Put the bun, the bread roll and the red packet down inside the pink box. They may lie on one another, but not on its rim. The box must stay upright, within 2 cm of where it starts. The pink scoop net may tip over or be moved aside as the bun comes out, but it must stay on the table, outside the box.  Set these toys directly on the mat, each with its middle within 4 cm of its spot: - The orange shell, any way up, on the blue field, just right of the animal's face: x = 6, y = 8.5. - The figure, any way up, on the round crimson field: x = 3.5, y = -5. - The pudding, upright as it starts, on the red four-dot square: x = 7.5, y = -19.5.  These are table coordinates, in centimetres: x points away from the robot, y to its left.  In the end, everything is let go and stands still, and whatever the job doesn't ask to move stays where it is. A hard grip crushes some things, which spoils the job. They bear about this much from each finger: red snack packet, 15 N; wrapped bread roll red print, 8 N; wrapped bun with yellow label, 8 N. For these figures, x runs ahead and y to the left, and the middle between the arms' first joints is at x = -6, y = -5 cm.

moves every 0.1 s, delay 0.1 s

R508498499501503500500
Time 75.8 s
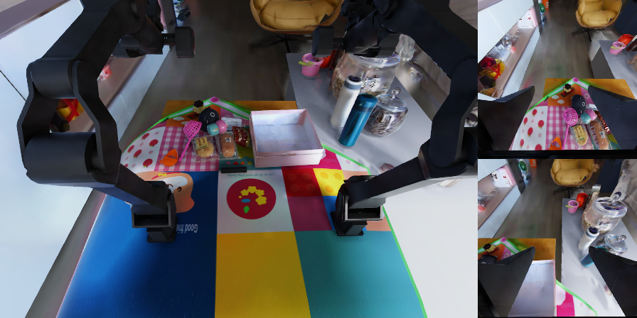C549 R564570404499564577600501501086 L448569402498562578600502502087

R529492496503509499500
R554484489505516498500
R569479481506521498500
R569478474507523497500
R558481472506520497500
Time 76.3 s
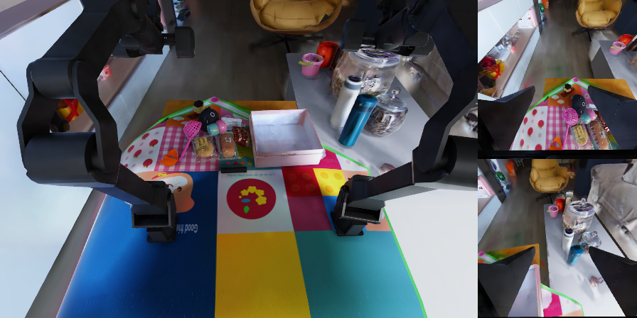C549 R586564398519558579597499477086 L448569402498562578600502502086

R536488479504513498500
R515494491501506499500
R502499498
hold
hold
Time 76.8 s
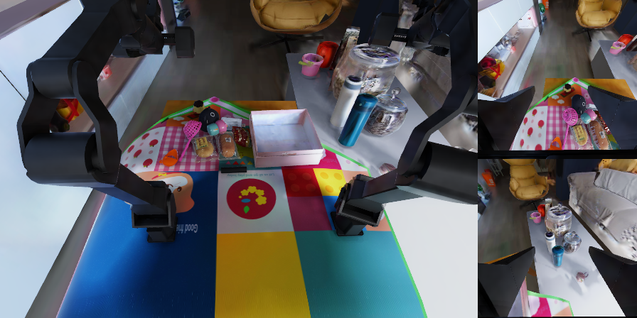C549 R599559391533555577593497462086 L448569402498562578600502502086

hold
L500501502
L501504506497500500500
L503509513493501500500
L504513519490501500500
L505519524487502499500
L506525527485502499500
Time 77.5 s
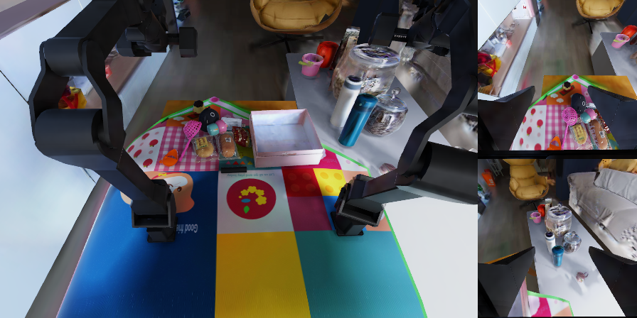C549 R599559391533555577593497462086 L449573408499570571600502500086

L507531530484502499500
L509536530482502500500
L510541530481503500500
L510546527481503500500
L511550524481503500500
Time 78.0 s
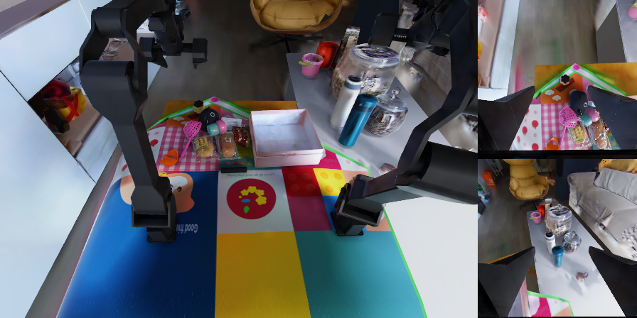C549 R599559391533555577593497462086 L453592423501589546600501496086

L510551520482502500500
L510550516483502500500
L509547512484502500500
L508542508486502501500
L507535504489501501500
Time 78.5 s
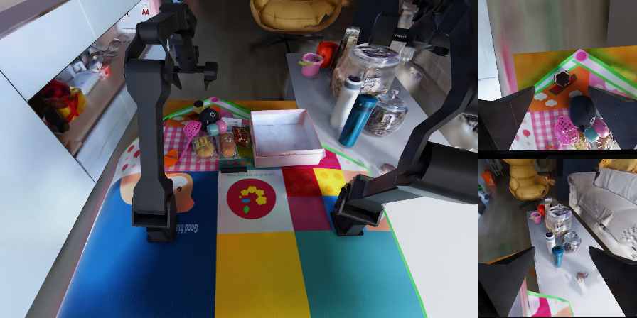C549 R599559391533555577593497462086 L458617431502598518600500492086

L505527502492501500500
L503516501495500500500
L501506501
hold
hold
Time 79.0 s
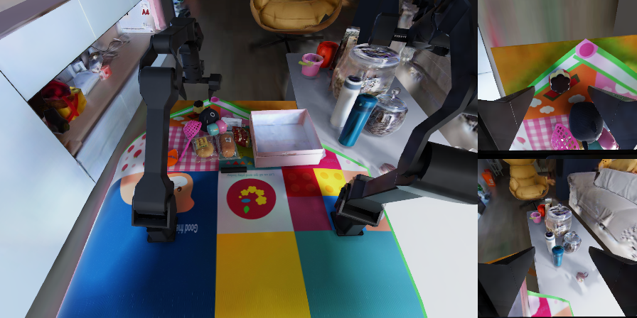C549 R599559391533555577593497462086 L460627431501600507600499491086

hold
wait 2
L500501500500500500486
L500503500500500500486
L500505500
L499505501
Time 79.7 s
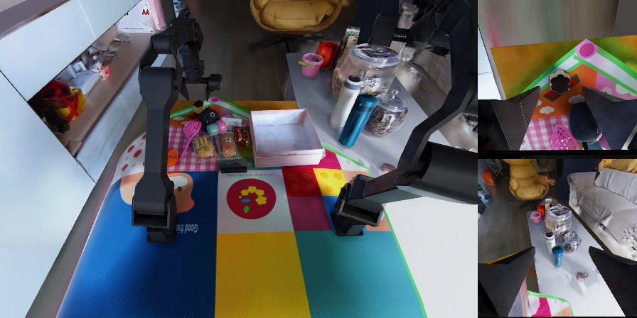C549 R599559391533555577593497462086 L460627431501600507600499491071

L499505501
L500504500
L500505500
L500505501
L500504501
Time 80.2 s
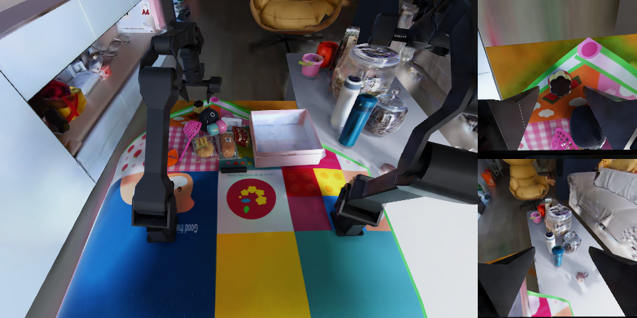C549 R599559391533555577593497462086 L460630432501600507600499491071

L500505500
L499506500
L499504501499500500500
L500503501
L500504500
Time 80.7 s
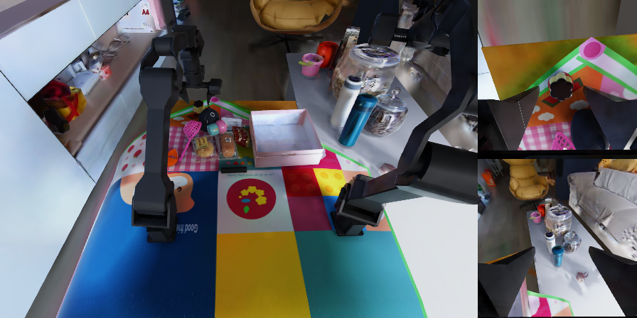C549 R599559391533555577593497462086 L460632432501600507600499491071

L500505500
L500505500499500500500
L500504500
L500504501
L500505501499500500500
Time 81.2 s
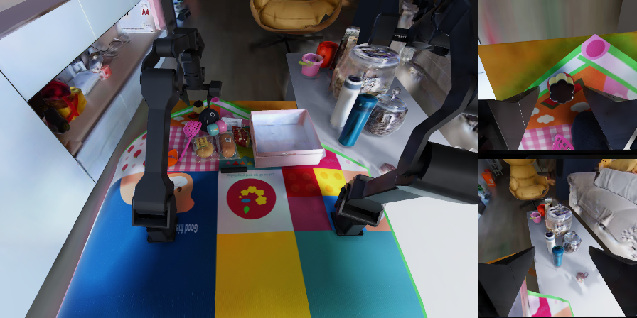C549 R599559391533555577593497462086 L460634432501600506600499491071

L500505500
L500505500
L500504500
L500504500499500500500
L500504500
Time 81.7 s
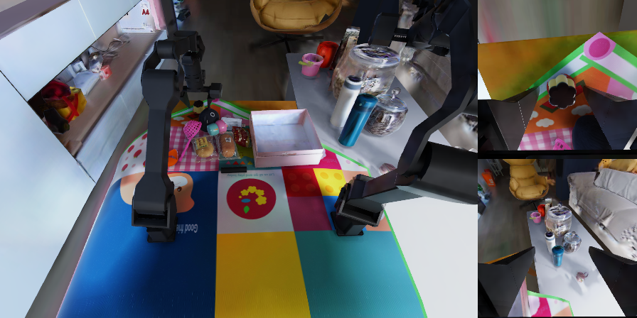C549 R599559391533555577593497462086 L460637432501600505600499491071

L500503501
hold
hold
hold
hold
L500499500500500500466
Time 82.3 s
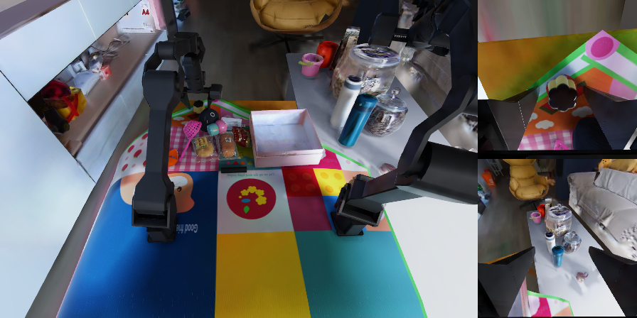C549 R599559391533555577593497462086 L460638432501600504600499491071

L500499500500500500466
L500499500500500500480
L500500500500500500494
L500500500500500500494
L500500500500500500494
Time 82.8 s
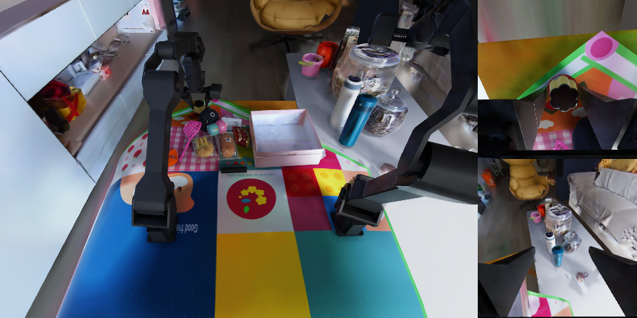C549 R599559391533555577593497462086 L460637432501600504600499491045

L500500500500500500504
L500483499503500500500
L501466498507500499500
L509461490503496499500
L516466483497492500490
L512481487496494500490
L504494495498498500504
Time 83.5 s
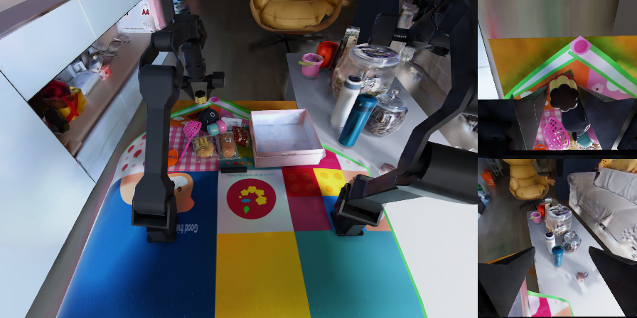C549 R599559391533555577593497462086 L464623428501600506600499498045

hold
hold
hold
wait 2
L505499499
L518497495
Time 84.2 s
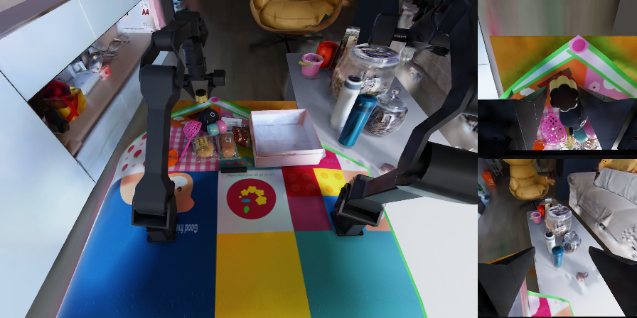C549 R599559391533555577593497462086 L464622428501600505600499499045

L536495490
L552493483499499499500
L565491475
L573490465
L578489456499498499500
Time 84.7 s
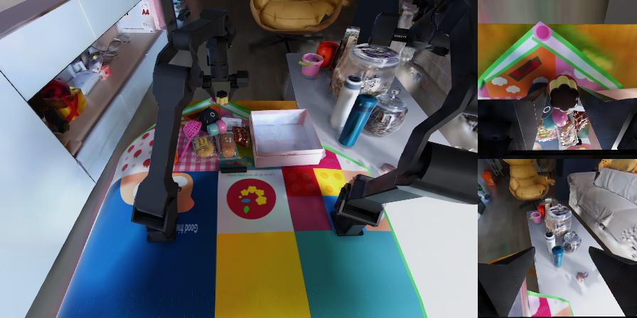C549 R599559391533555577593497462086 L487619419501600504600499499045

L579488446
L576488437
L571487430499498500500
L563488425
L553489422499498500500
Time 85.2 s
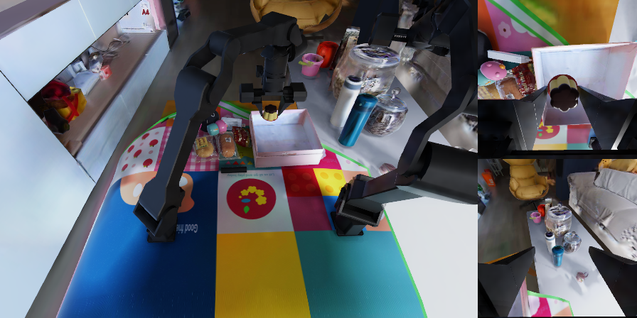C549 R599559391533555577593497462086 L528612385501600503600499502045

L541490424
L532491430500498500500
L523492438
L516494448500498500500
L509495461
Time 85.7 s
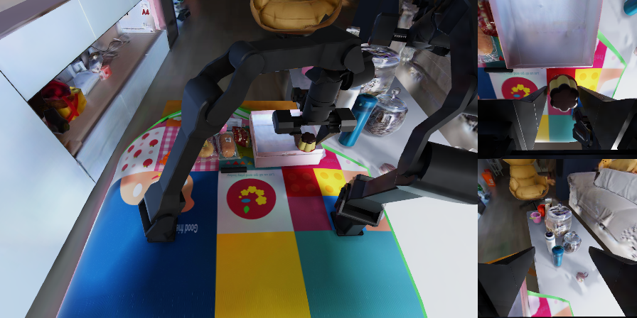C549 R599559391533555577593497462086 L543608351501600503600499504045

L505497477
L501499491
hold
hold
hold
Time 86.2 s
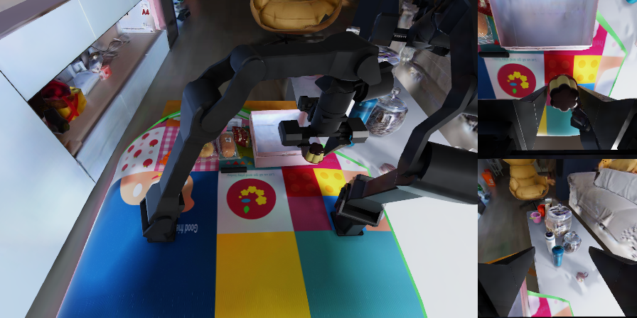C549 R599559391533555577593497462086 L544607345500600503600499505045

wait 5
L501506501
L504522503
L505541503
L503554503
L499557501
L497548501
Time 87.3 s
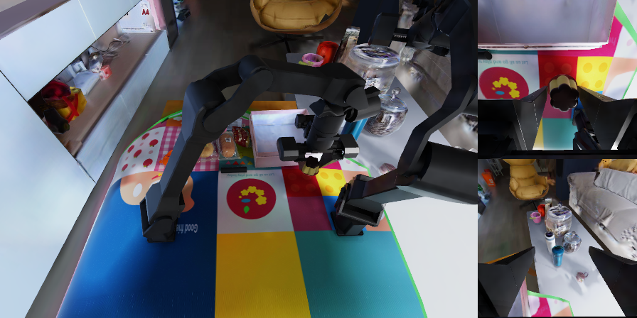C549 R599559391533555577593497462086 L545624346501600503600499506045

L497532499
L499513500
L499503500
hold
hold
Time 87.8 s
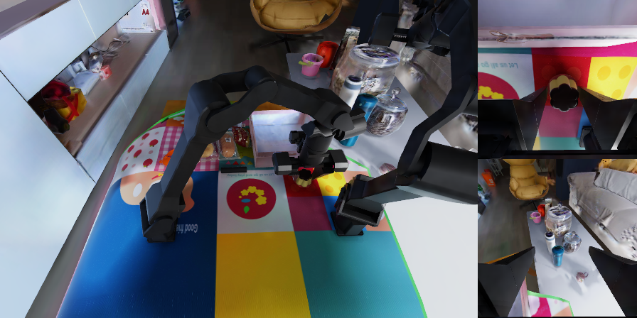C549 R599559391533555577593497462086 L544634346500600503600499505045

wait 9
L500502500
L501503500
L500505500
L500505500
L499505500
L499505500
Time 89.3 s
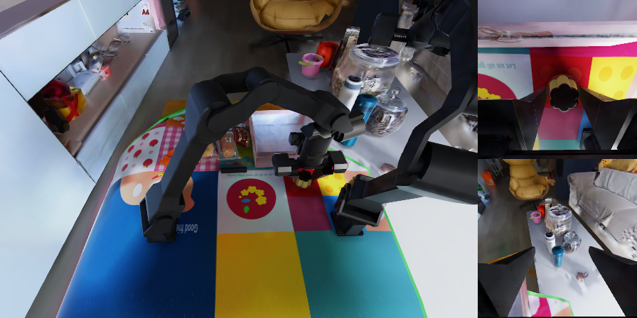C549 R599559391533555577593497462086 L544636346501600504600499505045

L499505500
L500506500
L500506500
L500500500
L500500500
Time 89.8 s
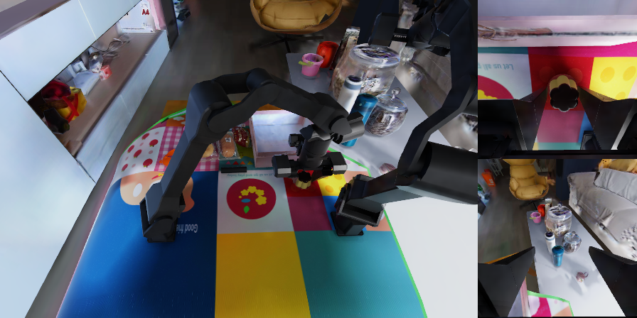C549 R599559391533555577593497462086 L544637346501600504600499505045

L500501500
L499501500500500500490
L499501500500500500504
L499501500500500500540
L500500499500500500540
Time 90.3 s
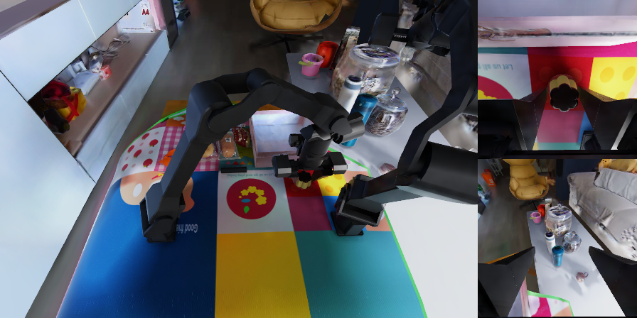C549 R599559391533555577593497462086 L544637346501600504600498505056

L499484499500500500529
L499467499500500500507
L486458509500497500500
L474458518499495500500
L466463526499493500500
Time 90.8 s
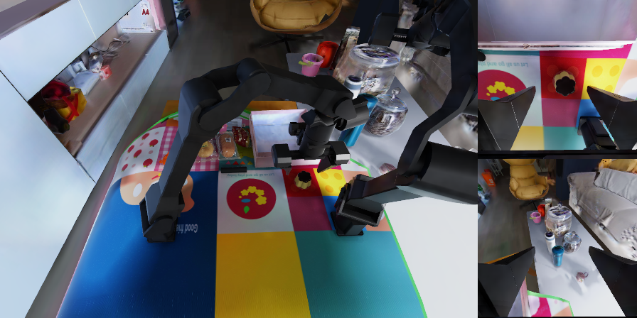C549 R599559391533555577593497462086 L541625348501600504600499508084

L463466527498493499500
L462468527498492499500
L461468528499492500500
L466472525499492500500
L471475521499492500500
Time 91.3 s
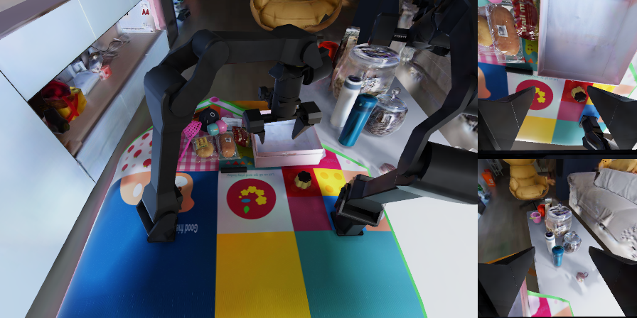C549 R599559391533555577593497462086 L522609362500600501598499521084

L484486512499496500500
L495495504
hold
hold
hold
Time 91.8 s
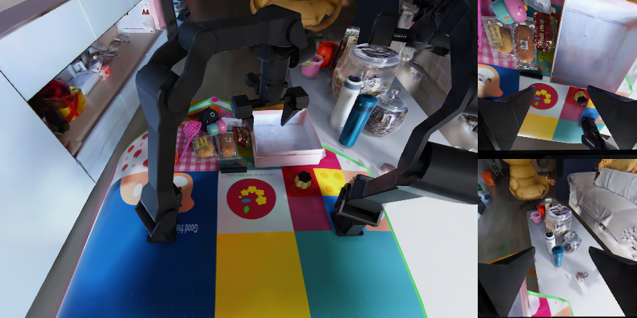C549 R599559391533555577593497462086 L517604367500600500597500526084

hold
L497502505
L486508518
L471517534
L457525545
L446528548
L439529544
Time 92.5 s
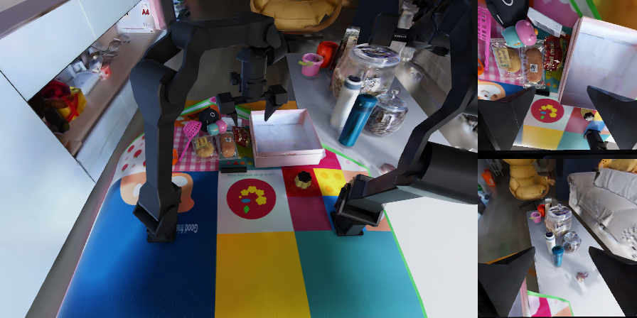C549 R599559391533555577593497462086 L504611381501600500597499526084

L440526536
L449522524
L468514513
L488505505
L498501501
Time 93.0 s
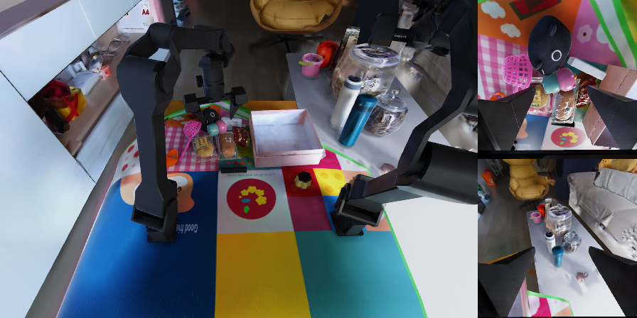C549 R599559391533555577593497462086 L480622395501600500597499526084

hold
hold
hold
L500502500500499501495
L500504500500499502495
L500505500
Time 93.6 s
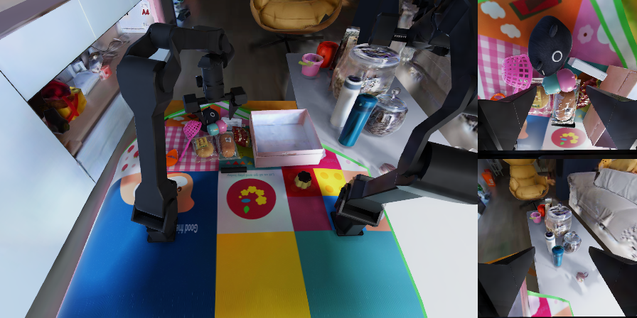C549 R599559391533555577593497462086 L480622395501600500597499526079

L500505499
L501504499500500501500
L500504500500499502500
L500504500
L499505500499499502500
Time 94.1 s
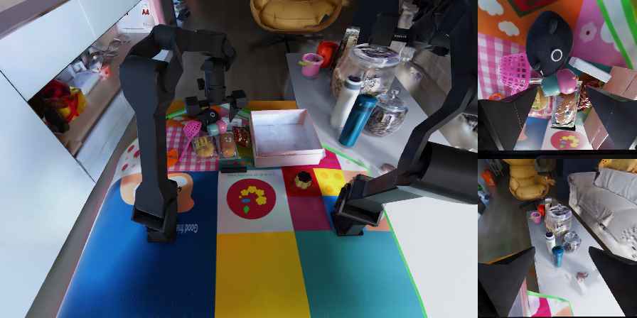C549 R599559391533555577593497462086 L481624395498600500596502527079

L500505500
L500505501
L500504500
L500505500
L500505499
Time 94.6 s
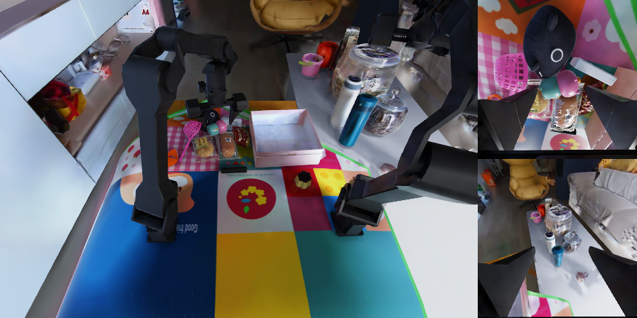C549 R599559391533555577593497462086 L481627395497600499596503527079

L500505500
L500504500
L499504500
L500505500
L500505500
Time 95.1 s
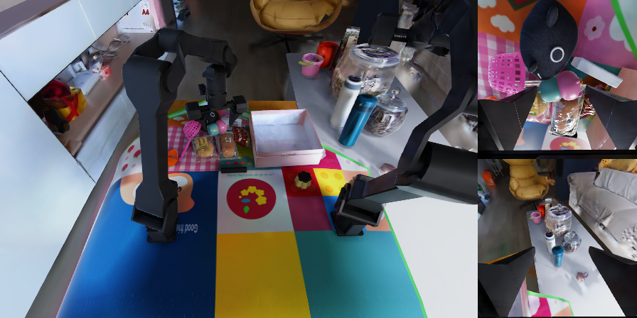C549 R599559391533555577593497462086 L481629394497600499596503527079

L500505500
L499504500
L499503500
hold
hold
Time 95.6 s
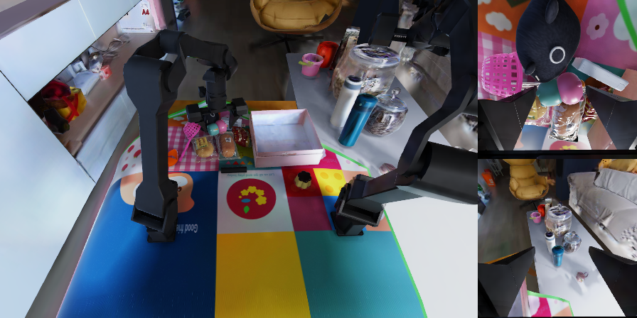C549 R599559391533555577593497462086 L480631395497600499596503527079

hold
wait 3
L500500500500500501477
L500500500500500501477
L501499500500500500491
L501499500500500500495
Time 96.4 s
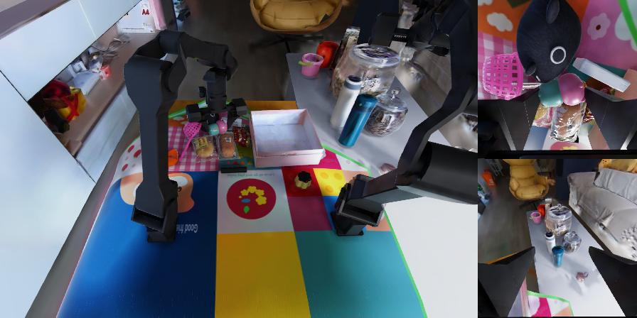C549 R599559391533555577593497462086 L480631395496600499596504527061

L500499500500500500495
L500500500500500500495
L500500500500500500505
L502485498
L503471496
L509464481500506500500
L515466468500512500500
L519469460500515500500
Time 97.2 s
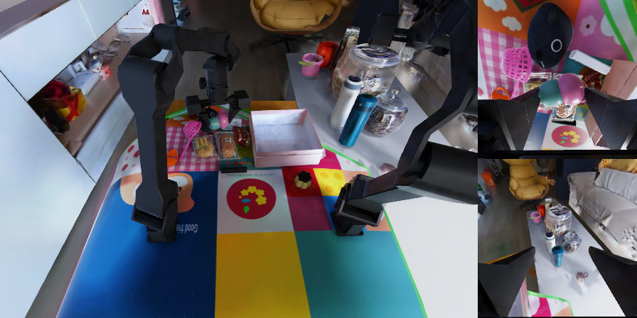C549 R599559391533555577593497462086 L483620390496600499597504523061

L518470459500515500500
L518471459500515500500
L517471459500515500500
L515474464500515500500
L514478468500515500500
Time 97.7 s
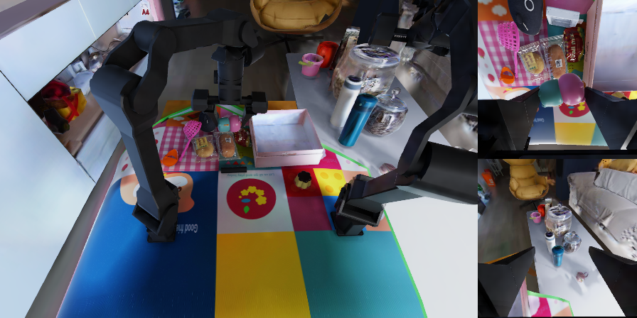C549 R599559391533555577593497462086 L492605369496600500600504496061

L508488483500509500500
L502496495
hold
hold
hold
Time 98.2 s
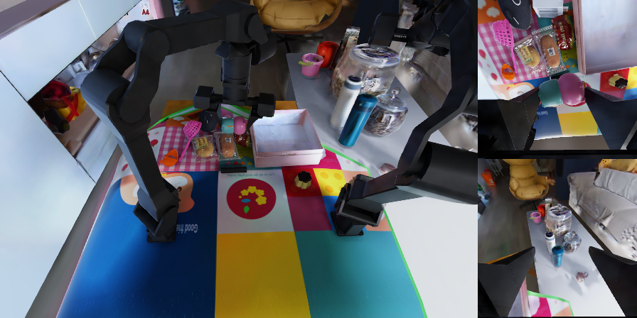C549 R599559391533555577593497462086 L494601363496600500599504486061

L504504497500501500500
L512516490500504500500
L521531478500508500500
L526543467500512500500
L525550458500514500500
L519551454500514500500
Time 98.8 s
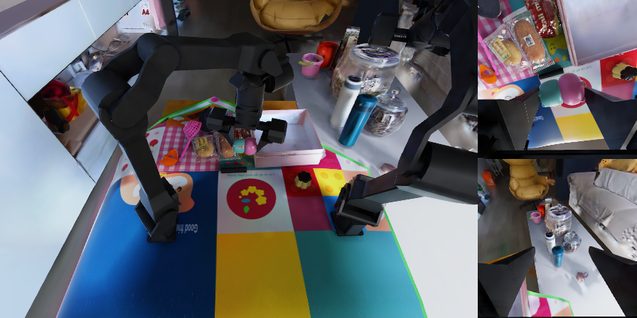C549 R599559391533555577593497462086 L503614353496600501596504473061

L511546455500513500500
L504536462500510500500
L500523476500506500500
L500509490
L500502498
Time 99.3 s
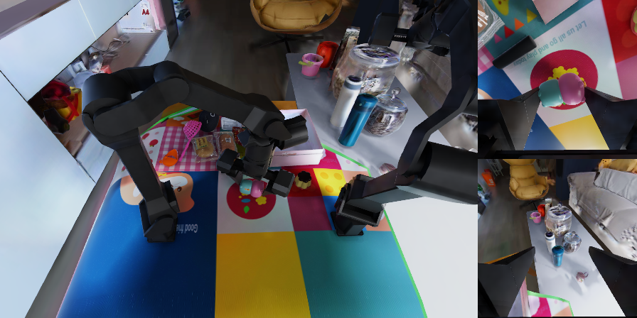C549 R599559391533555577593497462086 L506632336496600502590505457061

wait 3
L500501500
L500503500
L500505501
L500505500
L500505500
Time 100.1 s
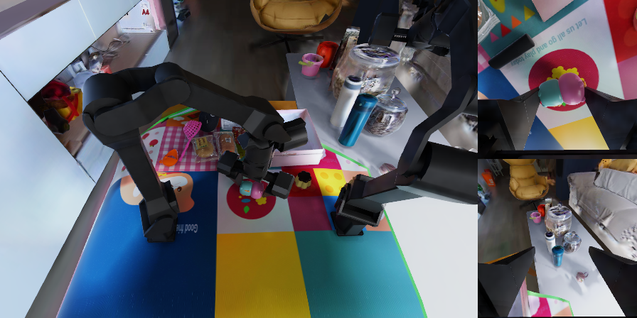C549 R599559391533555577593497462086 L506633335496600502590504457061

L500505500
L499505500
L499505500
L500505499
L500500500
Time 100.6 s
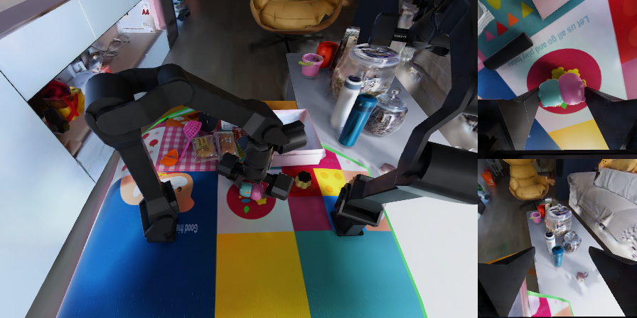C549 R599559391533555577593497462086 L506635336497600502590504457061

L500500500
L500500500
L500499500
L499499500
hold
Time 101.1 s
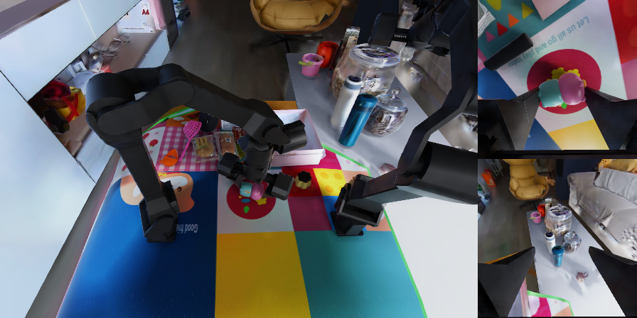C549 R599559391533555577593497462086 L506635336496600502590504457061

hold
hold
hold
L500499500500500499520
L500499500500500499520
L500486499500500500512
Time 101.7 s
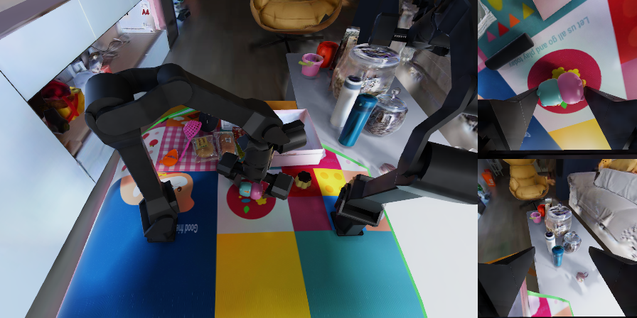C549 R599559391533555577593497462086 L506634336497600502590504457076

L501473499
L491463504500497500500
L481461510500494499500
L474469513500490500500
L474477512500489500500
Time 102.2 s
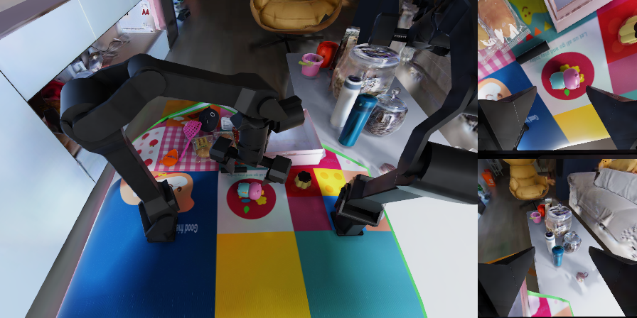C549 R599559391533555577593497462086 L500619339496600502593504464080

L485489507500493500500
L496496502
hold
hold
hold
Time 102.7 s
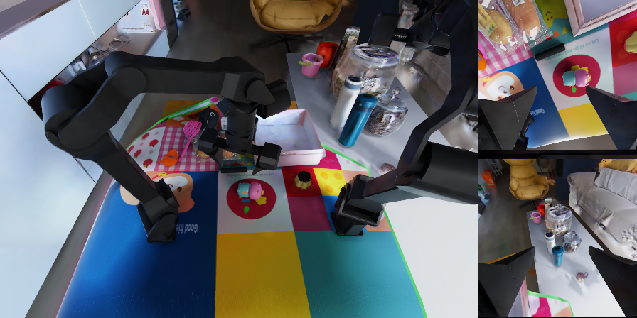C549 R599559391533555577593497462086 L497616340496600501595504470080

L499500502501498499500
L496502507501492499500
L491504514500485500500
L485506520500478500500
L479507524500472499500
L474509527500466499500
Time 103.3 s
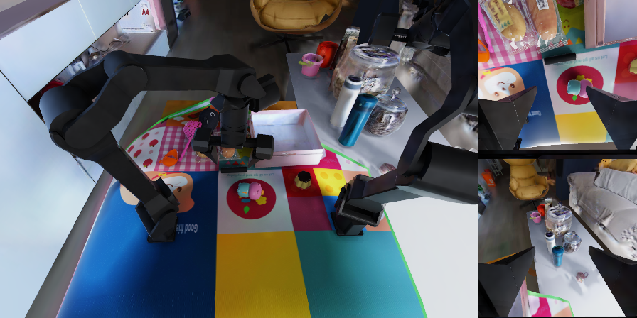C549 R599559391533555577593497462086 L492617347497600502600503493080

L469510529500462499500
L464511528500459499500
L460511526500458499500
L456511522500457499500
L454511518500457498500
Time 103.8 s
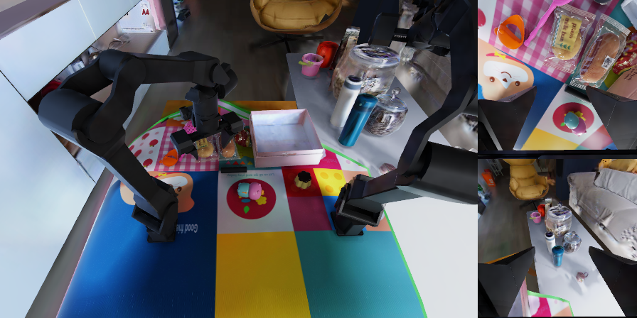C549 R599559391533555577593497462086 L475622361498600501581501558080

L454511514500458498500
L456510510500460499500
L459509506500464499500
L464508502500468499500
L470507500500474499500
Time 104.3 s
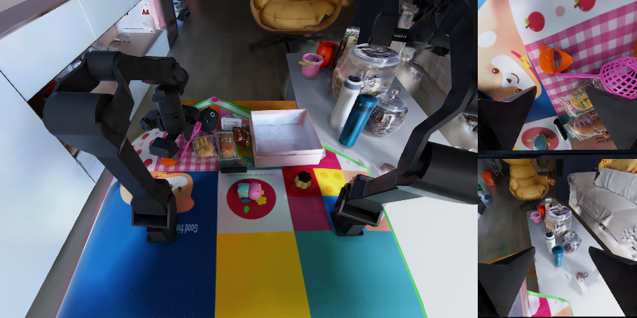C549 R599559391533555577593497462086 L454627367500600500525500597080

L479506499500481500500
L488504498500489500500
L495501499500496500500
hold
hold
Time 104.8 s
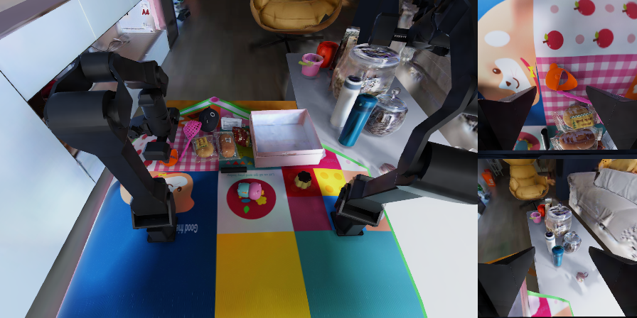C549 R599559391533555577593497462086 L446629367500600500501500600080

hold
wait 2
L500502500500504500500
L499504501500509500500
L498505501500511500500
L499504501500509500500
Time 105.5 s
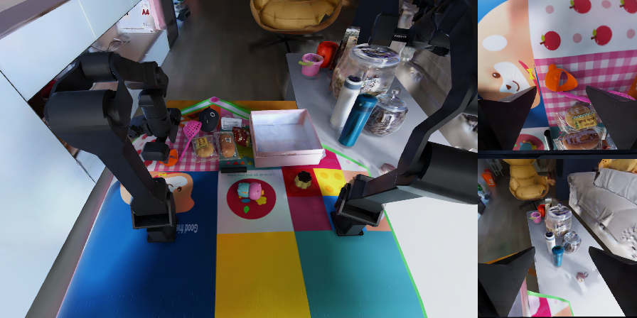C549 R599559391533555577593497462086 L446629367500600501509499600080

L499504501500506501500
L499504500499505501500
L500505500499504500500
L499505501500504500500
L499505500500504500500
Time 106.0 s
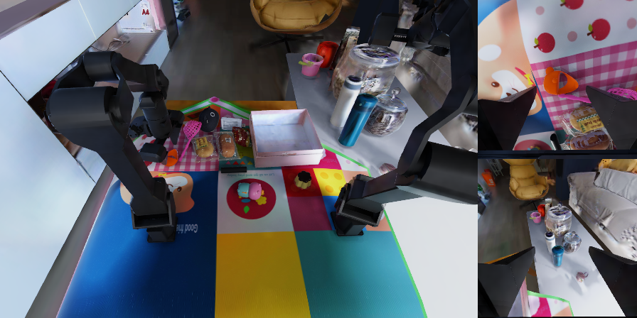C549 R599559391533555577593497462086 L445631368500600500519500598080

L500504500500503500500
L500504500
L500505500
L500505500
L500505500
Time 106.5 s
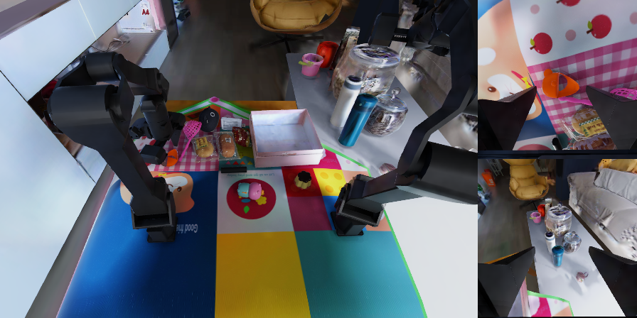C549 R599559391533555577593497462086 L445634368500600501523499597080

L500505500
L500505499
L500505500
L500505500
L500505500
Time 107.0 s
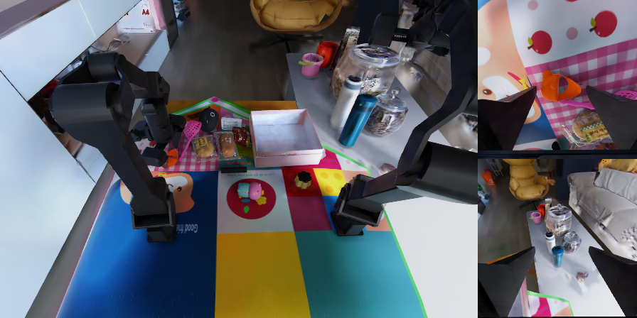C549 R599559391533555577593497462086 L445636368500600501523499597080

L500505500
L500505500
L500505500
L500505500
L500505499
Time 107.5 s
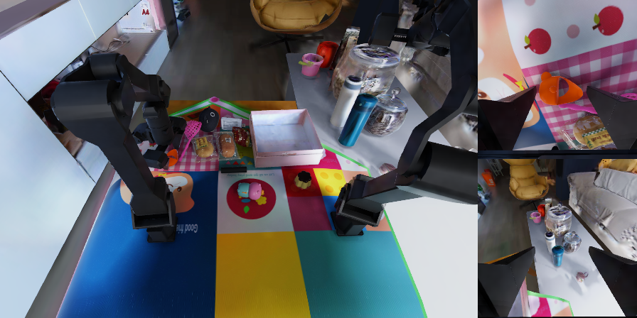C549 R599559391533555577593497462086 L445638368500600501523499597080

L500505499
L500500500
L500500500
L500500501
hold
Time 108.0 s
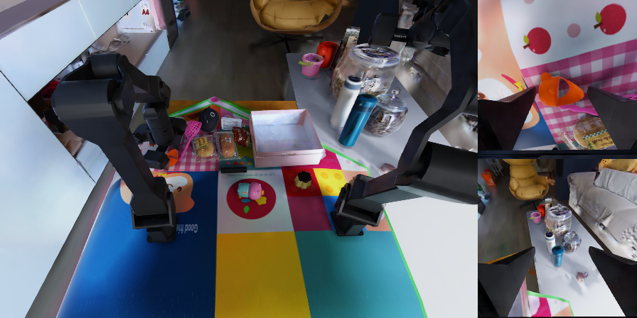C549 R599559391533555577593497462086 L445639368500600500523500597080

L500499500
L500497500
L500498500
L500498501
hold
hold
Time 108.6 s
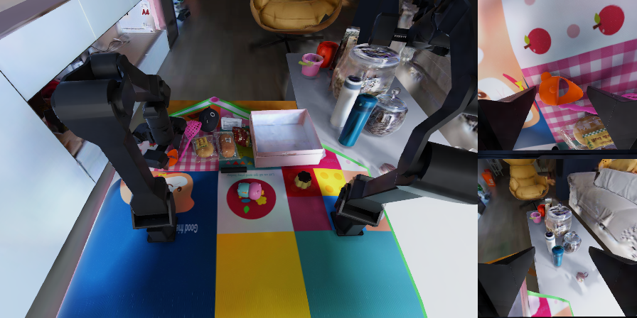C549 R599559391533555577593497462086 L445638368500600500523500597080

L500500501501500500470
L500499501501500500470
L500499500500500500484
L500500500500500500492
L500500500500500500492
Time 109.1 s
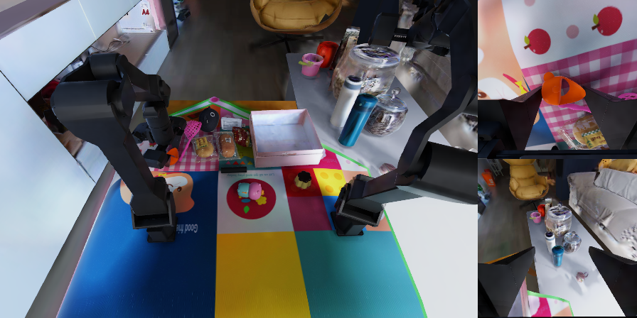C549 R599559391533555577593497462086 L445638368500600501523499597059

L500500500500500500492
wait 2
L502487499
L503474497
L509470492501504500490
L515474487501508500490
L511486491500506500490
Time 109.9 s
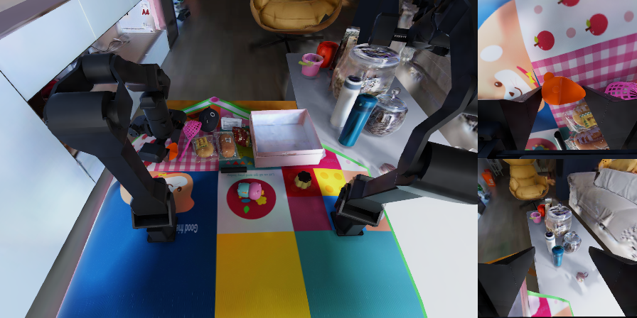C549 R599559391533555577593497462086 L448628365500600501527499596058

L503495497
hold
hold
hold
L504500499500504500490
L515503494500515500490
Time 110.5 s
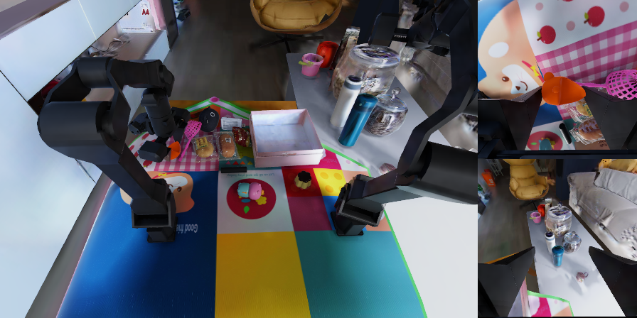C549 R599559391533555577593497462086 L450626364500600501529499596058

L528506487500528500490
L536509480500540501490
L539511473500547501490
L538512467499550500490
L532512465499549500490
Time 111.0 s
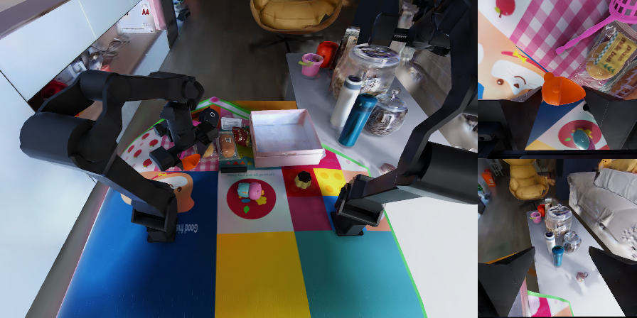C549 R599559391533555577593497462086 L465630355500600501578499562058

L525512468500544500490
L517510474500535500490
L509506484500522500490
L503502493500509500490
hold
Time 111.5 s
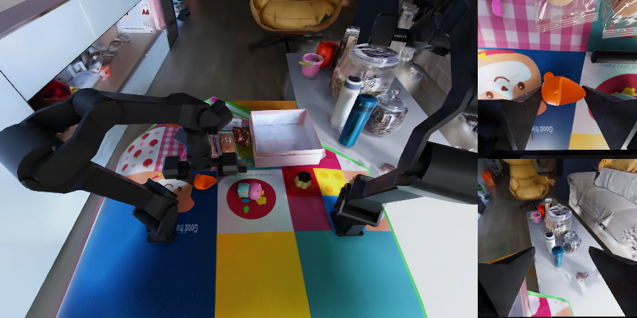C549 R599559391533555577593497462086 L474635342501600500600499507058

hold
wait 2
L500502500
L500503500
L500505500
L500505500
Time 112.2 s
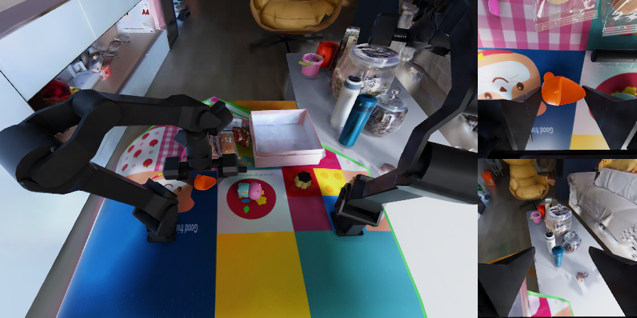C549 R599559391533555577593497462086 L474635342501600501600499506058

L500505500
L499505499
L500505499
L500505500
L500505500
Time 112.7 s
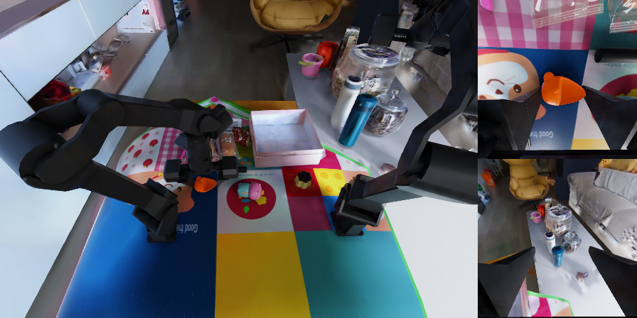C549 R599559391533555577593497462086 L474638342501600500600499506058

L500500500
L500500500
L500500500
L500498500
hold
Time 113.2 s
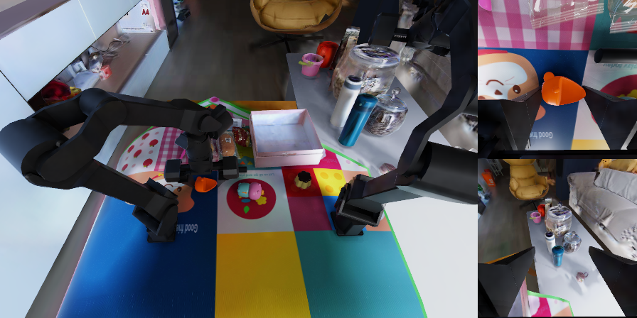C549 R599559391533555577593497462086 L474638342501600500600499506058

hold
hold
hold
L500499500501500499517
L500499500501500499517
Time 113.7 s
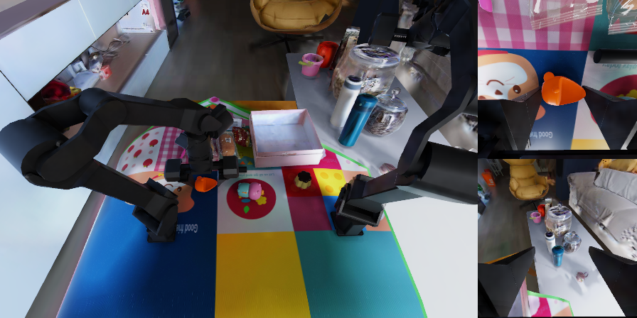C549 R599559391533555577593497462086 L474637343501600501600499506062

L499486501500500500512
L499474503
L498470512500496500500
L496475519500492500500
L498486514501494500500
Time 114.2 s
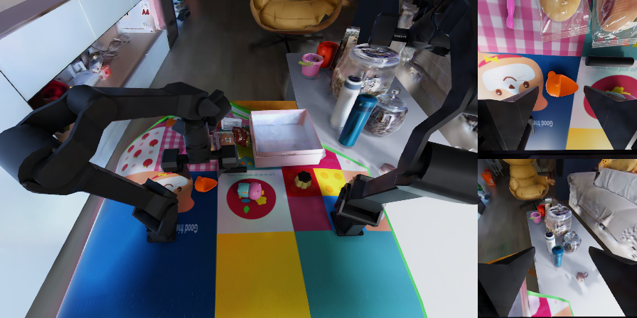C549 R599559391533555577593497462086 L474628346501600501599499510073

L499495504
hold
hold
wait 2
L500499506500499500500
L501497522500496500500
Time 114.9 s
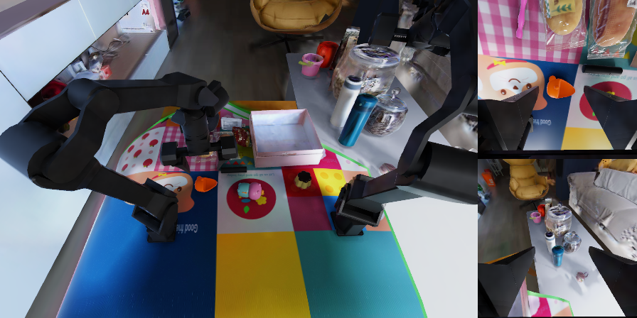C549 R599559391533555577593497462086 L473626348501600501599499514073

L500496543500493500500
L496498558500490500500
L491503562500490500500
L488506555501491500500
L490506536500494500500
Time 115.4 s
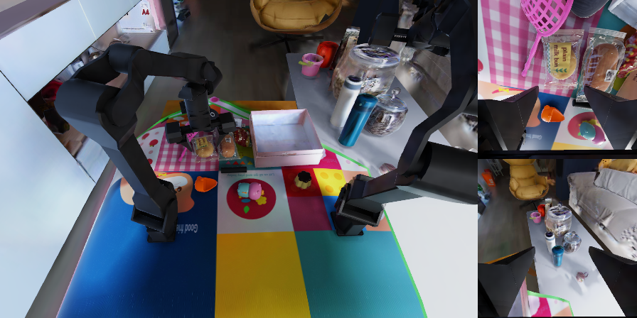C549 R599559391533555577593497462086 L471626371501600500596499528073

L495503515
L499500504
hold
hold
hold
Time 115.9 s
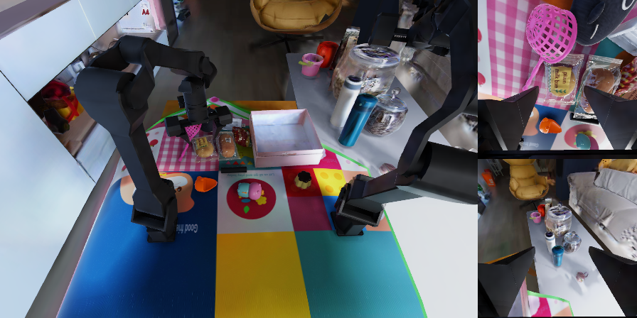C549 R599559391533555577593497462086 L469627378501600500595499531073

hold
L500502501501501500495
L500504500500501500495
L500505499
L500505499
L500505499
L500505500
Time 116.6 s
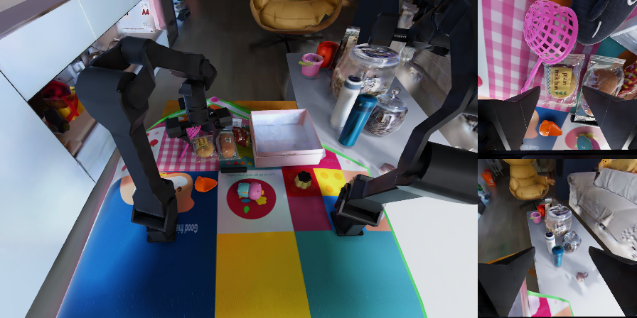C549 R599559391533555577593497462086 L469629378501600500595499531068

L500505500
L500505500
L500505500
L500505500
L500505499500501500500
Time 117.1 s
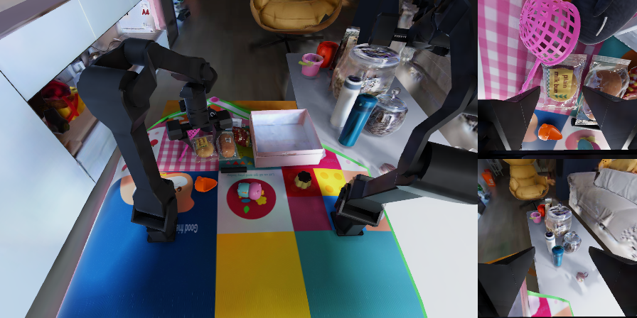C549 R599559391533555577593497462086 L470632378501600500595499530068

L500505499
L500505500
L499504500
L500505500
L500505499
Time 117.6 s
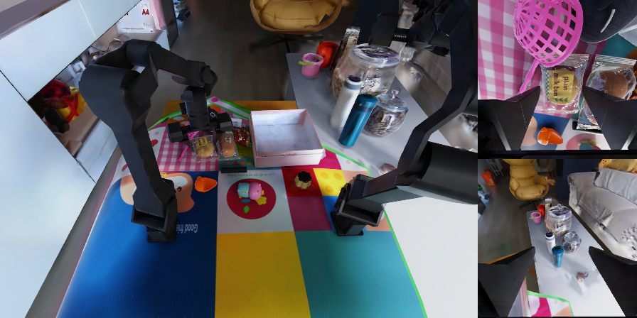C549 R599559391533555577593497462086 L470634378501600501596499530068

L500505499
L500505500
L500505500
L500505500
L500505499
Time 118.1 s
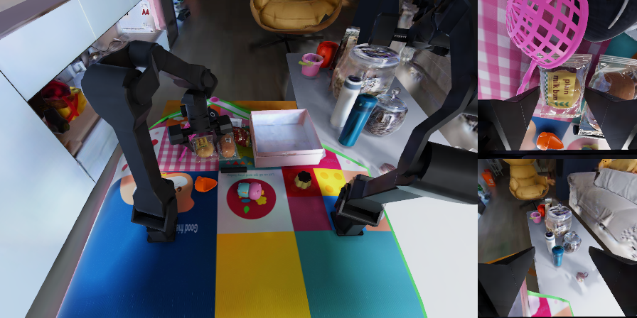C549 R599559391533555577593497462086 L470636378501600501596499530068

L500505499
L499505500
L499505499
L500505500
L500505500
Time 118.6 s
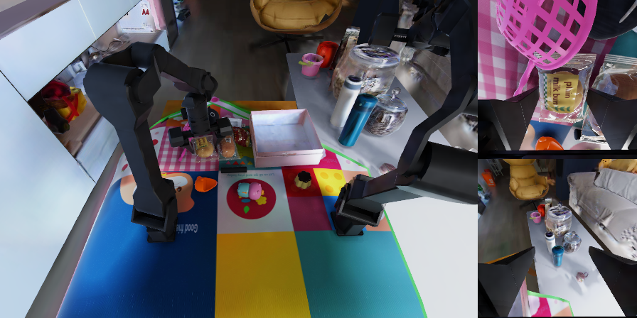C549 R599559391533555577593497462086 L470638378501600501596499530068

L500505499
L500500500
L500500500
L500500501
L500499500
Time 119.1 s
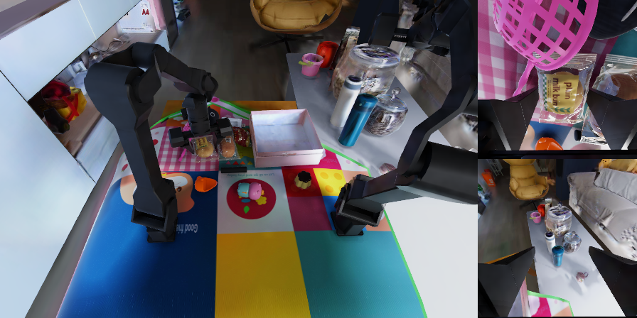C549 R599559391533555577593497462086 L470639378501600500596499529068

L500499499
hold
L500498500
L499496500
L500497500
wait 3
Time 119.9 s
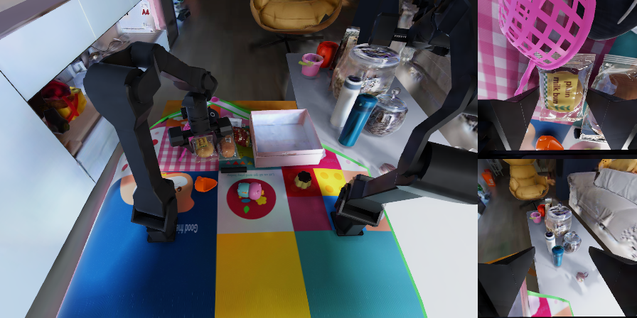C549 R599559391533555577593497462086 L469638378501600500596499530068

L500499500501500500488
L500499500501500500488
hold
hold
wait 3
L503491493
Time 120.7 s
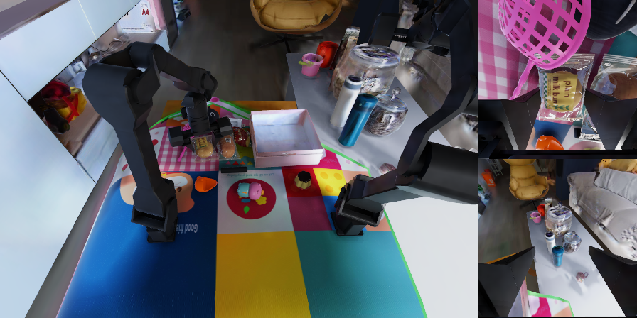C549 R599559391533555577593497462086 L470637378501600501596499529057

L507482486
L514467492501501500500
L518457501501502499500
L530457511502504499500
L540464514501506499500
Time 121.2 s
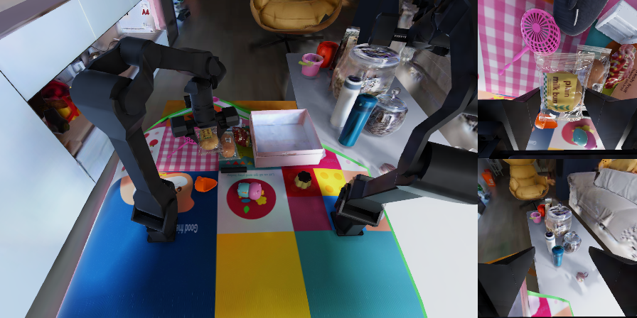C549 R599559391533555577593497462086 L476624376501600502596498527057

L545468516502507499500
L544468516502507498500
L544468516502506498500
L545467516502506499500
L540471514502507499500
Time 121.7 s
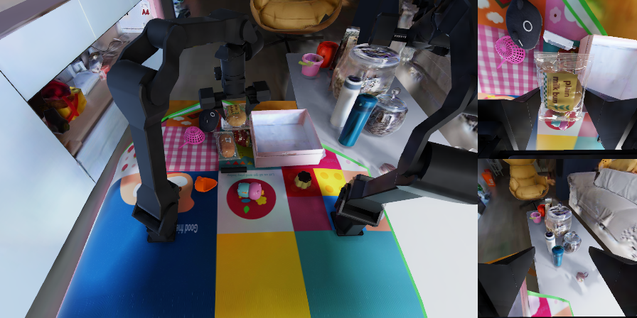C549 R599559391533555577593497462086 L498607384504600505599496516057

L534475513502507499500
L518487507501504499500
L506496502
hold
hold
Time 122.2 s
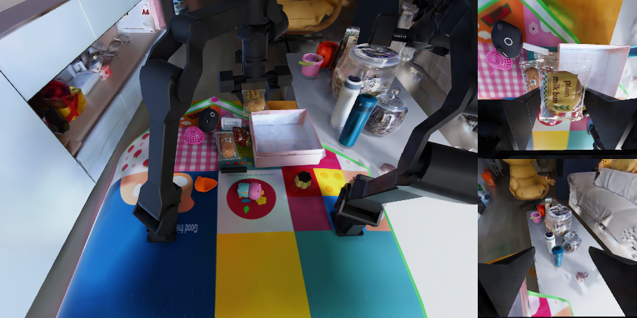C549 R599559391533555577593497462086 L509599387505600507599494509057

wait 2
L506509503
L522531512498500501500
L538559519496500502500
L546577519496500503500
L541576513497500503500
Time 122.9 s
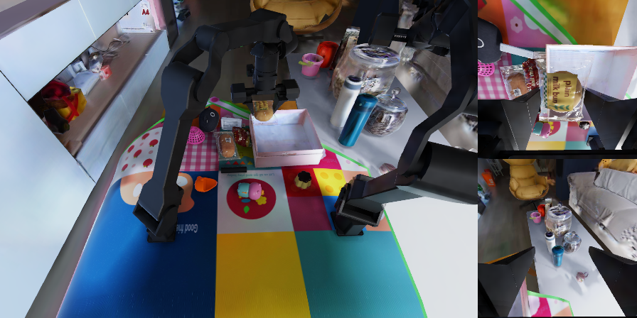C549 R599559391533555577593497462086 L519616392503600503600497508057

L528553506498500502500
L512522502
L503503502
hold
hold
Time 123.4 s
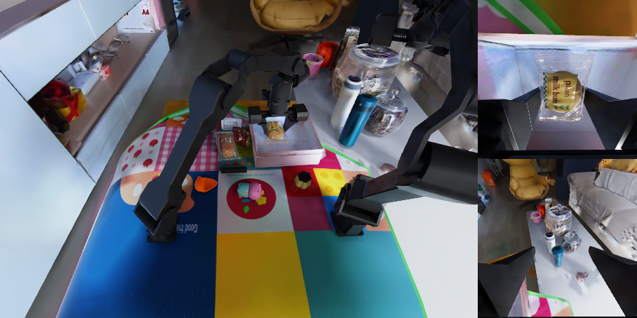C549 R599559391533555577593497462086 L528634394500600500600500508057

hold
L500502500
L500504501
L500505500
L500505500
L500506499
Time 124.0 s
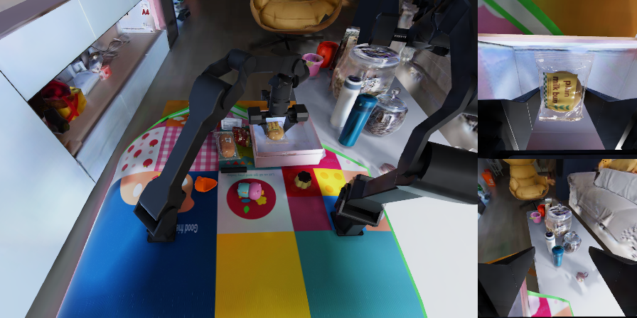C549 R599559391533555577593497462086 L528635394501600501600499508057

L500506500
L500506500
L499505500
L500505500
L500506500
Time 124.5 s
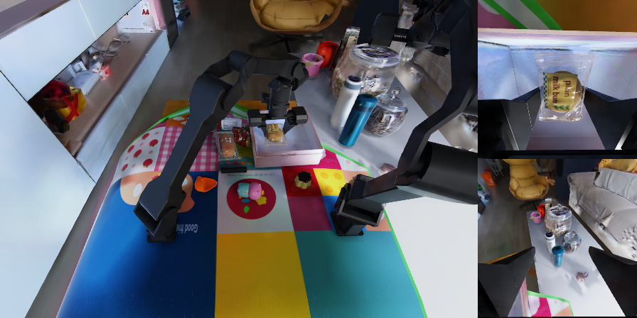C549 R599559391533555577593497462086 L528637394501600501600499508057

L500500500
L500500500
hold
hold
hold
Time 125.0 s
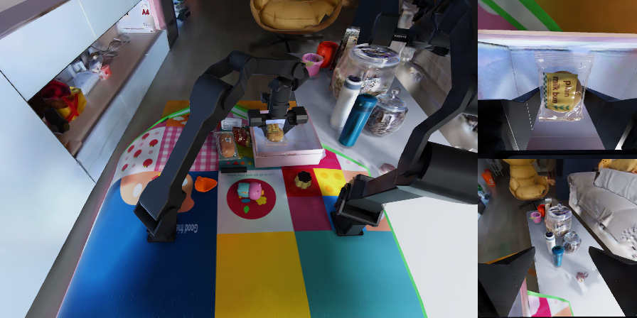C549 R599559391533555577593497462086 L528637394501600501600499508057

L500501500500500500508
L500501500500500500508
L500483499
L499466499
L489454497501500496500
L479451493501500493500
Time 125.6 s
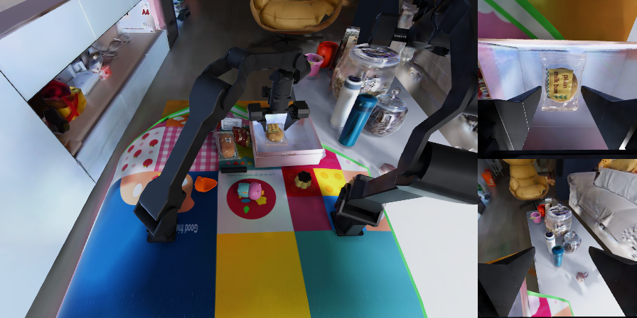C549 R599559391533555577593497462086 L528629394501600501600499508064

L466458489501499489500
L458465485502499486500
L459473486502499484500
L465475489502500484500
L481485493501500491500
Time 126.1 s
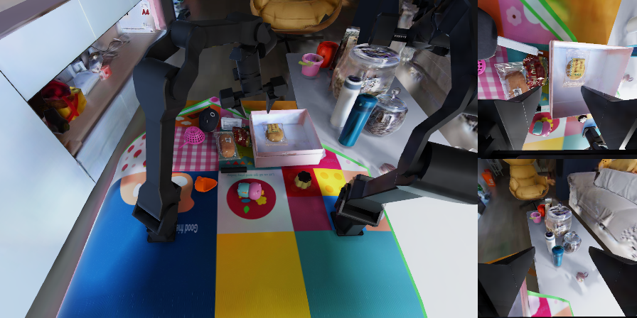C549 R599559391533555577593497462086 L510610389522597503597477510064

L494495498500500497500
hold
hold
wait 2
L495503500
L482513499
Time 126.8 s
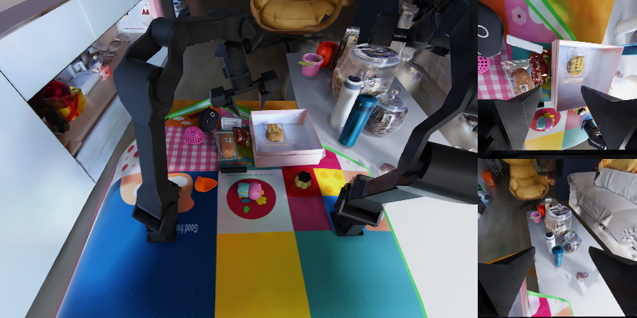C549 R599559391533555577593497462086 L507607388528596504595472510064

L466527496500500499500
L457535491
L455536486500500498500
L462531484
L476521487
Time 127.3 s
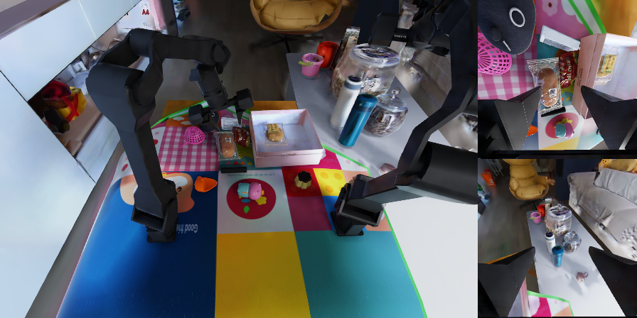C549 R599559391533555577593497462086 L489621384530595504595470510064

L490509494
L499501499
hold
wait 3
L501501499500500498492
L501503499501500498492
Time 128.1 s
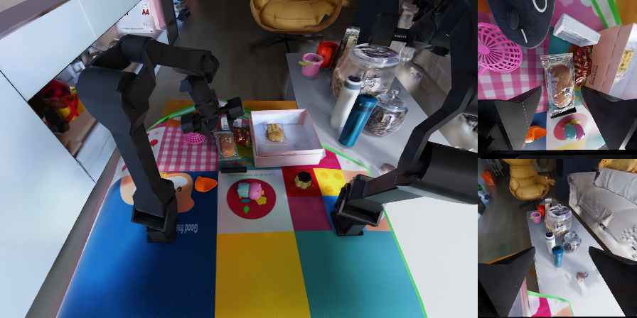C549 R599559391533555577593497462086 L485625382531595504595469510061

L500505499500499498500
L500505499
L500505499500499498500
L501506498
L501505498500499498500
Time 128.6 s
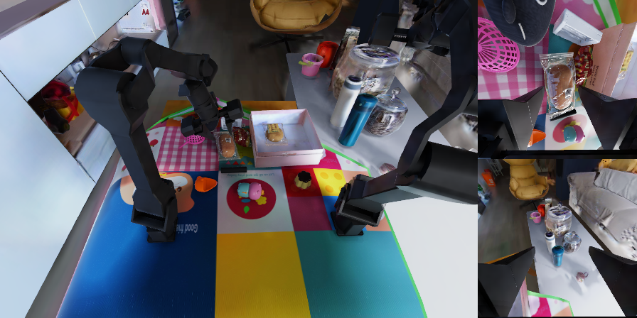C549 R599559391533555577593497462086 L485627382534594505593465511055

L501505499
L500505499500499498500
L500505499500499498500
L500505498
L501504499
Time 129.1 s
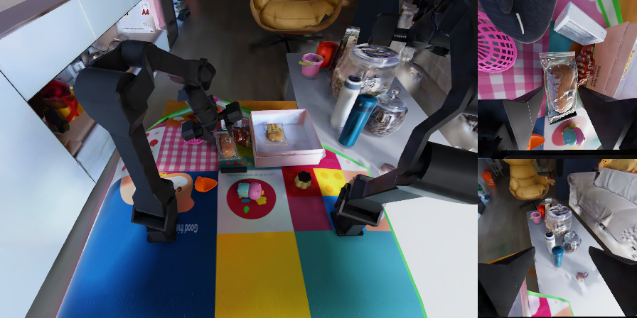C549 R599559391533555577593497462086 L486629381537593506592463512055

L501505500
L501505500
L502505499
L502505499
L502505500
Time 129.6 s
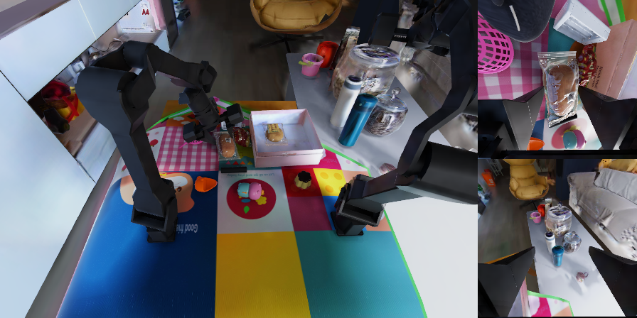C549 R599559391533555577593497462086 L487631381537593506592462512055

L501505500
L501505499
L501506499
L501506500
L501506500
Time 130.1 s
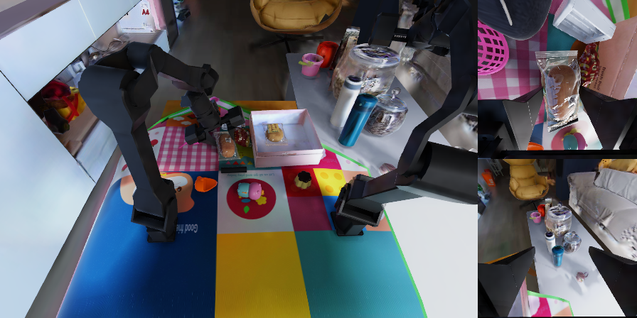C549 R599559391533555577593497462086 L487633381537593506592462512055

L501505500
L501503499
L500502499
L500502499
hold
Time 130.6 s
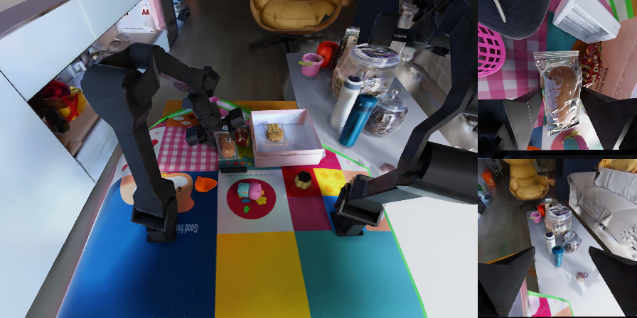C549 R599559391533555577593497462086 L488634382537593506592463512055

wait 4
L500500500500500499488
L500499500500499499488
hold
hold
hold
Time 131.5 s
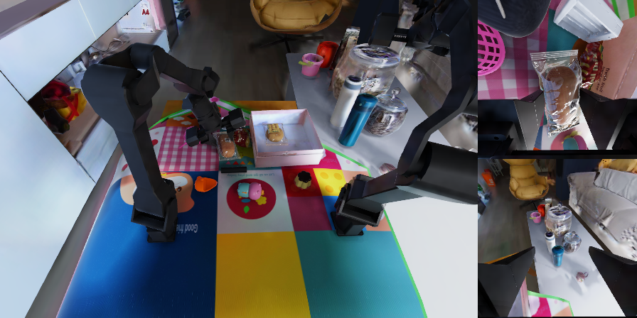C549 R599559391533555577593497462086 L488635381537593506592462513044

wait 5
L495485499
L489470497
L505460500500502500500
L524459501500504500500
L540461504501505500500
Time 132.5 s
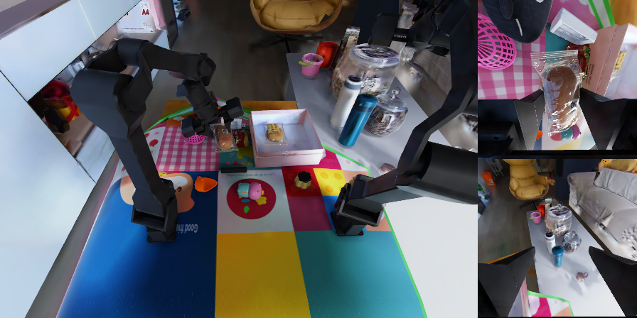C549 R599559391533555577593497462086 L488623381538593505592462511044

L544466504500504500500
L547469504500505500500
L547468504500505500500
L541472504500505500500
L535476504500505500500
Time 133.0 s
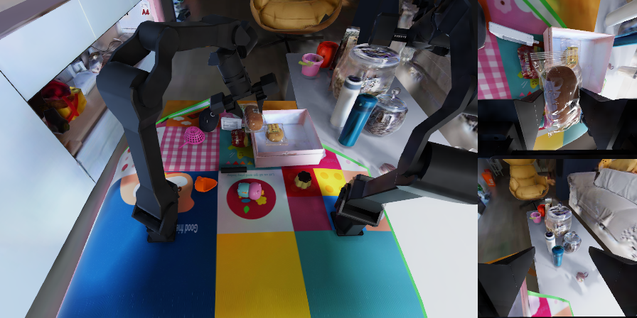C549 R599559391533555577593497462086 L511606383538592503592462503044

L519487502500503500500
L506496501
hold
hold
hold
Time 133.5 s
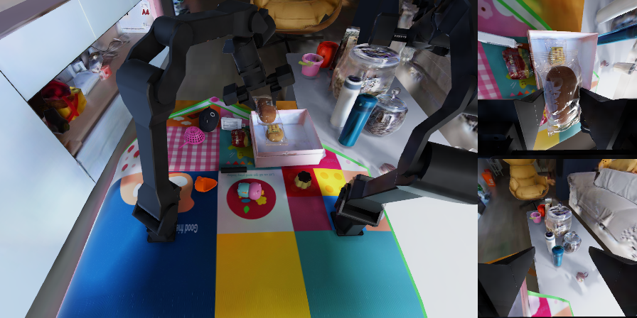C549 R599559391533555577593497462086 L518601384538593501593462499044

hold
L508507503
L531527510
L556551513
L569565509
L564564502
L544545498
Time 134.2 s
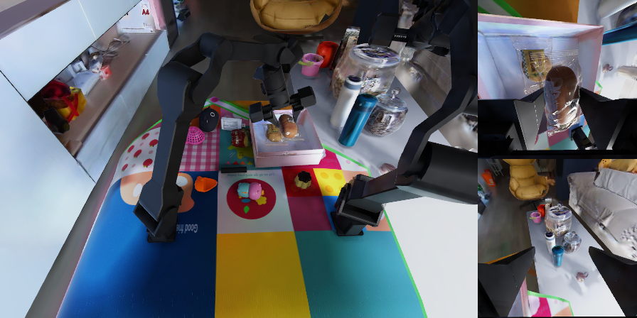C549 R599559391533555577593497462086 L539622387537593501593463500044

L519520498
L504504501
hold
hold
hold
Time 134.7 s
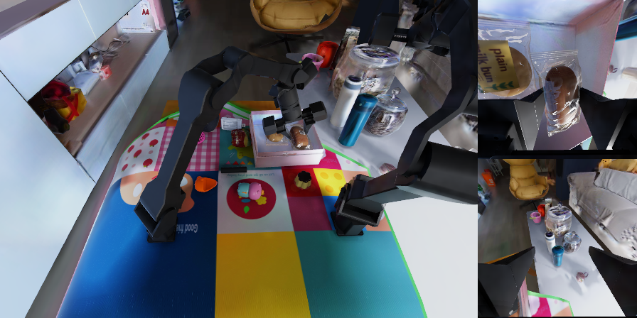C549 R599559391533555577593497462086 L547631386537593501593463500044

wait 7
L500501500
L500504499
L500505500
L502505500
L501505500500500499500
L502505500
L501505500
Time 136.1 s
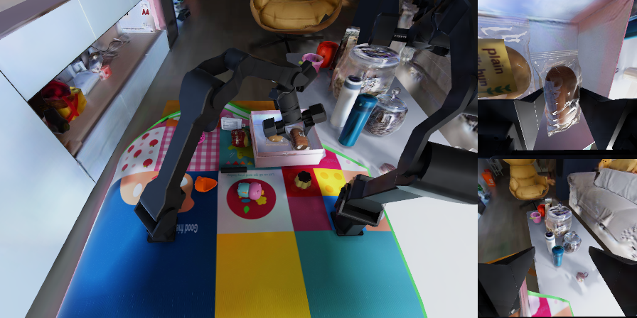C549 R599559391533555577593497462086 L547633387537593501593463500044

L501504500
L501505499
L500500500
L500500500
hold
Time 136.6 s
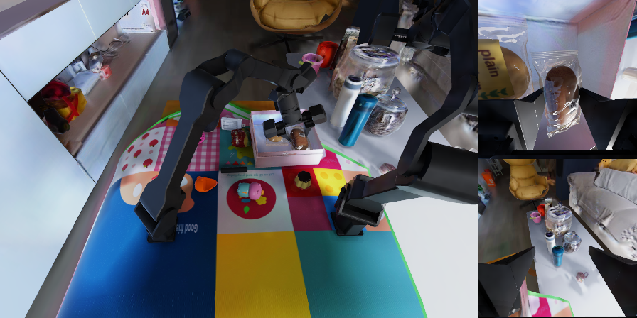C549 R599559391533555577593497462086 L548634387538592502592462500044

hold
hold
L500500500500500500510
L500500499500500500510
L493486499
L487471499
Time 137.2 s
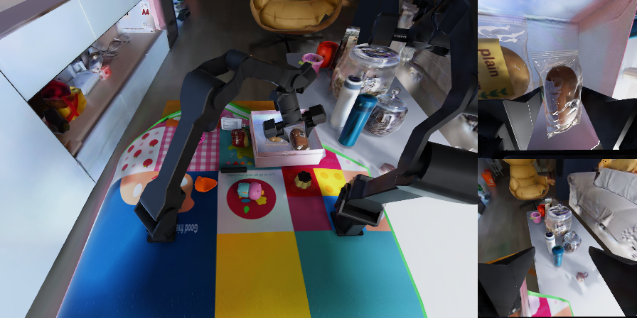C549 R599559391533555577593497462086 L547633386538593501593462500053

L475462502501499499500
L465462504501498498500
L457466505500498498500
L455469506500498498500
L460474505500497497500
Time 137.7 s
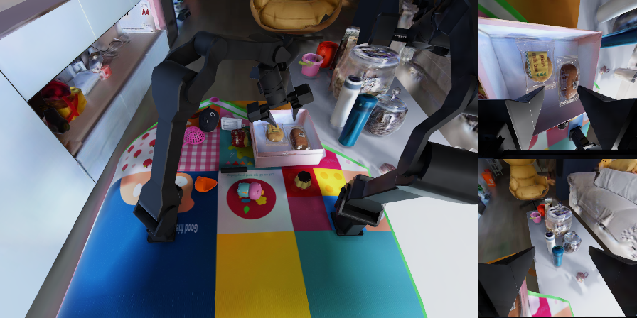C549 R599559391533555577593497462086 L532616388540592502592460502053

L466477504500497497500
L481487502
L494495500
hold
hold
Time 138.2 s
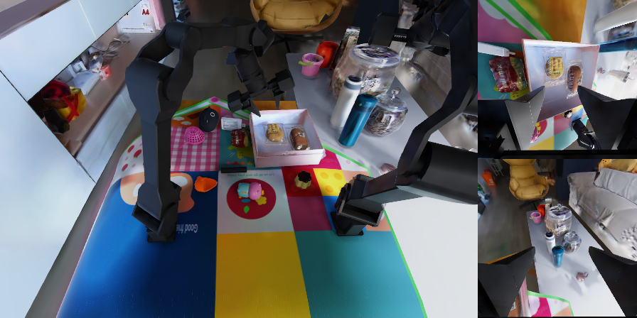C549 R599559391533555577593497462086 L521609390543590504590457504053

hold
hold
L487508503
L459524508
L437538507499500501500
L446533502
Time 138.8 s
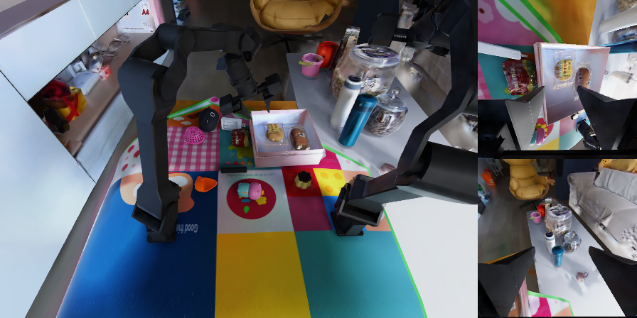C549 R599559391533555577593497462086 L511615392543590504590457505053

L475515499
L496502499
hold
hold
hold
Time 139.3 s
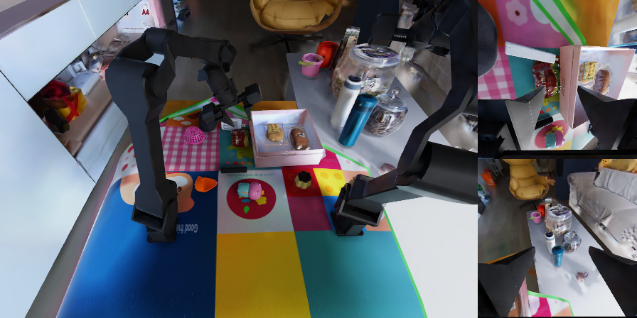C549 R599559391533555577593497462086 L501621392542591503590458505053

hold
L501501501501500500460
L502503501500500500460
L502504500500500500462
L502504500500500501484
L503505500
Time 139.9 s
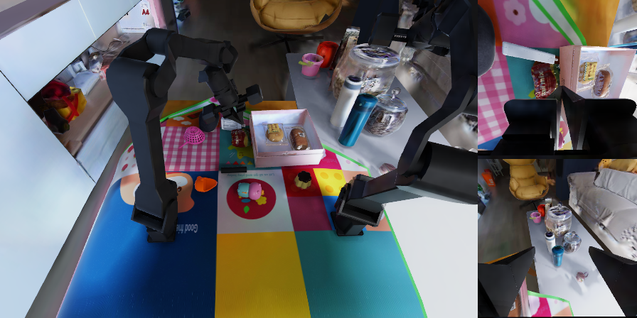C549 R599559391533555577593497462086 L502622392542591503590458505000

L503505500
L502505500
L502504500
L502504500
L502504499
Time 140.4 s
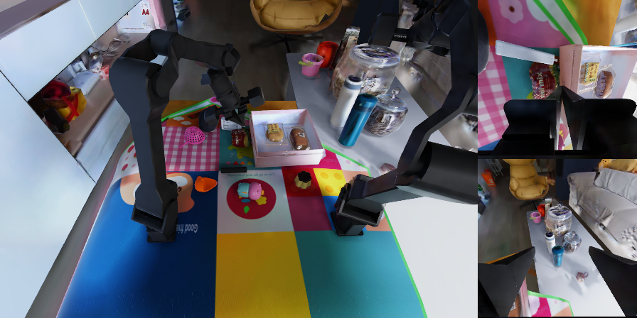C549 R599559391533555577593497462086 L503624392542591503591458505000

L502505499
L502505500
L502505500500500501500
L502504500
L503504500
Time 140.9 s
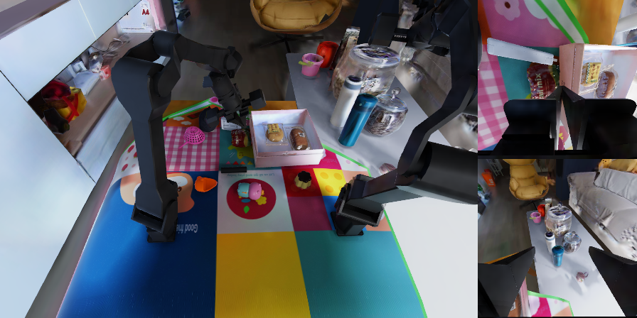C549 R599559391533555577593497462086 L504625392541591504591459505000

L503505500
L502505500500500501500
L502504499
L502504499
L502505500
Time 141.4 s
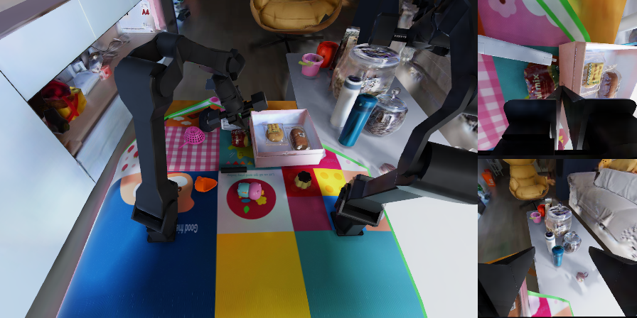C549 R599559391533555577593497462086 L505627392541591504591459505000

L502505500
L502505500499500501500
L502505499
L502505500
L501504500
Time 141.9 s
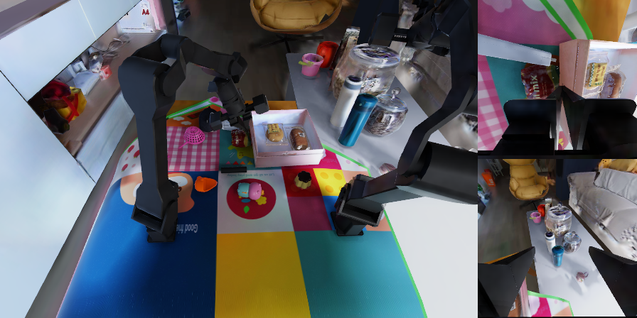C549 R599559391533555577593497462086 L506629392540592503592460505000

L501505500
L502505500
L502505500
L501504500
L500504500
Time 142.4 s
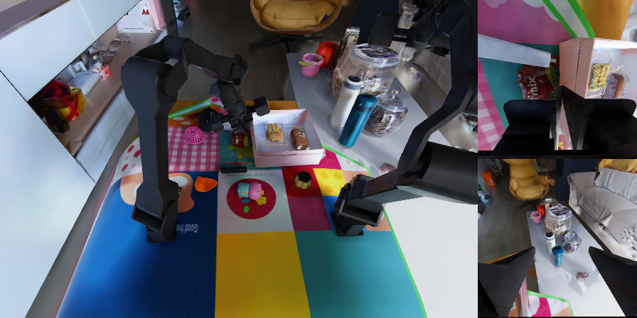C549 R599559391533555577593497462086 L507631392540592503592460505000

L500504500
L500505500
L500504500
L500504500
L500504499
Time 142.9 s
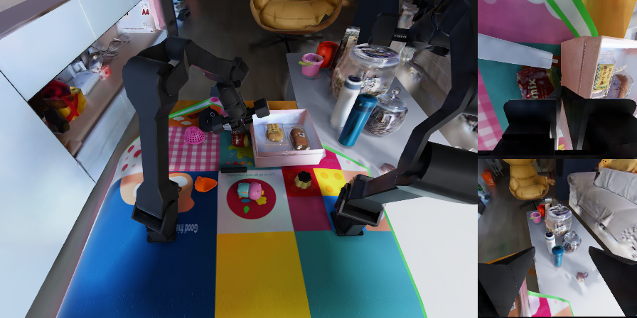C549 R599559391533555577593497462086 L507633392540592503592460505000

L501503500
hold
hold
hold
hold
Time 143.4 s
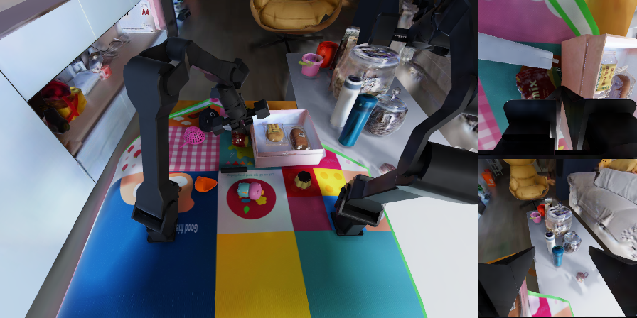C549 R599559391533555577593497462086 L507634392540592503592460505000

L498500499500500503500
L496500499500500506500
L495500498500500507500
L495500497499500506500
L495501498499500506500
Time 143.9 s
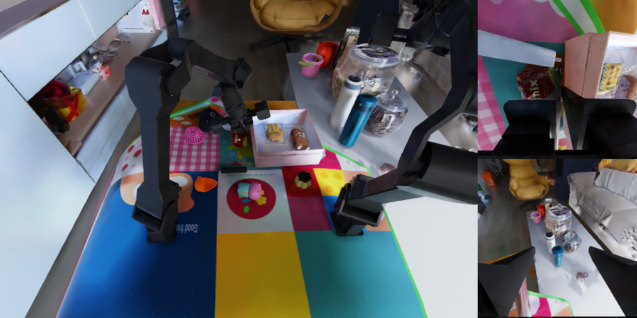C549 R599559391533555577593497462086 L505634391532595503595468504000

L495500498500500507500
L495500498500500507500
L495500498499500506500
L495500499499500506500
L495500498500500506500
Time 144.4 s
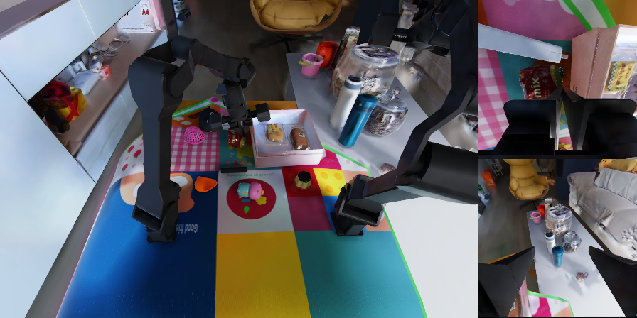C549 R599559391533555577593497462086 L503634390523597502597477505000

L495500498500500507500
L495500498499500507500
L496499498500500504500
L496501497500500502500
L495501498500500502500
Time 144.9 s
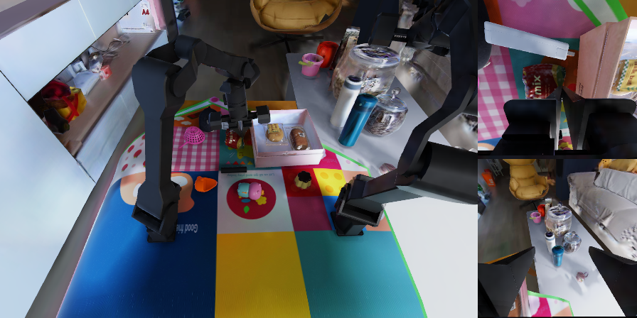C549 R599559391533555577593497462086 L501634389513599502599487504000

L495500498
L496500498
L495500498499500501500
L495501497
L495500498500500501500
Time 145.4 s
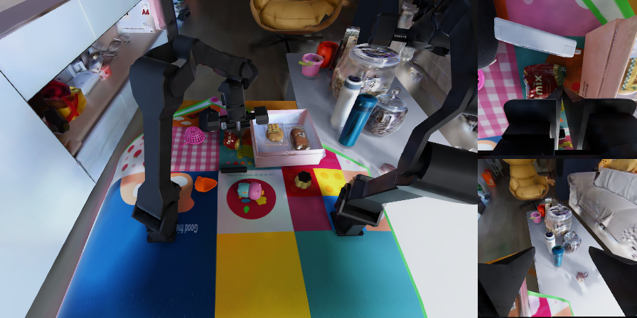C549 R599559391533555577593497462086 L499634389512599501599488505000

L497500499
L497500498
L497500498500500501500
L496501498
L495500498500500502500
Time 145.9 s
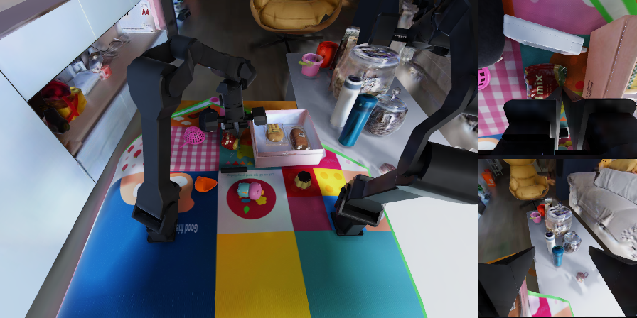C549 R599559391533555577593497462086 L497634388510599501599490505000

L495500497
L495500498
L495501498
L495501498499500501500
L498500498
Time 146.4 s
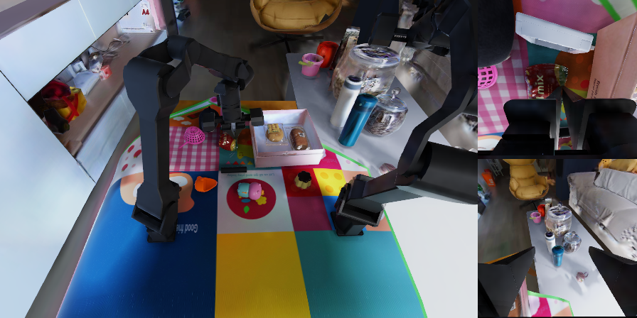C549 R599559391533555577593497462086 L495634387509600502599491505000

hold
hold
hold
L497490499500500500540
L494480499500501500540
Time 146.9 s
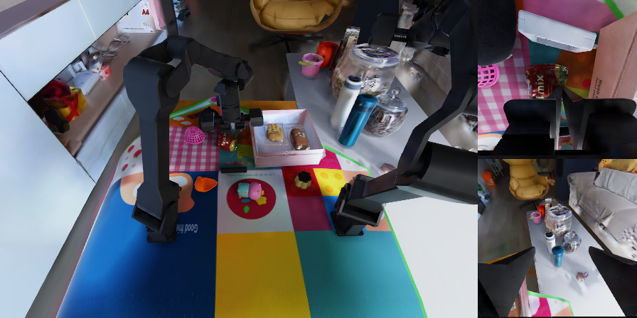C549 R599559391533555577593497462086 L494634387508600501600492505005

L494484498501501500540
L495494498500501500540
L495499498500501500529
L496498498500502500517
L496498498
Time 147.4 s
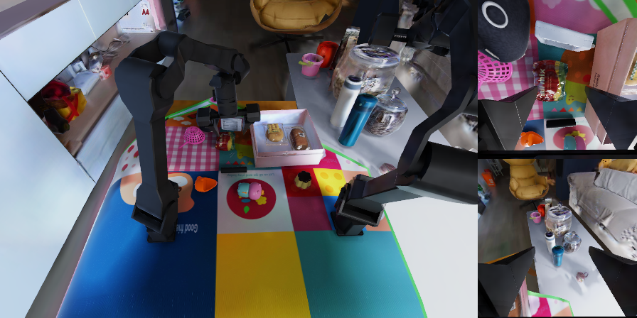C549 R599559391533555577593497462086 L492629386508600501600492503077

L496498499
L495498498
L495498498500501500500
L496498498
L496499498500502500500
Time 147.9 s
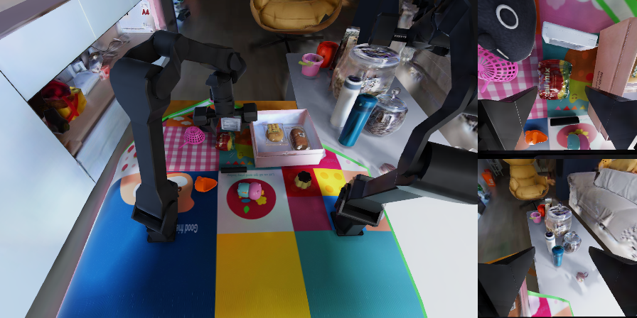C549 R599559391533555577593497462086 L489628386508600501600492502077

L496499498
L496499499
L498499499
hold
hold
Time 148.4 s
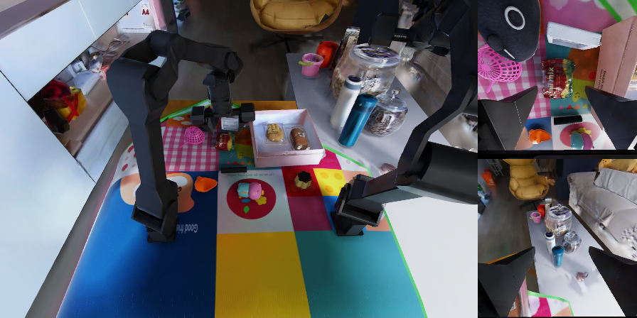C549 R599559391533555577593497462086 L488627386508600501600492500077

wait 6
L500502500
L500504500500501501500
L500505501
L500504501500501501500
L499505501
L500505501500502501500
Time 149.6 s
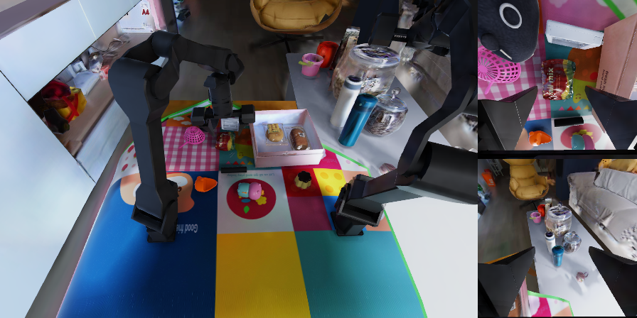C549 R599559391533555577593497462086 L488629386507600501600493499077

L500505500
L499505500
L499505500499501501500
L499505501
L500504501
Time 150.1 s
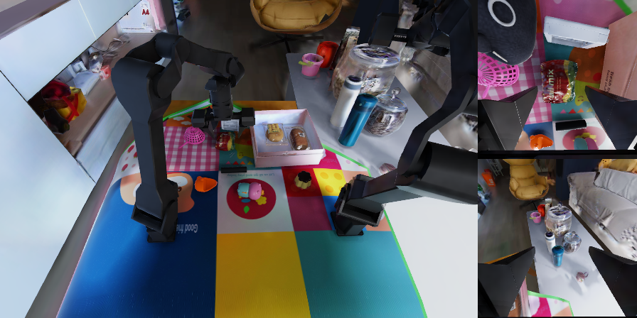C549 R599559391533555577593497462086 L488631386506600500600494497077

L500504501
L500505501
L500505500
L500505500
L500505500
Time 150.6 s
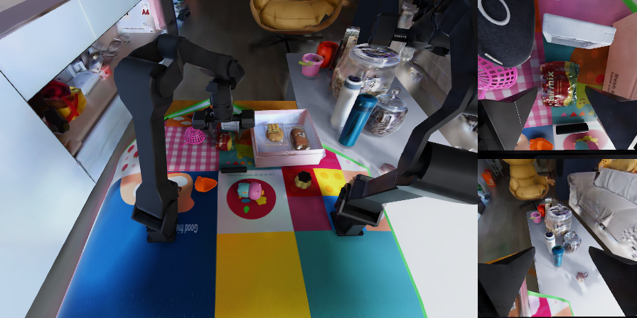C549 R599559391533555577593497462086 L488633386505600500600495497077

L500505500
L500505500
L500506499
L500505500
L500505500
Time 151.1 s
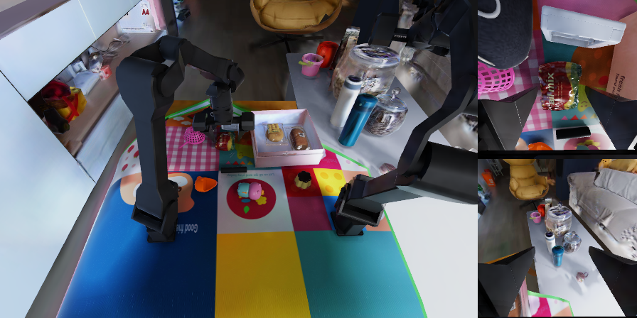C549 R599559391533555577593497462086 L488636386505600500600495497077

L500505500
L500503500
hold
hold
hold
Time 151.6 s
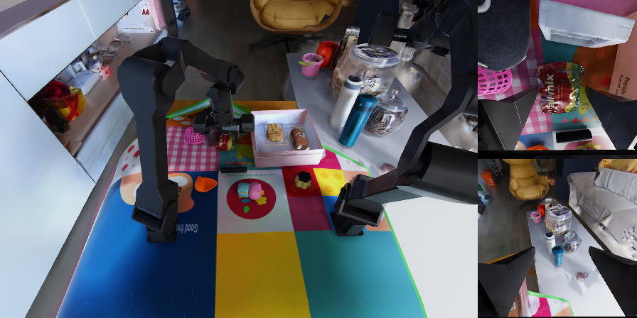C549 R599559391533555577593497462086 L488637386505600500600495497077

L500500500500501500481
L500500500500501500481
L500500500500500500493
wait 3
L499486500
L499472500
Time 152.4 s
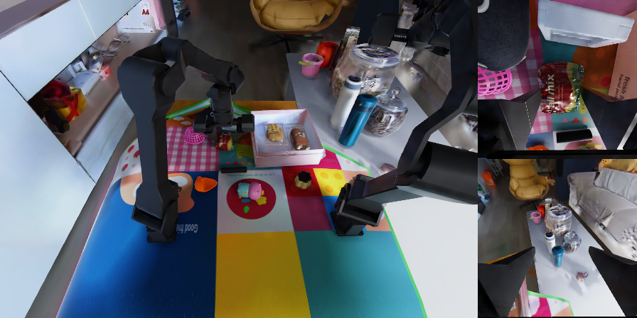C549 R599559391533555577593497462086 L488636386506600500600494496059

L510462497
L521460494501498501500
L533464491501497501500
L538468490500496501500
L540471489500497501500
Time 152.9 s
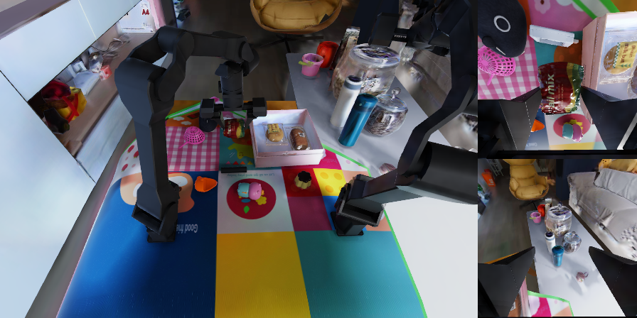C549 R599559391533555577593497462086 L497619383504600501600496499059

L540472488500497502500
L534475490500496502500
L529479492500496502500
L515488496
L505496499
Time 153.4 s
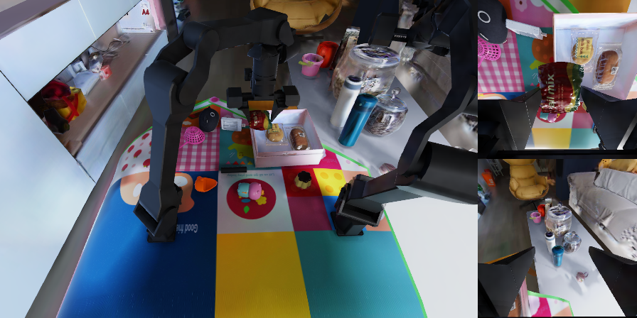C549 R599559391533555577593497462086 L514608378501600501600499505059

hold
hold
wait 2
L505507500
L518526499
L532547496
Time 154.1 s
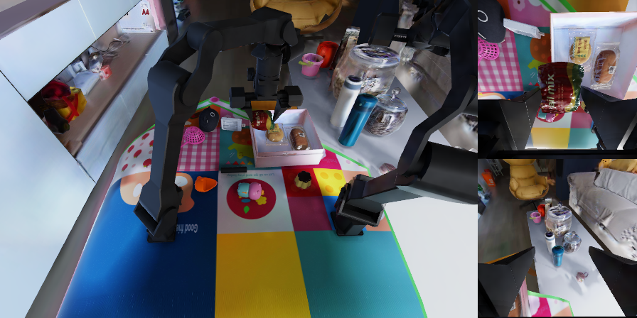C549 R599559391533555577593497462086 L516609378500600501600500505059

L538560492500500499500
L533557490
L521539492
L509516497
L502502500
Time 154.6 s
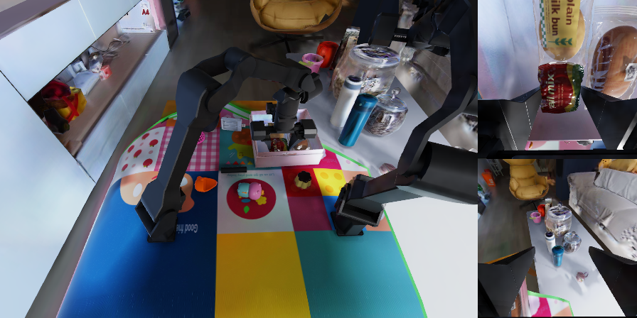C549 R599559391533555577593497462086 L530633374501600501600499504059

L500500500
hold
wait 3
L500502500
L500504500
L500504500
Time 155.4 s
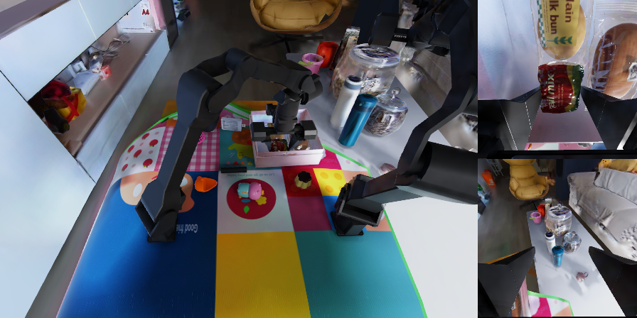C549 R599559391533555577593497462086 L530634374501600501600499505059

L500505500
L500505500
L499505500
L499505500
L500506500
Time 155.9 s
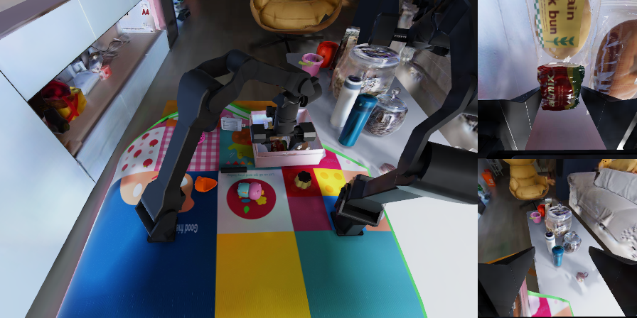C549 R599559391533555577593497462086 L530635374501600501600499505059

L500500500
L500500500
hold
hold
hold
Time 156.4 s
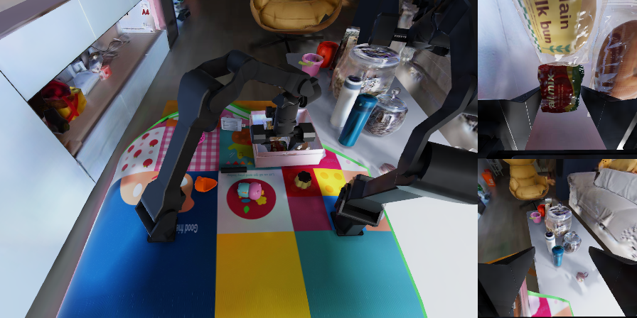C549 R599559391533555577593497462086 L530636374501600501600499505059

hold
L500500500500500500508
L500500500500500500508
L500486500
L500471499
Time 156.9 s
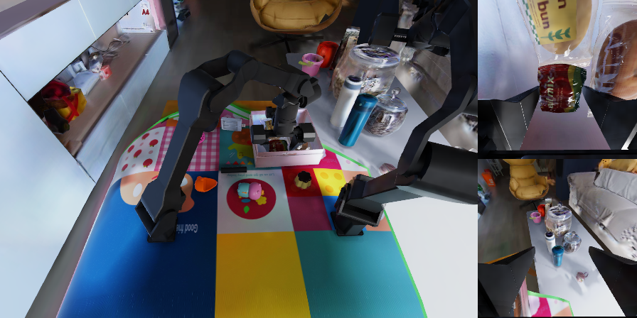C549 R599559391533555577593497462086 L530636375501600501600499505067

L498457499
L496450498
L485452494
L475456490
L474465490
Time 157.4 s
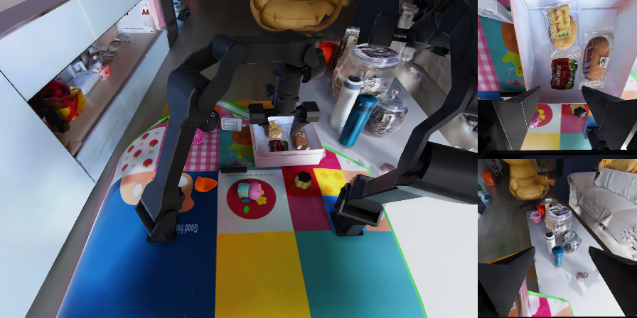C549 R599559391533555577593497462086 L526615373501600501600499505066

L477471490
L487484495
L496495498
hold
hold
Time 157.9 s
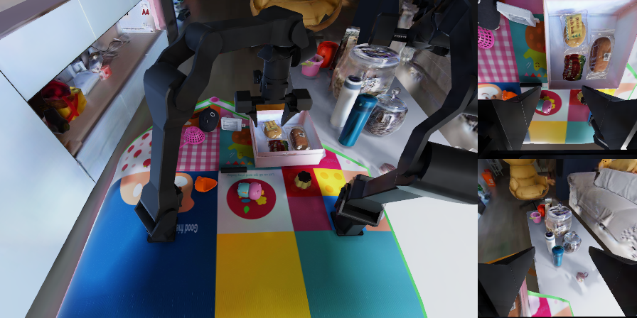C549 R599559391533555577593497462086 L519605370501600501600499505066

hold
hold
hold
hold
hold
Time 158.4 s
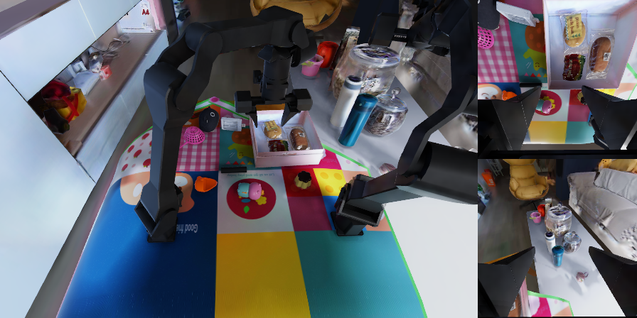C549 R599559391533555577593497462086 L519605370501600501600499505066

hold
hold
hold
hold
hold
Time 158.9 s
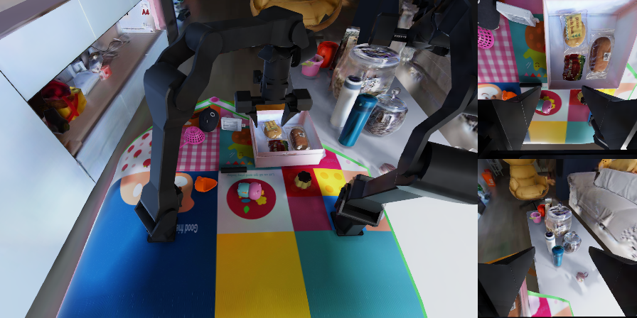C549 R599559391533555577593497462086 L519605370501600501600499505066

done
